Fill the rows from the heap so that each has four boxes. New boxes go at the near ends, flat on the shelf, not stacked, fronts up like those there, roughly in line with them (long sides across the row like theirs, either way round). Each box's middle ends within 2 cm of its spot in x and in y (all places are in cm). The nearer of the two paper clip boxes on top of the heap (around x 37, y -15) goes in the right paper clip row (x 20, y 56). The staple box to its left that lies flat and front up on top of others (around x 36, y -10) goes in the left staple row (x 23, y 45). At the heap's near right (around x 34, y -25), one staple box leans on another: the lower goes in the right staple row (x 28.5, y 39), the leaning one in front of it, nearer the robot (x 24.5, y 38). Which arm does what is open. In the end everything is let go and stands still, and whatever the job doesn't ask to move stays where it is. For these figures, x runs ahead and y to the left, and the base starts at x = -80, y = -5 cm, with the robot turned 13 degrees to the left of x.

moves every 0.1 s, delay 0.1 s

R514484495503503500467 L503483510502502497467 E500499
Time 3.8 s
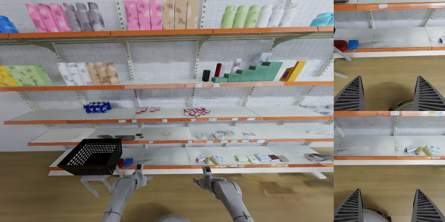C530 R564718345500588548600500499119e553610228 L450715349501587549600500498119e436610232 E500530

R529467491506506501467 L506466520504503493466
R535461485507507501484 L505458524505503492485
R533462483506507501500 L506457525505504492500
R532463483506507502500 L506458525505504492500
R532462484506506502500 L505457526506504493500
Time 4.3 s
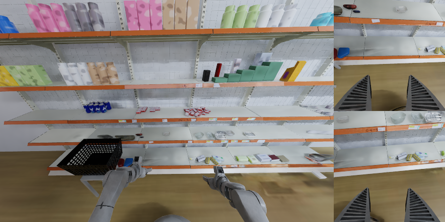C530 R580701341505582557599502489084e554608216 L454699358515583554599487492084e432609234 E500530

R532462484507506501500 L506457526506504493500
R532462485507507501500 L506457525505504492500
R532461485507507501500 L506457525505504492500
R532460487507507501500 L506457526505504492500
R533460487507507502500 L507457526505504492500
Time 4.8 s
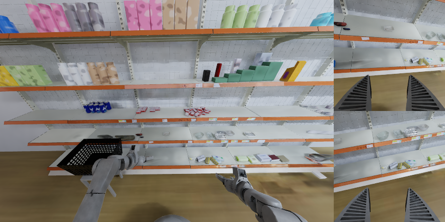C530 R597680334511574566597506477084e553603205 L458677370531574560595474483084e425608240 E500530

R533460487507507502500 L506456526506503492500
R532460487507506501500 L506456526506503492500
R532460488507506501500 L507456525505504493500
R533460488507507501500 L507457525505504493500e485491522
R532460488507507501500e502494490 L506457526505504492500e485490522
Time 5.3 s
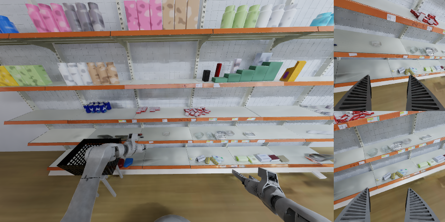C530 R615659328519565573594511466084e551600199 L463656382545563563589462474084e421605249 E500530

R531461487507507501500e505495490 L502458526505503493500
R535461486507507500500 L505456526505504492500
R534460488507507501500 L507456525505504492500
R532460489507507501500 L505456526506503492500
R531460491508506501500e509503502 L506456525506503492500
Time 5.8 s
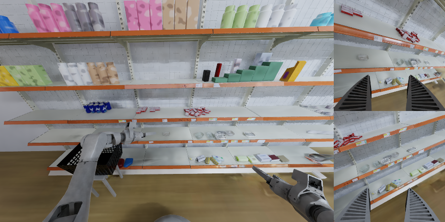C530 R633639320528556578588517456084e552599197 L466635394558550565580452465084e416601260 E500530

R531460491508506502500e513503501 L506455526505504492500e487484523
R521476494504504500500 L503471517503502495500e489488515
R505494500 L495491508
R499499501 L498499501
hold
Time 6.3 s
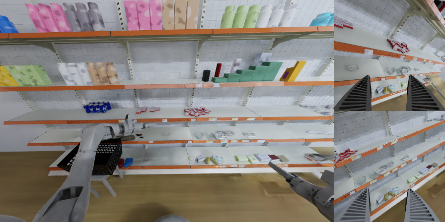C530 R643627317533550580585522452084e555600198 L469622402564541565575447459084e413597267 E500530

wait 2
B505499503
B510498506
B514496508
B518495508
B520494509
B520493509
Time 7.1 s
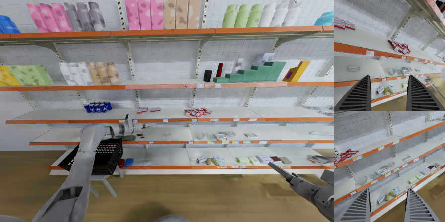C530 R640626313533550580585522451084e552599195 L466621399565541564574447459084e410596265 E500530

B521493509
B521493509
B521493509
B521493509
B521493509
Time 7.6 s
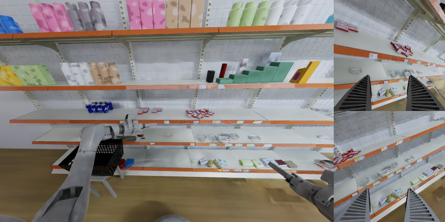C530 R642624317532550580585522452084e554597198 L467619402564541565575447460084e411594267 E500530

B521493509
B521493509
B521493509
B520493509
B520493509
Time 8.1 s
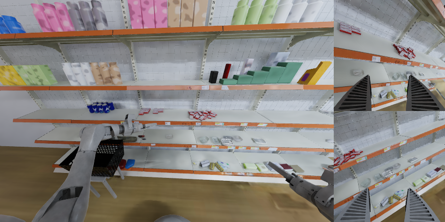C530 R640626323532550580585522452084e552600204 L465621407564541565575447460084e410596273 E500530

B520493509
B521493509
B521493509
B521493509
B521493509
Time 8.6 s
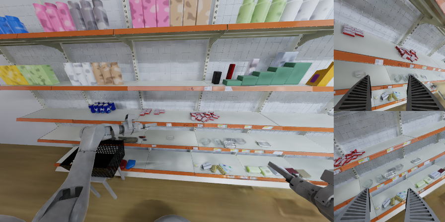C530 R643624316532550580585522452084e555598197 L468619401564541565575447460084e413594267 E500530

B521493509
B521493509
B521493509
B520493509
B520493509
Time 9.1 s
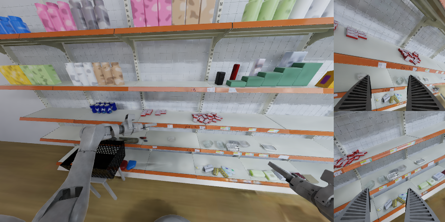C530 R642627315534550580584522451084e553601197 L469622402565541564574447458084e411597268 E500530

B520493509
B520493509
B521493509
B521493509
B521493509
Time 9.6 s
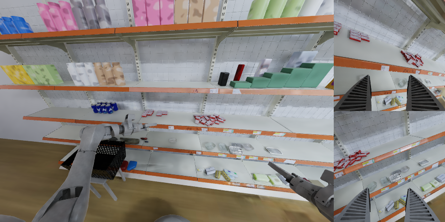C530 R644626317532550580585522452084e557599198 L470621402564541565575447460084e414596267 E500530

B521493509
B521493509
B521493509
B521493509
B520493509
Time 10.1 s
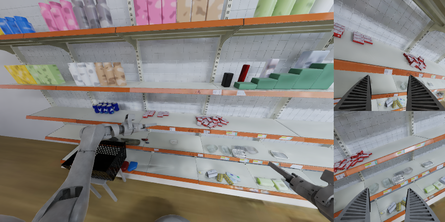C530 R644626318532550580585522452084e557600199 L469621403564541565575447460084e414596268 E500530

B520493509
B520493509
B520493509
B521493509
B521493509
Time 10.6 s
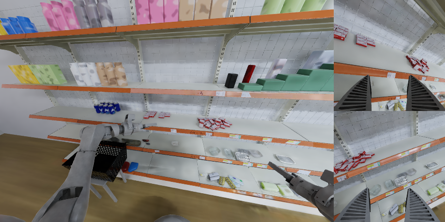C530 R640625314533550580585522452084e552599195 L465620399564541565575447459084e409595264 E500530

B521493509
B521493509
B521493509
B520493509
B520493509
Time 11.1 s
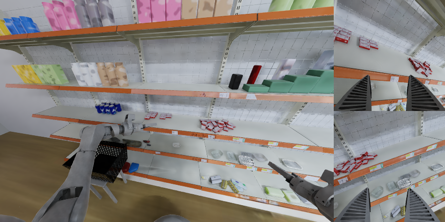C529 R644624318533550580585522451084e555597200 L469619404565541564574447459084e413594270 E500530

B520493509
B520493509
B521493509
B521493509
B521493509
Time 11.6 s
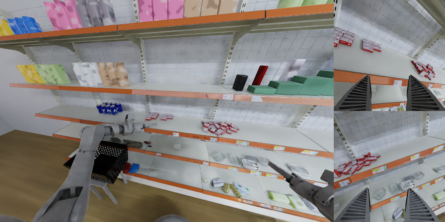C530 R645624319533550580585522452084e557598200 L470619404564541565575447459084e414594270 E500530

B521493509
B520493509
B520493509
B520493509
B520493509
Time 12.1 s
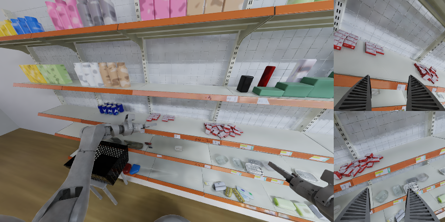C530 R644627318532550580585522452084e556600199 L469622402564541565575447460084e413597268 E500530

B521493509
B521493509
B521493509
B521493509
B520493509
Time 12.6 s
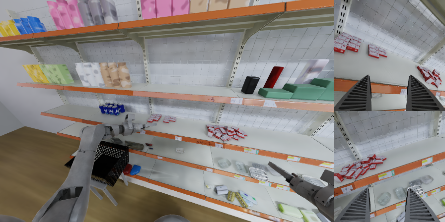C530 R643624319533550580585522451084e555597200 L469619405565541564574447459084e413594271 E500530

B520493509
B520493509
B520493509
B520493509
B520493509
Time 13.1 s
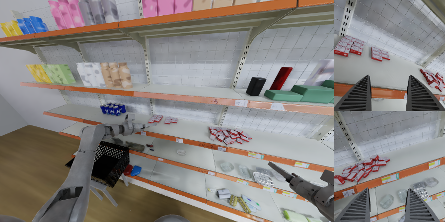C530 R638628320533550580585522452084e550602201 L463623405564541565575447459084e408599270 E500530

B521493509
B521493509
B521493509
B521493509
B520493509
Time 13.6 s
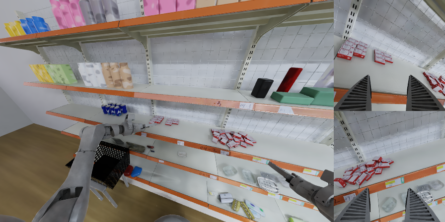C530 R643623320532550580585522452084e556597201 L469618404564541565575447460084e413594270 E500530

B520493509
B520493509
B521494509
B521494509
B521494509
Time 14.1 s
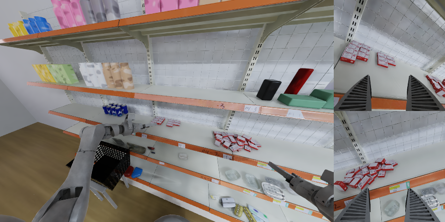C530 R643627318532550580585522452084e556601199 L467622402564541565575447460084e413597267 E500530

B521494509
B521494509
B521495509
B521495509
B521495509
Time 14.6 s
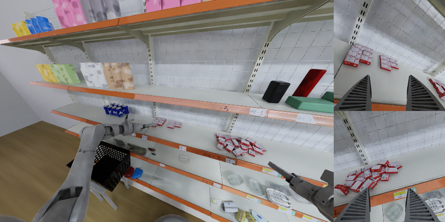C530 R646629316532550580585522452084e559602196 L472624400564541565575447459084e416599266 E500530

B521495509
B521495509
B521495509
B521495509
B521495509
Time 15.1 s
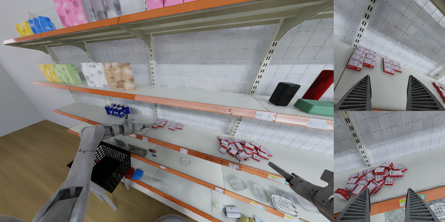C530 R644628314532550580585522452084e557602195 L469623399564541565575447460084e414598264 E500530

B521495509
B521495509
B521495509
B522496509
B522496509
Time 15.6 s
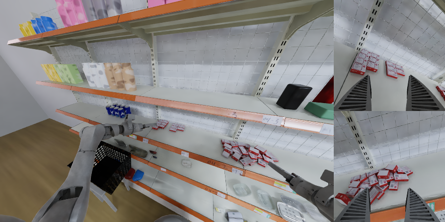C530 R644627319532550580585522452084e556601200 L469622404564541565575447459084e414598270 E500530

B522495509
B521495509
B521495509
B521495509
B521495509
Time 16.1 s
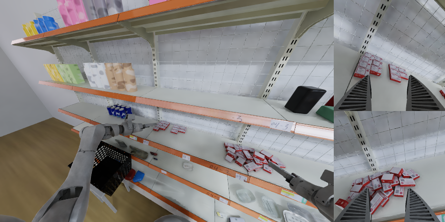C530 R645626317532550580585522452084e558600197 L469621401564541565575447460084e415596266 E500530

B521495509
B521495509
B517497507
B512498504
B507499502
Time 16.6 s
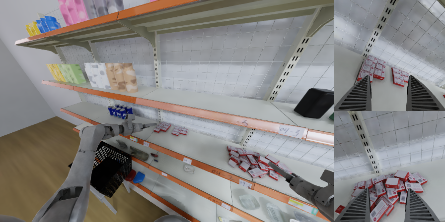C529 R638624314533550580585522451084e549598195 L464619400565541564574447459085e407594265 E500530

hold
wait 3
R500501502e502501502
R502503505499502501500e503503505
R505506509499504501500e506506509
R505509514498505501500e507508513
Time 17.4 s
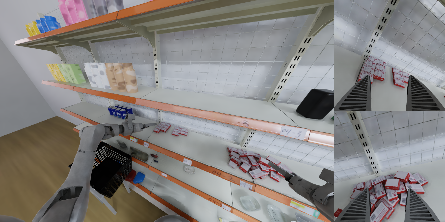C530 R645625319534551579584522450084e558599200 L469619402564541565575447460085e414594268 E500530

R506512516497506501500e510509517
R505513518496506501500e512511520
R505513518495506501500e513511523
R504512518494505500500e513511525
R503510517493505499500e513510525
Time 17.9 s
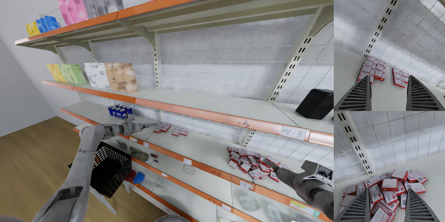C530 R648631326542557571577519439084e562603209 L469619402564541565575447460085e414594268 E500530

R502508515493505498500e512508525
R503505512493504496500e511507524
R503503510493503496500e511506522
R503501508493503496500e511504521
R503499506494502496500e510503518
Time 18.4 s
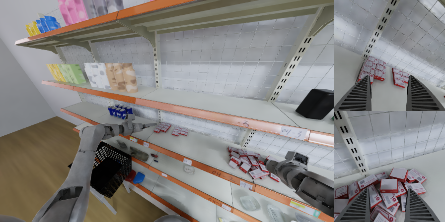C530 R649635332550564559572507431084e568607220 L469619402564541565575447460085e414594268 E500530

R502497505496501497500e507502513
R501498503497501498500e504501508
R500500502e502500504
hold
hold
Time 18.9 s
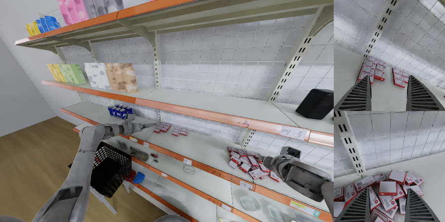C530 R650634333554565554571500429084e571607225 L469619402564541565575447460085e414594268 E500530

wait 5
R502504502500500500495
R503507504501500500495
R506508504501500499490
R507509502500500499490
R507509502500501500493
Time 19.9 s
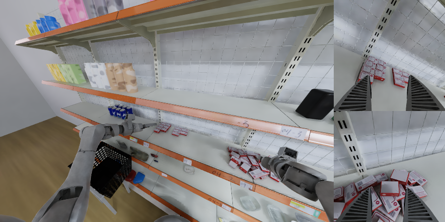C530 R651637335553564555571500430073e572607224 L469619402564541565575447460085e414594268 E500530

R507508503
R506508504
R506507505
R507507505
R507507504
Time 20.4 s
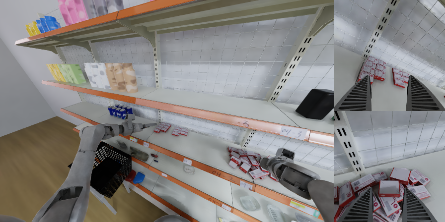C530 R653642337553565554571501430070e573607223 L469619402564541565575447460085e414594268 E500530

R506507505
R506507505501500499500
R506505504
R506504501
R504503500
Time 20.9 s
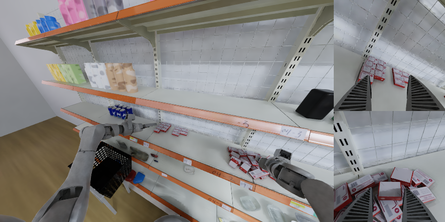C530 R655645340553564555571501430070e575607223 L469619402564541565575447460085e414594268 E500530

R503502500
R503500500
R502500499
R502499499500500499495e495501501
R502499499500500499495e495501501
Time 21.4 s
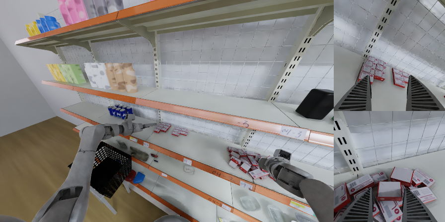C530 R655646340554564555571500430068e575607223 L469619402564541565575447460085e414594268 E500530

R501499500501501500490
R503498500501501500490
R502498500500500499490
R502499500500500499490
R500500500500500500490
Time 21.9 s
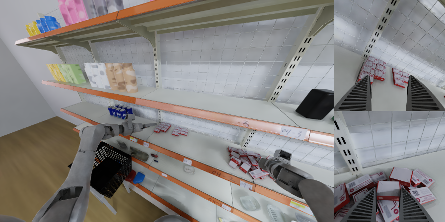C530 R656646340554564555571500430051e574607223 L469619402564541565575447460085e414594268 E500530

R499500500500500500490
R500500500500500500495
R500500500500500500495
R500493500500500500495
R500486500500500500505
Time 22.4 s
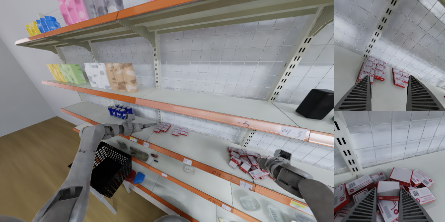C530 R656646340554564555571500430050e573607224 L469619402564541565575447460085e414594268 E500530

R495474495
R489465490
R485473493506499505500
R484485497511497510500
R486492495512497512500e500494469
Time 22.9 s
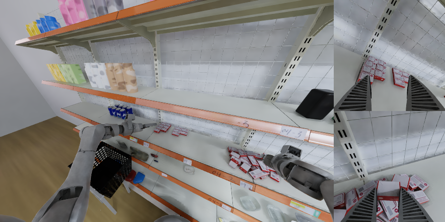C530 R652633337551563559572508431050e571607225 L469619402564541565575447460085e414594268 E500530

R486493495512498512500e500492465
R488493494512498511500
R488492494513498511500
R487492493513498512500
R487493493512498512500
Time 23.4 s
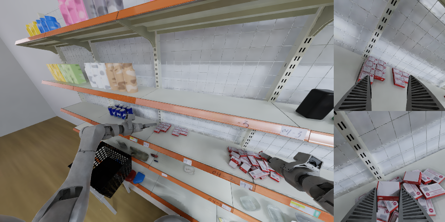C530 R644628336534555576571538440050e569604212 L469619402564541565575447460085e414594268 E500530

R488494493512498512500
R488494494512498512500
R495498495507500507500
R500501496502501503500
R501501498
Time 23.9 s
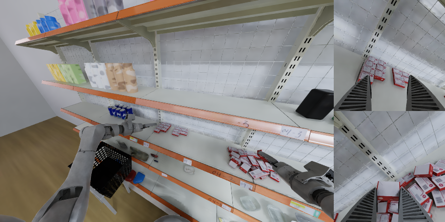C530 R638624335523545586565559452050e564602206 L469619402564541565575447460085e414594268 E500530

R501501499
R501501499
hold
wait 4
R497496503501499500500e503499498
R485487511504496502500e508496493
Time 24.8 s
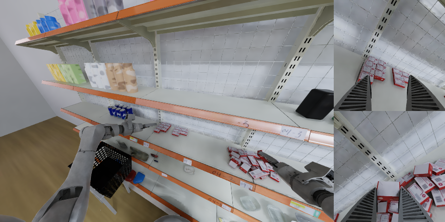C530 R638624335523545586564560452050e565601205 L469619402564541565575447460085e414594268 E500530

R468475520508491504500e516493486
R452466525511487507500e524488479
R441461525512485511500e531483475
R434461520512484515500e535478473
R432464513510484518500e538473473
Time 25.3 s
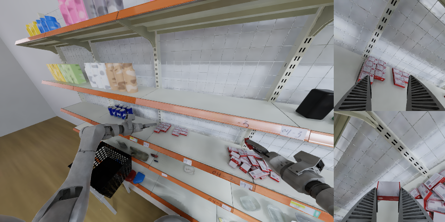C530 R617607346500529596561576477050e574596196 L469619402564541565575447460085e414594268 E500530

R435472506507486521500e539469474
R443481501504489524500e538466477
R455492497500493524500e536465480
R466503494497496523500e533466485
R476512493495498521500e529468489
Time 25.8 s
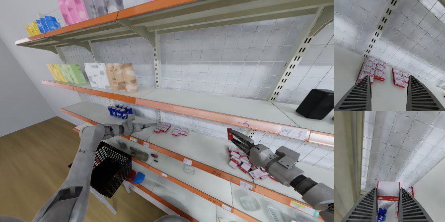C530 R588594348474512596525597495050e592581185 L469619402564541565575447460085e414594268 E500530

R485519493493500517500e524473493
R490519494493501512500e518479496
R493513496496500507500e511487498
R495506498e505495500
R497503499
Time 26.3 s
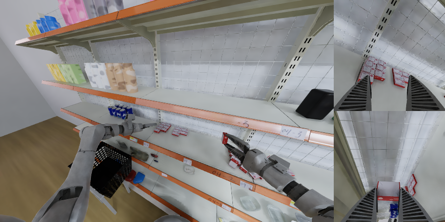C530 R583600346471513595502599487050e601570182 L469619402564541565575447460085e414594268 E500530

R497501499
R497500499
hold
hold
L504500500501501500500e500500499
L515498499502502499500e501501498
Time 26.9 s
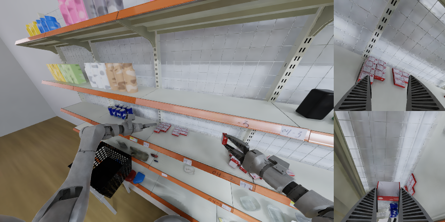C530 R583601346471513595502599487049e601570182 L469619402564541565575447459085e414594268 E500530

L531496496503503497500e503503497
L545493493503504496500e505505495
L557490489504505494500e507506494
L567485485504505490500e508508492
L572482480503504487500e510509490
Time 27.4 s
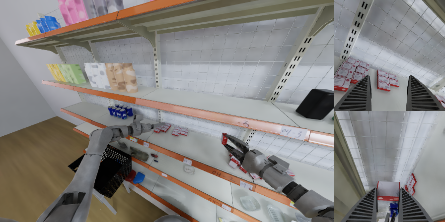C530 R582601346471513595501599487049e601570182 L491614399572531562567444451085e416596266 E500530

L574478475501504485500e511509489
L574476470498503483500e512510489
L571475467494501481500e513510487
L566477464490500479500e513510485
L559481462486500479500e514510484
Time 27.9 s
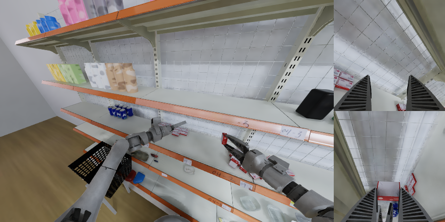C530 R582601346471513595501599487049e601570182 L529602383581510558544425451085e422600260 E500530

L553487462483499480500e514509483
L548492461480500481500e514509483
L542498460477501483500e513508483
L539503460476501485500e512507484
L535507461477502487500e511505484
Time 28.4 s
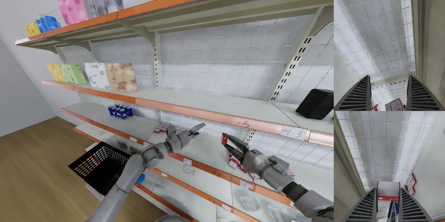C530 R582601346471513595501599487049e601570182 L556597362584503555515403483085e428605252 E500530

L530509463479502490500e510504486
L525508467482503492500e508503488
L518506475486503494500e506502491
L511504485492501497500e504501495
L505500494497500499500e502501497
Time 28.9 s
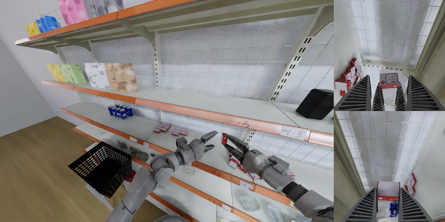C530 R582601346471513595501599487049e601570182 L568601346587507549501401514085e432606247 E500530

L501499498
hold
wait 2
L504500502499500499495
L508500504499500499495
L510500506499501499490
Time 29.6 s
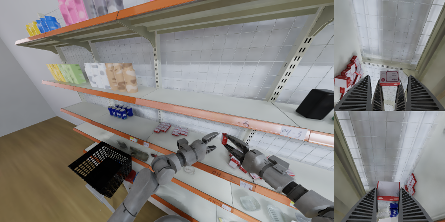C530 R582601346471513595501599487049e601570182 L570601345587508549500401516081e433607246 E500530

L511500507500500499490
L511500506500500499492
L510500506
L510500507
L511500506500500500500
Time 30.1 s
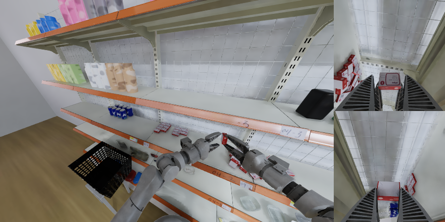C530 R582601346471513595501599487049e601570182 L575601348587507548498402517068e437607250 E500530

L510499506499500499500
L510500507
L509500505
L507499504
L504499503
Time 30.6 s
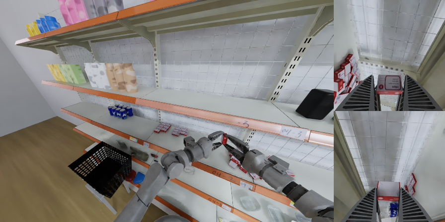C530 R582601346471513595501599487049e601570182 L580602350587507548497402519068e441607253 E500530

L502500502
L501500502
hold
L501500501500500500495
L501500500500500500495
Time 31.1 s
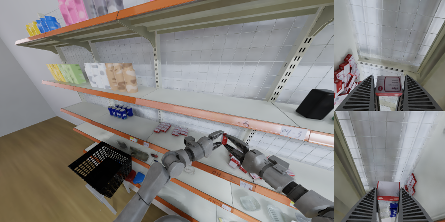C530 R582601346471513595501599487049e601570182 L580602351587507548497402519067e441607254 E500530

L501500500500500500490
L501500500500500500490
L500500500500500500490
L500499500500500500490
L500500500500500500495
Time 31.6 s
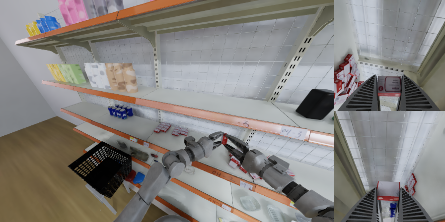C530 R582601346471513595501599487049e601570182 L581602351587507548497402519054e442607254 E500530

L500500500500500500495
R500501500500500500532 L500500500500500500495
R500501500500500500532 L500500500500500500505
R501501500500500500519
hold
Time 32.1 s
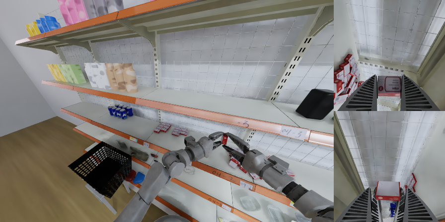C530 R582601346471513595501599487078e601570182 L580602351587507548497402519054e441607254 E500530

hold
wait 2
R501496496 L496496498
R503492491 L492493496
R504488486 L487491493
R504487483 L484490491
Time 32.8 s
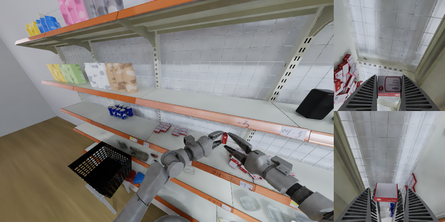C530 R583599344471513595502599487079e601568180 L579599350587507548497402518054e440607253 E500530

R505487481 L483488490
R505487481 L483488489
R503492488 L490494492
R501498495 L497500495
R500498499 L499501498
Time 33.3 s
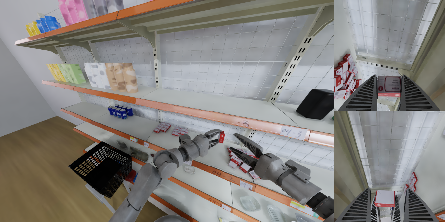C530 R585594336471513595502599487079e598561174 L572594347587507549497402518054e436607249 E500530

R500498500
R500498500
hold
hold
hold
hold
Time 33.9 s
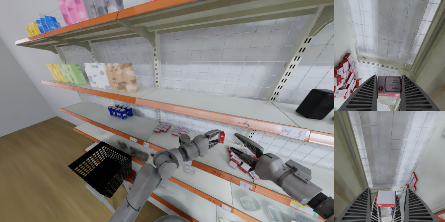C530 R585593336471513595502599487079e598561174 L572594346587507548497402519054e436607248 E500530

hold
R502502500500500498500e500500500
R507508500499500493500e501502501
R516518500499499487500e502504504
R526526500499498481500e504507506
R535533499498497477500e505509509
R545539498496497474500e506510510
R556544496495498472500e507510511
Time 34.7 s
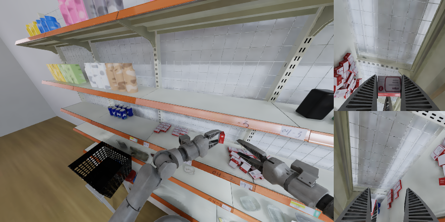C530 R597605335474525593532593484079e600563176 L572594346587507548497402519054e436607248 E500530

R566546493493499471500e506510511
R575545489491500471500e506510511
R582543485490502472500e506510511
R585539481490503474500e506509511
R584532478489503476500e505508511
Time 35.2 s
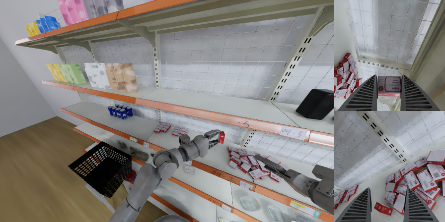C530 R634629328493549587574561472079e603568182 L572594346587507548497402519054e436607248 E500530

R577525476490504480500e505507510
R565518478491504484500e504506508
R550513481493503488500e503505506
R530507489496502493500e502503504
R512503496498501497500e501502502
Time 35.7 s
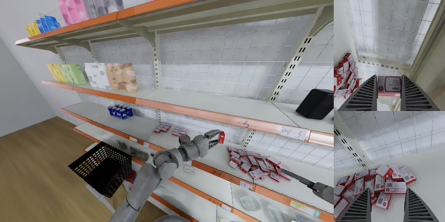C530 R667639317514561578586531460079e605571185 L572594346587507548497402519054e436607248 E500530

R504501500
R502500501
hold
hold
hold
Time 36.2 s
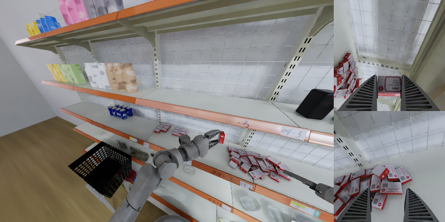C530 R669639316515562577586530459079e605571186 L572594346587507548497402519054e436607248 E500530

hold
L500503501502501502500e498499503
L499512504507502507500e494497510
L496525510513503515500e488495520
L491537517518504522500e483491529
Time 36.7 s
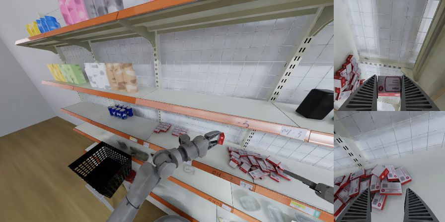C530 R669639316516562577586529459079e606571186 L571597347588510547505401512054e434606251 E500530

L482547526523505528500e479487536
L470556536525506534500e476482540
L454561548525505538500e474477543
L435560561525504540500e473472542
L415554572523503542500e473468540
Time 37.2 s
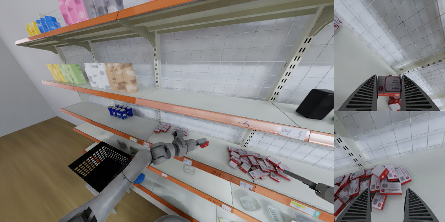C530 R669639316516562577586529459079e606571186 L556625364578538550556423471054e423598269 E500530

L399543578520500542500e474466537
L391526579518498539500e476465532
L390511574515496535500e479467525
L399500562511495529500e483472520
L420494546508496522500e488478514
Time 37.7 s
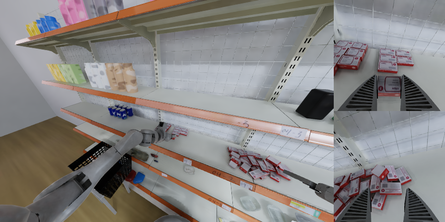C530 R669639316516562577586529459079e606571186 L505642401541562567590487458054e412583284 E500530

L450493528505497513500e493486508
L480496512502499505500e497494504
L495499504
L499500501
L499499501
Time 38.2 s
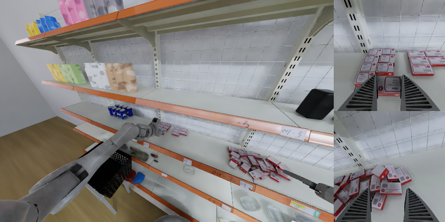C530 R669639316516562577586529459079e606571186 L488641411529563572592504460054e409578287 E500530

L498500502
L499500501
hold
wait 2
R500500500500500500495 L501503503
R500500500500500500495 L502505506
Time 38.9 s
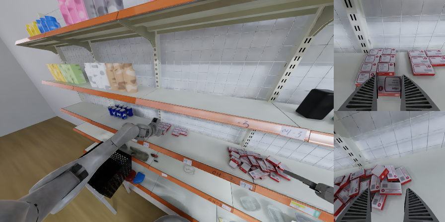C530 R669639316516562577586529459078e606571186 L487641411528563572592504460054e409578288 E500530

R501504503501500500495 L503505509499500498500
R501508505 L504505509
R500510507 L504505509
R501509509 L505505508500501498500
R501509509 L505505509
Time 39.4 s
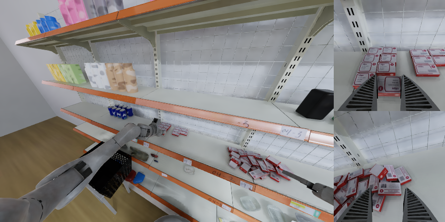C530 R670642318516562577586529459073e606573188 L488645415529564571591503460054e411577290 E500530

R501509509 L503505509499500498500
R501510509 L505504508
R500510509 L505504509
R500509509501500501500 L504507506
R501509508 L503509504
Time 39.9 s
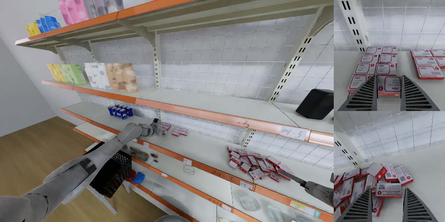C530 R670647322516562577586529459073e607576191 L489648418531564570591501459054e414577293 E500530

R501507507 L503508503
R500505506 L503505502
R499503504 L503502501
R499502502 L502502500
R499502501 L502501500
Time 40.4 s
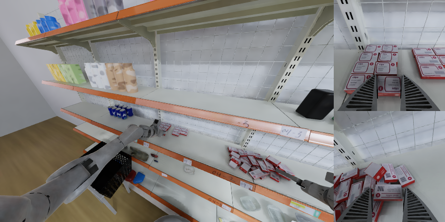C530 R671650324516561577586530459073e607577194 L490651419531564570591501459054e415577293 E500530

R499502501 L502501500
R498501501500499501495 L502501500500500499514
R498501500500499501495 L502501500500500499506
R499501500500500500490
R499501499500500500490
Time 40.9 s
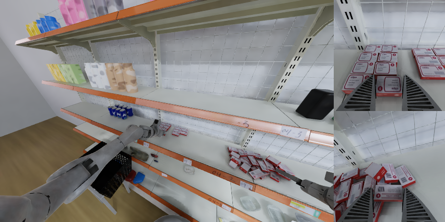C530 R671650324515561578586530460066e608577194 L490651420531564571591500459061e415577293 E500530

R499501500500500500490
R499500500500500500490
R500500500500500500495
R500500500500500500495
R500489500500500500495 L500488500
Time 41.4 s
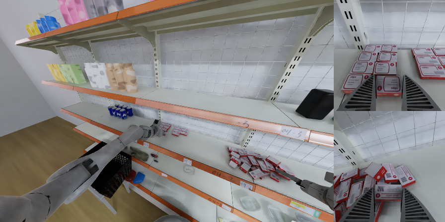C530 R671650324515561578586530459062e608577194 L490652420531564570591500459060e415577293 E500530

R500477500500500500505 L500476500
R499467492 L496466493
R496464483 L493461487
R487474490503503504500 L497472480497498493521
R479485502506507508500 L503483475494495486521
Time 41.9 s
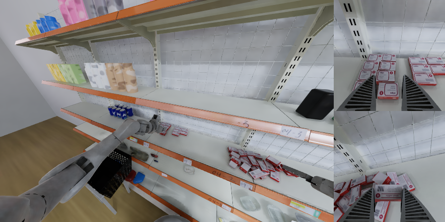C530 R670636322515560579586531459062e607573190 L490637417533563571592497460064e411576291 E500530

R477486508507508509500 L504489472493494485511
R476484510508508509500 L507490471493495484500
R476483510509508509500 L509489472493495484500
R477482511509508509500 L508490472492494484500
R478482511509509509500 L509488472493495483500
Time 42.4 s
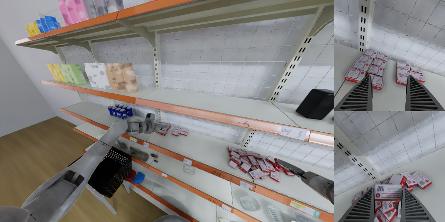C530 R658629326518552583574549453062e597579186 L491627405543560568590467473079e408582280 E500530

R478481511509509509500 L509488472493495483500
R488487507506505505500 L506495482496497491500
R497494503503501501500 L504501493
R500498502
hold
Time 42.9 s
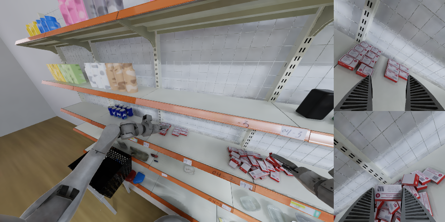C530 R651623329521546586565560453062e588583185 L493624397549556566584450480079e408588272 E500530

hold
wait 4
R491495509501500502500e502501502
R464482533506498507500e506502505
R427464558512494513500e512503510
R400456566513493520500e517503514
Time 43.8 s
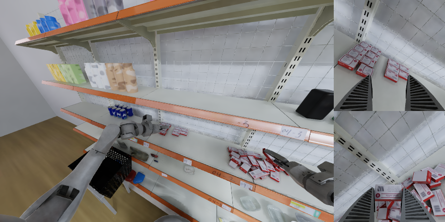C530 R641619338516542589561567458062e590584187 L494623397549556566584450480079e408588272 E500530

R381459557509493527500e520503517
R373470538502493532500e522501517
R375486515495492532500e522499517
R387501496489492528500e519498515
R410509484487493522500e516498512
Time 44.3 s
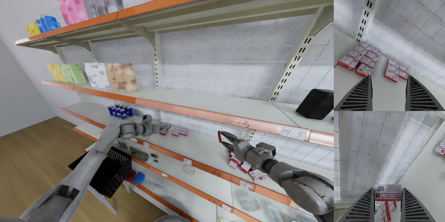C530 R580609357484539591520591465062e598585194 L494623397549556566584450480079e408588272 E500530

R445506486491495513500e510498507
R478502494497498504500e505499503
R494499498
R498498499
hold
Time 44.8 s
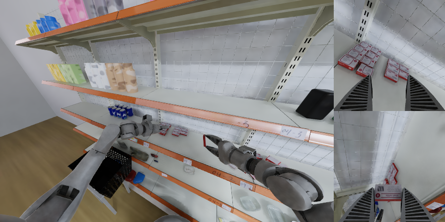C530 R560611353473544586508590456062e602584197 L494623397549556566584450480079e409588271 E500530

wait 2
L509503494497500496500e504504497
L535508476492500486500e514515490
L563513455485500475500e527528478
L582510438478500465500e540537466
L587498431473499458500e550538457
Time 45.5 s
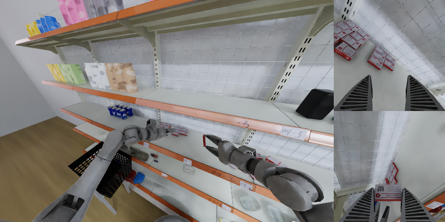C530 R560611353473544586508590456062e602584196 L512625384563552558568428489079e416595265 E500530

L579486432470497456500e555533450
L564476441470496458500e556525447
L545472455473495462500e552516450
L527476470478495470500e542508459
L513486483486497481500e526503474
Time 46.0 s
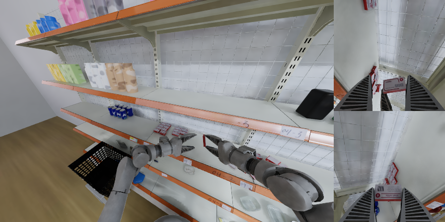C530 R560611353473544586508590456062e602584196 L545613355588520543504406534079e439608243 E500530

L504496494494499492500e511501489
hold
hold
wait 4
L503501502
L507502503
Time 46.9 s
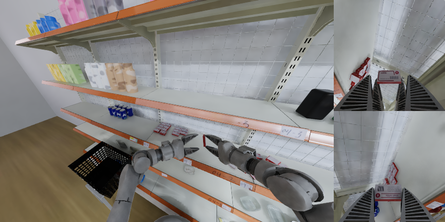C530 R560611353473544586508590456062e602584196 L547611352589513543493410543079e445609238 E500530

L510501505
L510501506500501499500e491499511
L510501506e489499513
L507505507
L508504506500500500500
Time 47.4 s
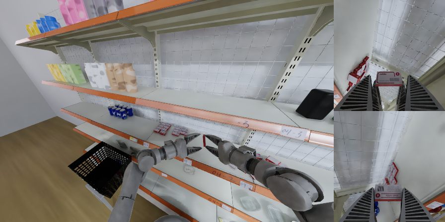C530 R560611353473544586508590456062e602584196 L551612354590512542492410543079e444609241 E500530

L508503506
L509502506500501499500
L510502507
L509501505
L507500503
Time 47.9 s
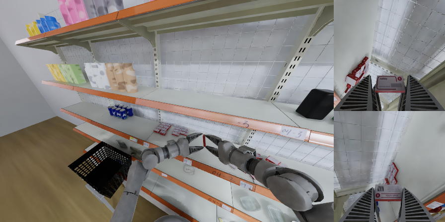C530 R560611353473544586508590456062e602584196 L555613356590511541491411544079e445609245 E500530

L504500502
L503500502e496499504
L502501502e496499504
L499502502
L499501501500500500495
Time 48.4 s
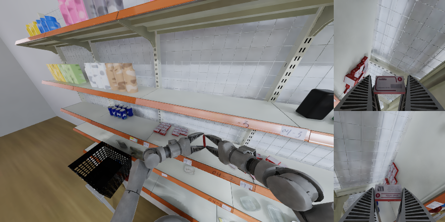C530 R560611353473544586508590456062e602584196 L557613357591511541491410543079e445609247 E500530

L499501501500500500495
L500500501500500500490
L500500501500500500490
L500500500500500500490
L500500500500500500490
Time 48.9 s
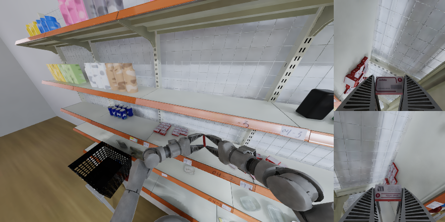C530 R560611353473544586508590456062e602584196 L557613357591511541491410543064e445609247 E500530

L500500500500500500490
L500500500500500500495
L500500500500500500495
R500500500500500500519 L500500500500500500495
R500500500500500500519 L500500500500500500505
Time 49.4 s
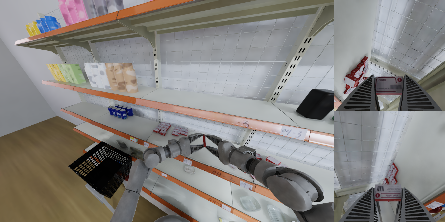C530 R560611353473544586508590456065e602584196 L557613357591511541491410543063e445609247 E500530

R500500500500500500513
hold
hold
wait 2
R502497496 L496497498
R503493491 L492493496
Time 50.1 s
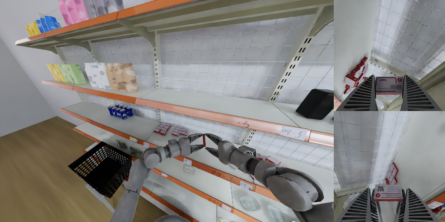C530 R560611353473544586508590457079e602584196 L557613357591511541491410543063e445609247 E500530

R503491486 L486490494
R503490483 L483489493
R503489480 L482489492
R503488479 L482488492
R501495487 L489493495e485498496
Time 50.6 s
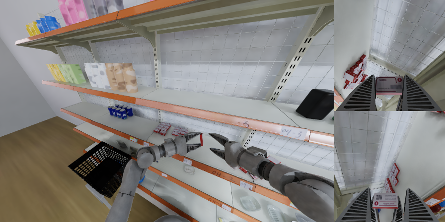C530 R563604346474544586509590457079e601579189 L550607354591510541491410543063e442608243 E500530

R498501494 L496499498e488498500
R498501498 L498502500
hold
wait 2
R501500500e500501501
R506501502501499496500e499502501
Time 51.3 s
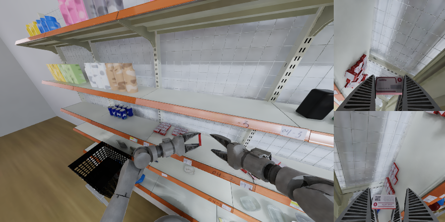C530 R563603344473544586508590457079e600577186 L548606353591511541491410543063e438608242 E500530

R514502504502499490500e496505501
R523505505503499486500e492507501
R530508506504499482500e490508500
R538514504502500478500e488510501
R545519502500500476500e486511502
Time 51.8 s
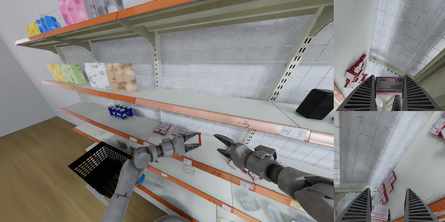C530 R573606345481546587530587461079e597579186 L548606353591511541491410543063e438608242 E500530

R552524499499501474500e484512502
R560531495496502473500e483512502
R566535489493504472500e483513504
R572537483491505472500e483512504
R574537476488506474500e483512505
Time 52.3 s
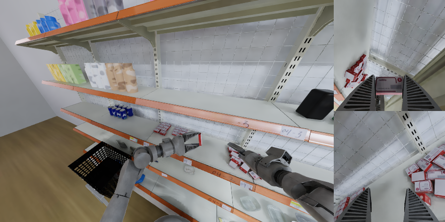C530 R602620342509554583567559454079e589585187 L548606353591511541491410543063e438608242 E500530

R576537470486507476500e484512506
R573533465486507479500e485511506
R567530462486508481500e486509505
R558525462486508484500e487508505
R547519466488506488500e490507505
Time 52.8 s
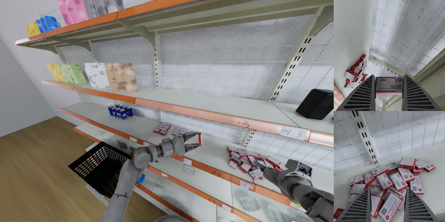C530 R638637324542563565576515436079e582589189 L548606353591511541491410543063e438608243 E500530

R536513473491505491500e492505504
R521508483495503495500e494503502
R510503493498502498500e497501501
R504501498
R502500500
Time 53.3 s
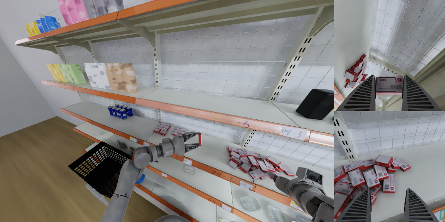C530 R651641315553565555573500431079e579591191 L548606353591511541491410543063e438608243 E500530

hold
hold
L502502499501500501500e500500501
L507506498503502504500e499500505
L513513497505504509500e499499511
L517518497508505513500e497499517
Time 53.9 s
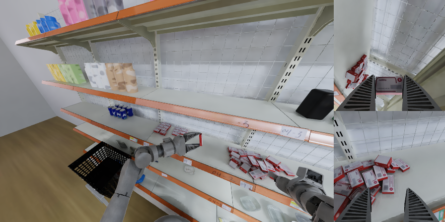C530 R651641315553565555572500431079e579591191 L550607353591513540495409541063e438608244 E500530

L518523497511507517500e496497522
L517528498514508521500e495496526
L514533502516508524500e495495529
L509536506518508526500e494493532
L502538511519508527500e493491534
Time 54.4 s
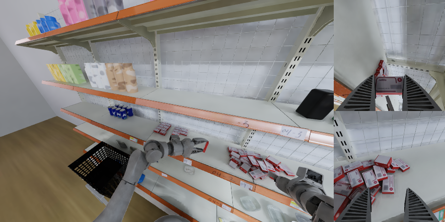C530 R651641315553565555572500431079e579592191 L559621352587536535531407517063e436606256 E500530

L493538518520508528500e493489534
L485536525522508530500e494487535
L478532532522507530500e494486534
L471526538522506529500e494485532
L465520542522505528500e493484530
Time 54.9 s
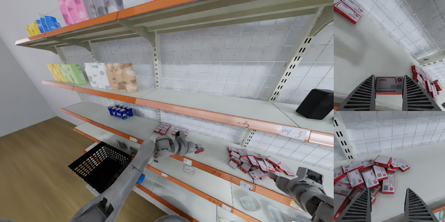C530 R651641315553565555572500431079e579592191 L553640363566561543574436479063e434600273 E500530

L463512543521504527500e494484528
L461505543519502525500e495484525
L462499542517502523500e495485522
L465495538515501520500e496486519
L471493532513501516500e496489515
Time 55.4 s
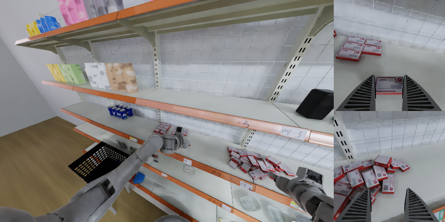C530 R651641315553565555572500431079e579592191 L536644383541566563590483460063e432593285 E500530

L477494524510500512500e497492510
L485497514505500507500e498495506
L492499507502500503500e499498503
L496501503
L497501501
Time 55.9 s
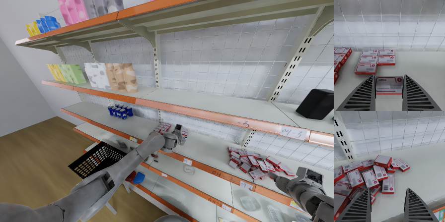C530 R651641315553565555572500431079e579592191 L529642391533563570591500458063e430590289 E500530

L497501501
L497502501
L498501501
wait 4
R502504501500500500495
R503507503500500500495
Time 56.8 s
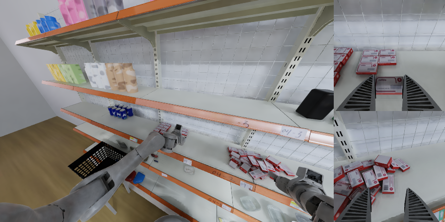C530 R651642315553565555572500431079e579592191 L529642392532563570591501458063e430590289 E500530

R506507505501500500490 L501504503
R506506506501500500490 L502507506
R506506506500500499490 L505507508
R506506506501500499490 L505506509499500499500
R507506506501500499490 L506506509
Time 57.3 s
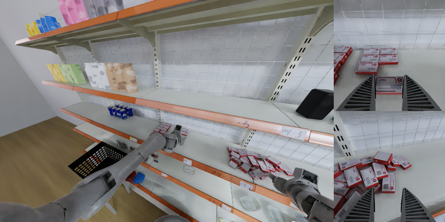C530 R652647317552565555573500431060e580593193 L529645394531564570591502458063e431589290 E500530

R507506505500500500490e498506507 L506505509e508500504
R506505506501500500490e498506508 L506506508
R507506505501501499492 L506507507499501499500
R507507505 L505508506
R506506506 L503508505
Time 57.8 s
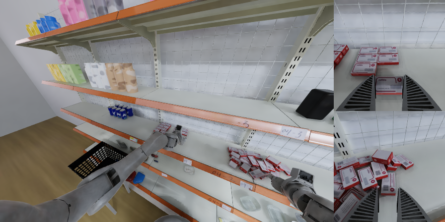C530 R655651319552565555572500431042e579595196 L530650398532565569591501458063e434588292 E500530

R505504505 L503507502
R505502504 L503505501
R504501503 L503502501
R503499502 L503500500
R502498502 L503500500
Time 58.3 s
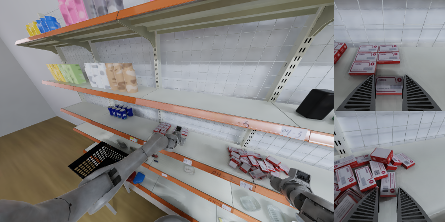C530 R656654320552565555572500431042e580595197 L530653399532565569591501458063e435588293 E500530

R502498501 L503500500
R502498501500500500495 L503500499500500499514
R502498501500500500495 L502500499500500499506
R502499500500500500490 L502500499
R502500499500500500490
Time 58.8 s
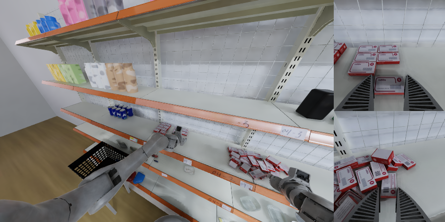C530 R656653321552565555572500431036e580596198 L531653399532565569591500458070e435588293 E500530

R501500499500500500490
R501500500500500500495
R501500500500500500495
R496500495500500500495
R491500491500500500505
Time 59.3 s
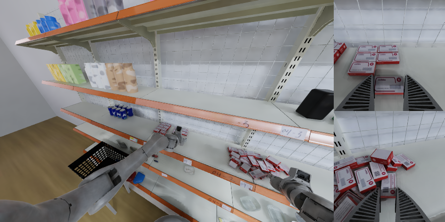C530 R657653320552565555572500431035e580595197 L531653399532565569591500458069e435588293 E500530

R493500493
R493500494
R491499492
R492500494
R496493497 L500493500
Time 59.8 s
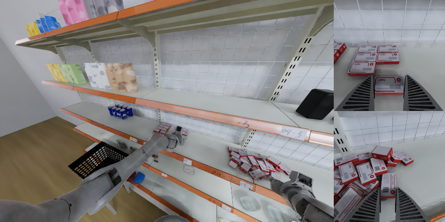C530 R653653317552565555572500431035e577593193 L531653399532565569591500458069e435588292 E500530

R499485500 L500486500
R494474494 L496474494
R488465489 L493464487
R485473494502500503500 L493472485499504495512
R485485501504501506500 L494483485498507489512
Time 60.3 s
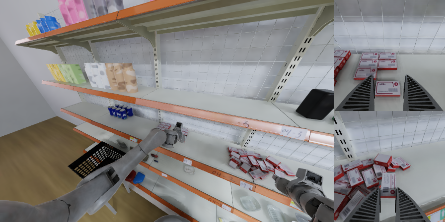C530 R650642314552565556572502431035e577592191 L531640396535564569590498456071e432588291 E500530

R487489503505501508500 L490488487497508487507
R487488505506501508500 L490488488497508486500
R487487506506501508500e489506506 L489488489497508486500
R486487506506502508500e489507508 L490488488497508487500
R486487506506502508500 L490488488498508487500
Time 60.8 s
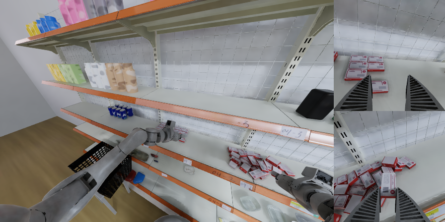C530 R644636316544566561569518430035e573593192 L529632389560555558578473444079e415585284 E500530

R487487506506502508500 L491487488498508486500
R487487505506501508500 L490488489497507486500
R487487505506501508500 L489488490497507486500
R488487506506502508500 L490488489497508486500
R488487506506502508500 L490487490497507487500
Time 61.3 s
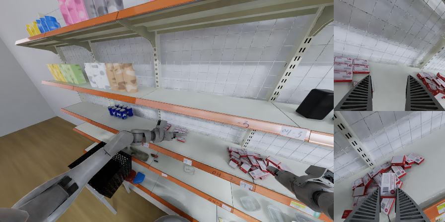C530 R637630318536565567564535431035e570594193 L527623382581538545558452434079e405581279 E500530

R488486506506502508500 L490486491497507486500
R489486505506502508500 L491486490497508486500
R489486506506502507500 L491486491497507486500
R489486505506502507500 L492483492498507486500
R488486505506502508500 L493484491498508486500
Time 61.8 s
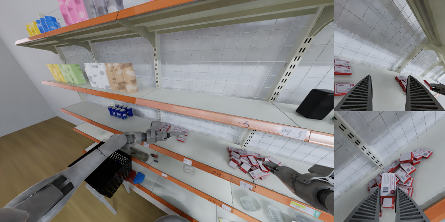C530 R630623321529563572556550434035e568595193 L524615375594517530533437430079e403579278 E500530

R489487505506502508500 L494483492497508485500
R489487505506502508500e499495492 L494482493497507485500
R488486505506502508500e499493490 L494482493498507486500
R492492503503501505500 L496488497499504492500
R496498502 L498495503
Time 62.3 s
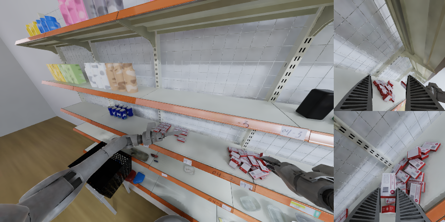C530 R625617323523559578546564438035e567593191 L522607369599493516506428431079e407579283 E500530

L499499502
hold
hold
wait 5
R494498506502500503500e498501501
R477492521507500510500e498504506
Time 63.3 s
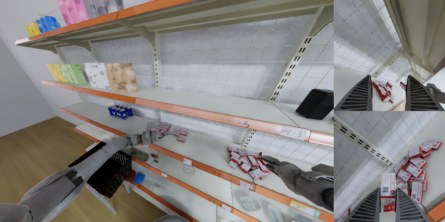C530 R624616324522558578545565439035e567594192 L521607369599493516506428431079e407579284 E500530

R457484540513499521500e498508512
R441475553516499531500e499512519
R431471558516499539500e499514523
R424472556513499544500e499514525
R421477550508498547500e498514525
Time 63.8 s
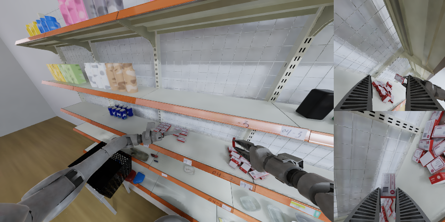C530 R593607347493542590503591458035e566598198 L521607369599493516506428431079e407579284 E500530

R417484542501496547500e499513526
R415494532495494544500e499511524
R417501521491493538500e499509521
R426506511489493530500e500507517
R442506504490493522500e501505513
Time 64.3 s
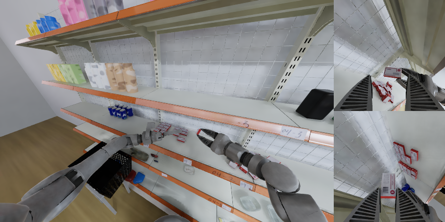C530 R547603363456526586442565451035e565603209 L521607369599493516506428431079e407579284 E500530

R467504502494496513500e501503509
R489502502498499504500e500502504
R499500502
R501499502
R501499502
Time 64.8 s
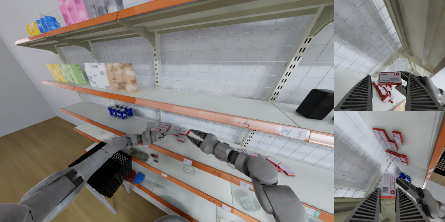C530 R535605364447524581435550443035e565604212 L521607369599493516506428431079e407579284 E500530

hold
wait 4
L505500501
L509499501
L512500502
L512500501499501500500
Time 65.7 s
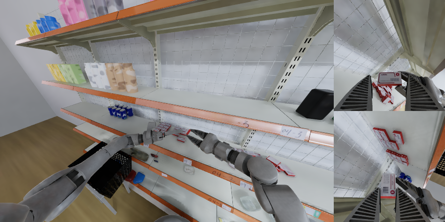C530 R535605364448524582435551443035e565604212 L523606370598492516505428431079e408579284 E500530

L512500501
Re507499499 L512501501
Re508499499 L512502501
R499500498 L512502500
L512502501499501500500
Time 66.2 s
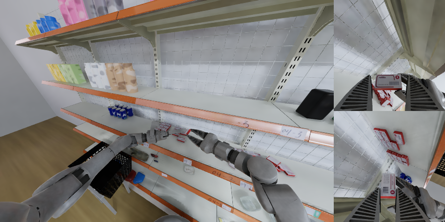C530 R535605365448524582435551444035e566604212 L529605371599492515505428431079e411580286 E500530

L512502501
L510501500
L508501500
L505502499
L503502499
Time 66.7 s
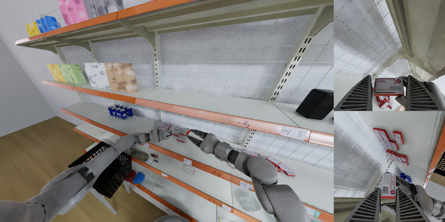C530 R535605364448524582435551443035e567604212 L533605371599491515504427431079e414581288 E500530

L502503499
L502503499
L502503499499500500495
L501503499499500500495
L500503499499500500490
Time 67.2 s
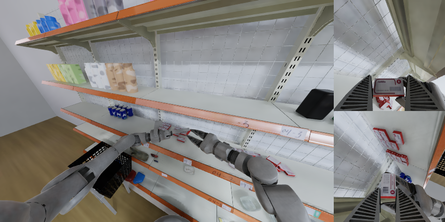C530 R535605364448524582435551443035e567604212 L534605371599491515504427431076e414581288 E500530

L500502499500500500490
L500501500500500500490
L500501500500500500490
L501500500500500500490
L500500500500500500490
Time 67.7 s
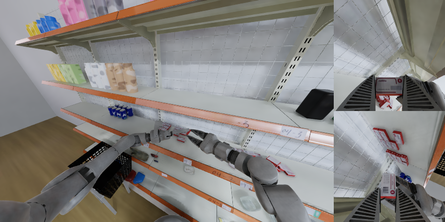C530 R535605364448524582435551443035e567604212 L534606371599492515504427432063e414581288 E500530

L500500500500500500495
L500500500500500500495
R500500500500500500532 L500500500500500500495
R500500500500500500532 L500500500500500500505
R500500501500500500519
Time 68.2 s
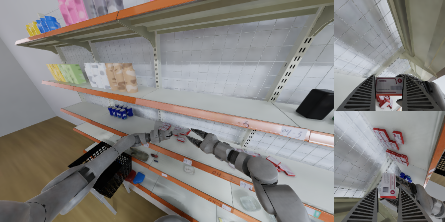C530 R535605364448524582435551443054e567604212 L534606371599492515504427432063e414581288 E500530

hold
hold
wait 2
R502497496 L495496499
R505493492 L491492498
R508490487 L485489499
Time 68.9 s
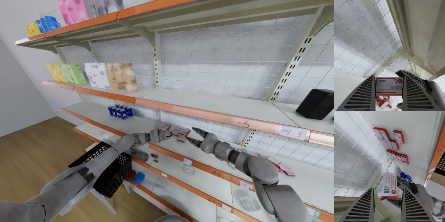C530 R535603363448524582435551443064e567604211 L533605371599492514504427432063e413581288 E500530

R509489485 L482487498
R510488483 L480486498
R511487483 L479486497
R506493489 L487492498
R501499496 L495498499
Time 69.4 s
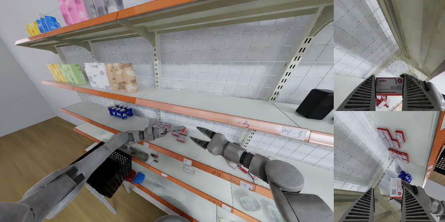C530 R540597357448524582435551443064e568602207 L525599370599492514504427432063e407578285 E500530

L498499500
L499498501
L499498501
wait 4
R503502500e501500500
R511507503501502496500e503499499
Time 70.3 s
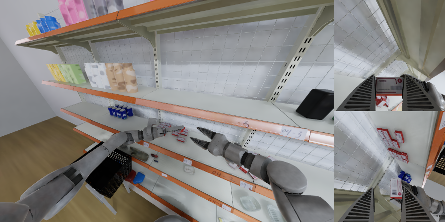C530 R540597356448524582435551443064e568602206 L524598369599492515504427432063e407578284 E500530

R522514506502504490500e506498497
R534519508502505485500e510497496
R543522508503506482500e513496495
R551523508504507478500e515495492
R556524506504506474500e517493492
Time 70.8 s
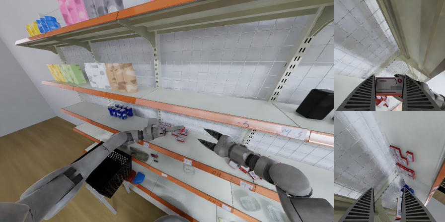C530 R557605359462531587444567451064e572600204 L524598370599492515504427432063e407578284 E500530

R558521505504505471500e520492492
R559518503504503468500e522491491
R558514501504501466500e523490491
R554512499504499465500e523488491
R549511497503496464500e523487491
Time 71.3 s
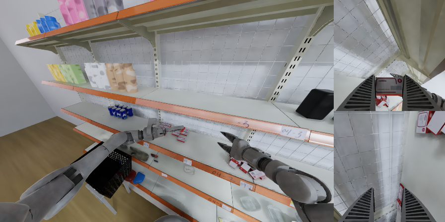C530 R589613361489538592486591461064e582596200 L524598370599492515504427432063e407578284 E500530

R544512495502493463500e524486492
R538513494500491463500e525485493
R533516492497489463500e525484494
R529518491496487464500e524484495
R527522489494487466500e523484496
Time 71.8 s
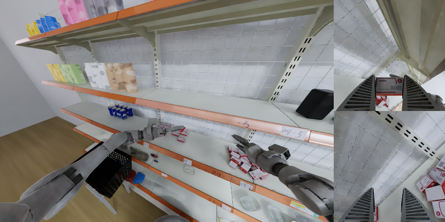C530 R612617358504539592551579465064e594589196 L524598370599492515504427432063e407578284 E500530

R527527486492487469500e522484497
R527528485491487471500e521484499
R529529483489487473500e519485500
R529528482489488475500e518486501
R529526482489490478500e515486500
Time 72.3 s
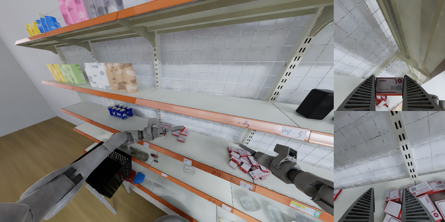C530 R627628352507549587590535473064e604581195 L524598370599492515504427432063e407578284 E500530

R529523482489492482500e513488501
R527520484490494484500e511490502
R523516486492495487500e509492501
R517511489494496491500e506494501
R511508492496498495500e504496501
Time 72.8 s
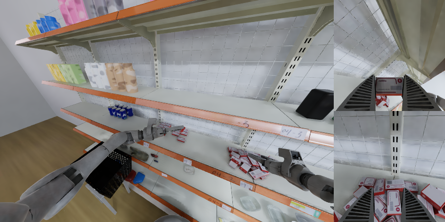C530 R640636344513559580598504481064e609576195 L524598370599492515504427432063e407578284 E500530

R505506496498499498500e502498500
R502504498
R501502499
R501502499
R501502499
R501502499
R501502499
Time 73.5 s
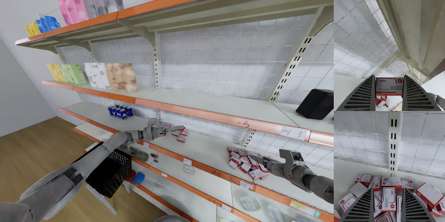C530 R642638343514560579598501483064e610576195 L524598370599492515504427432063e407578284 E500530

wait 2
L501501501e500500501
L505504503500499502500e501500502
L511509507500498504500e503499504
L517511509500498505500e505499507
L520513512500497506500e506498510
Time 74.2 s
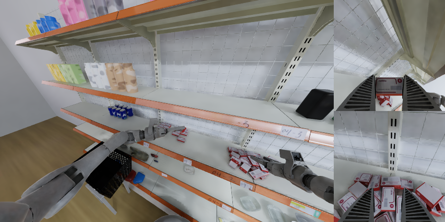C530 R642638343514560579598500483064e610576195 L527601372599496517509427432063e407577285 E500530

L524514514500496508500e507497511
L526517517501496510500e508496513
L527518518502495510500e510496515
L527519519502494511500e511495515
L526520519502494512500e511494516
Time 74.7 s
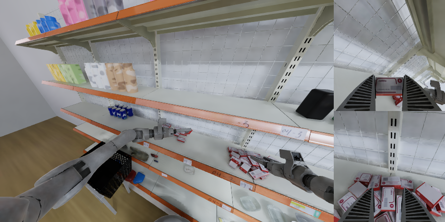C530 R642638343514560579598500483064e610576195 L539613379596514525527430434063e411576291 E500530

L524520519502494513500e512493517
L521520520502493514500e513492517
L518520519503493515500e513491517
L514519517504492515500e513490517
L510517517504492515500e513490516
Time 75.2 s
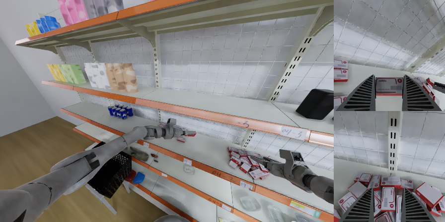C530 R642638343514560579598500483064e610576195 L548627388585538537553443437063e417572299 E500530

L505516516504492515500e513489516
L501514514504492515500e513489515
L496511514505492515500e512489514
L493509512505492514500e512488513
L490507510505492514500e511488512
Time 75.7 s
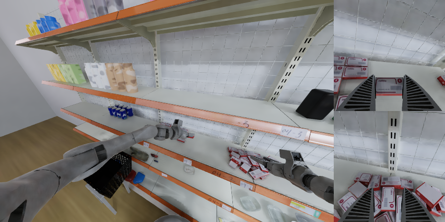C530 R642638343514560579598500483064e610576195 L547638395564557552576466444063e423567306 E500530

L487503510506493513500e511489511
L486501509506494512500e510490510
L485500507505494511500e509490509
L486498505504494510500e509491508
L488497505504495508500e507493506
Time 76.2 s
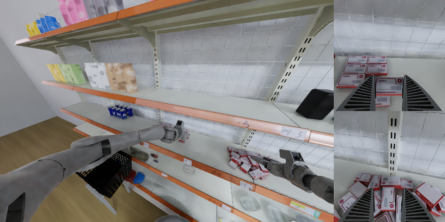C530 R642638343514560579598500483064e610576195 L537642399541564564588491453063e428562311 E500530

L491497503504497506500e506495505
L493498502502498505500e504496503
L497497501501498503500e503497502
Le502499501
L502500499
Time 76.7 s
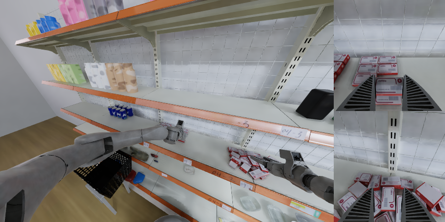C530 R642638343514560579598500483064e610576195 L533641401531565569591501458063e430559313 E500530

L502500499
L502500499
L502500499
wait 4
R500500500500500500495 L502504503
R500500500500500500495 L503507506500500499500
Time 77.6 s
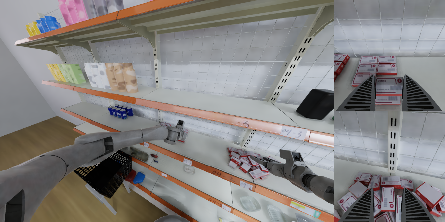C530 R642638343514560579598500483063e610576195 L533642401531565569591501458063e431559313 E500530

R500504503500500500490 L503507508
R501508506500500500490 L503507507
R502507509500500500490 L504508507
R502505511501500500490 L504508507500501499500
R502505511501500500493 L504508507
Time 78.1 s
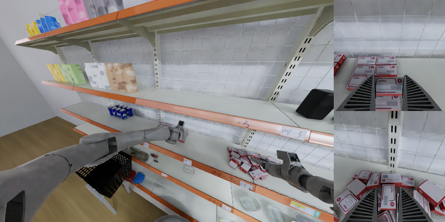C530 R642643344513562578599500483045e611577197 L535645404532565569591500458062e434560313 E500530

R503505511 L502508508
R502505511 L503508507
R502505511 L504507507
R502504512 L503509505
R502504512 L502511503
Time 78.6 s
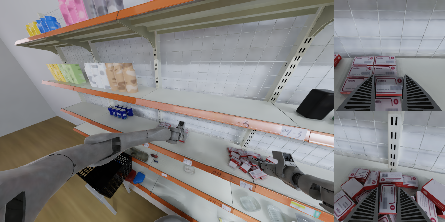C530 R643648347513562577599500483041e612579201 L537649407533565569590499457062e437561314 E500530

R502503510 L500511502
R502501508 L500508501
R501499506 L500505501
R501498504 L500503501
R501498503
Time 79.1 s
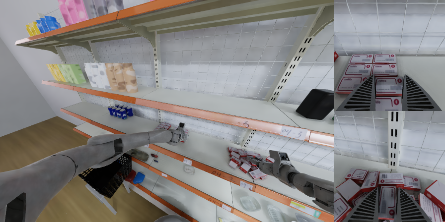C530 R643650350513562578599500483041e612581204 L537652408533565569590499457062e439562314 E500530

R500498503
R500497503500500500495 L500501500500500499514
R501497503500500500495 L500501500500500499506
R501497502501501500490
R501498502501501500490 L498500501
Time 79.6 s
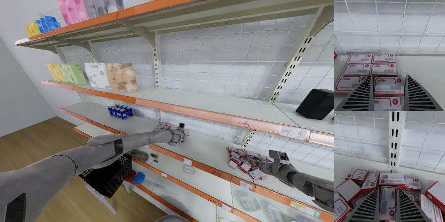C530 R643650350513562578599500483036e612581204 L538653408534564569590498457070e439562314 E500530

R500498502500500500490
R499499501500500500495
R499500500500500500495
R500492500500500500495 L500492501
R500485500500500500505 L500485500
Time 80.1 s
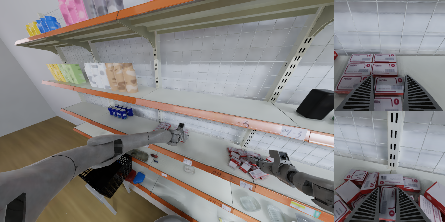C530 R644649351514561578598500483035e612580204 L537652408534564569590498457068e438562313 E500530

R499475492 L496474493
R497468484 L493465486
R486475489505499503500 L484470492501499499512
R477485497511498506500 L476480499502497497512
R477485503514499507500 L471485502501495495507
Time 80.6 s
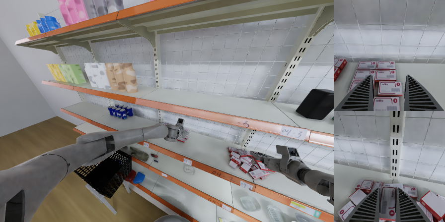C530 R640635349511557582599504484035e610578199 L534639405534563570591497458076e430559313 E500530

R478483504515499507500 L472486501501495495500
R478481505515499506500 L472486501501495495500
R479482504515499506500 L472487500501496495500
R479482505515499507500 L471487501501496495500
R480481506515500507500 L472486500501495495500
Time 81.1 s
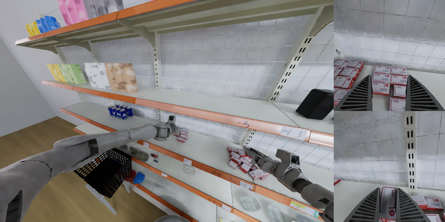C530 R627627352503534594598519490035e598583192 L521630407534557575593490465079e417558307 E500530

R480480506515499506500 L473486500501495495500
R480480506516499506500 L473487500501496495500
R480481506516500507500 L473486501501496495500
R480480506515500507500 L473486500501495495500
R490488504509500503500 L483493499500497497500
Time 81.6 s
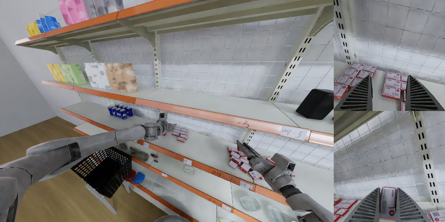C530 R615617355498507600594533499035e586590192 L507621408533551579594482472079e407556301 E500530

R499496502 L494501498
L500502499
hold
hold
hold
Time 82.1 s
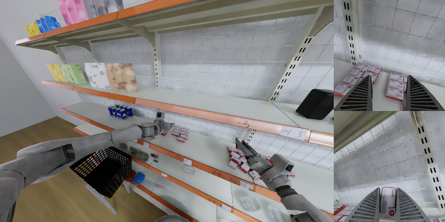C530 R614615356498502600594534501035e583592194 L504620408533551580594481473079e404555299 E500530

hold
hold
R496501502500499500500e501501502
R483505510500496500500e500506509
R466510521500491500500e500512519
R449513531500487499500e499518529
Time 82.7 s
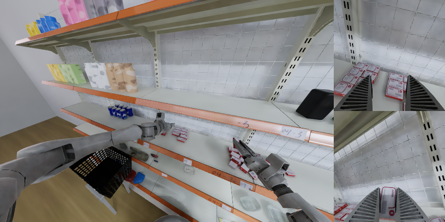C530 R609616358494502600594534505035e583594197 L505620408533551579594481473079e404555299 E500530

R434514538500484498500e499521538
R420514543500481497500e498522547
R411513545500478496500e498521556
R405511544500475494500e499519563
R404509541500474492500e499514568
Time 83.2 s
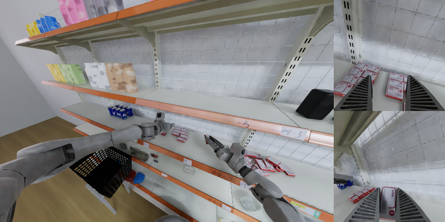C530 R568626377460504592588530537035e582603218 L504620408533551579594481473079e404555299 E500530

R407508537499474490500e499509572
R415509532499474487500e499502573
R428509527498476485500e499496573
R444510524498478483500e500489571
R460510521498480482500e501484568
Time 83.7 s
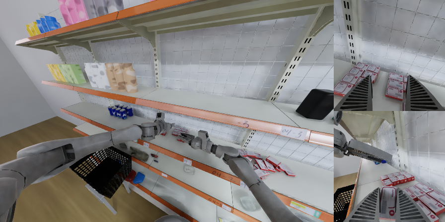C530 R521635391425521563566515574035e581606252 L504620408533551579594481473079e404555299 E500530

R478509521497483481500e501479563
R493507522497487481500e501476557
R504504522497490482500e501475549
R512502520498493484500e502476541
R516499518498496487500e502479531
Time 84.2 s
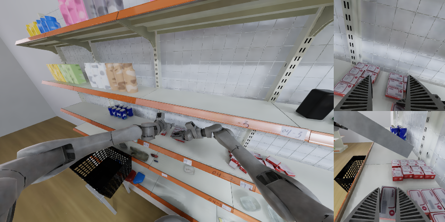C530 R512642398423550538545502589035e581596279 L505620408533551579594481473079e404555299 E500530

R515498514498498490500e501484523
R511497510499499494500e501489514
R506498505e501495506
R504500502
R502501500
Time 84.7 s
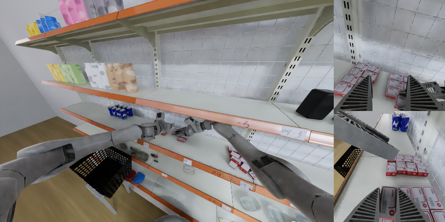C530 R516642402428560534542498591035e582590288 L505620408533551579594481473079e404555299 E500530

R502501500
hold
hold
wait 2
R497504502
R493508503
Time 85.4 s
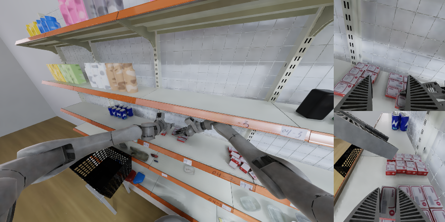C530 R517643402428561534542499591035e582590288 L505620408533551579594481473079e404555299 E500530

R490508503
R489507504
R489508504
R490508504
R490507504500500500500
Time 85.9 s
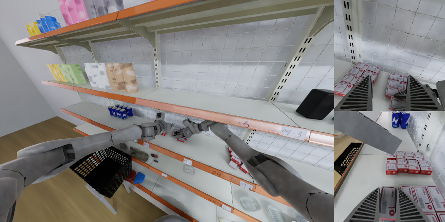C530 R513647404428561534542499591035e578590290 L505620408533551579594481473079e404555299 E500530

R489507504
R492508503
R495510502
R497509502
R498508501
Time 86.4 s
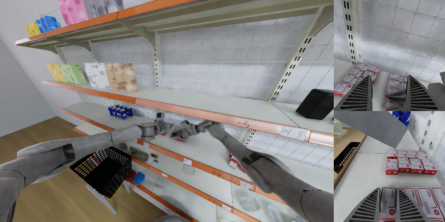C530 R510652405428561534542499591035e575590291 L505620408533551579594481473079e404555299 E500530

R499505501
R499505500
R499503499
R499503499
R499503499500500500514
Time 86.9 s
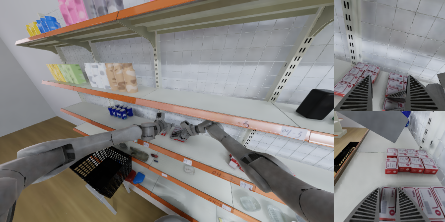C530 R509653405428561534542499591035e574589292 L505620408533551579594481473079e404555299 E500530

R499502499500500500507
R499501499
R500501500
hold
hold
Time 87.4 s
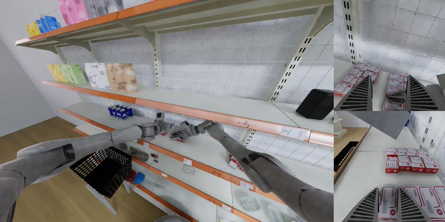C530 R509654405428561534542499591042e574590291 L505620408533551579594481473079e404555299 E500530

R499492500
R500485500
R508473497
R516464495
R526466491502506505538
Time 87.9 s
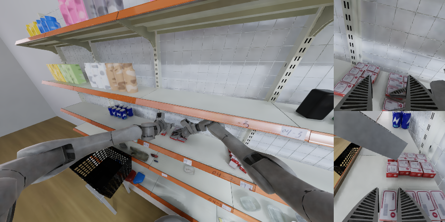C530 R510646404428561534542498591042e577591289 L505620408533551579594481473079e404555299 E500530

R534472487505512509538
R537483480505513509522e530524445
R535486477504512509505e524520445
R537484479505513509500
R534484479505513509500
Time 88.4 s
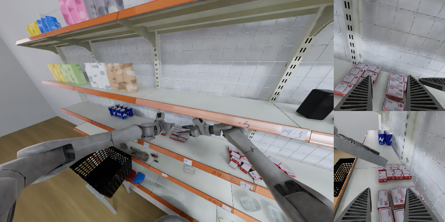C530 R528629400430545555560497580079e589599269 L505620408533551579594481473079e404555299 E500530

R532483479505512510500
R531480480505512511500
R517490486503507506500
R502500492
hold
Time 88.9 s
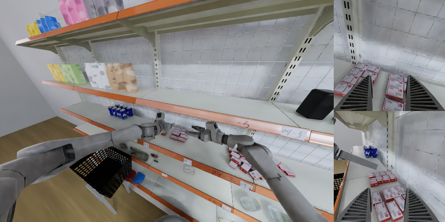C530 R541622392436531570574500567079e589604248 L505620408533551579594481473079e404555299 E500530

R500497501
R500497501
R501498500
R501498500
hold
hold
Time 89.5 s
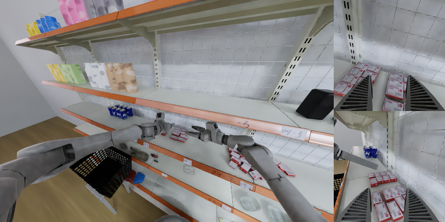C530 R541621392436531570574500567079e589604248 L505620408533551579594481473079e404555299 E500530

hold
hold
hold
hold
hold
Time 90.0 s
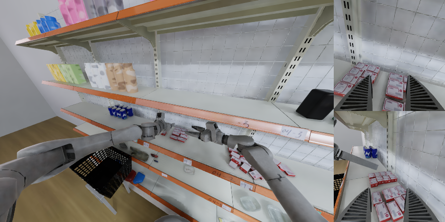C530 R541621392436531570574500567079e589604248 L505620408533551579594481473079e404555299 E500530

hold
hold
hold
hold
hold
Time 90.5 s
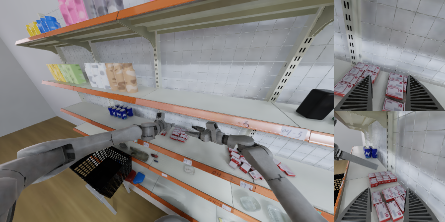C530 R541621392436531570574500567079e589604248 L505620408533551579594481473079e404555299 E500530

done
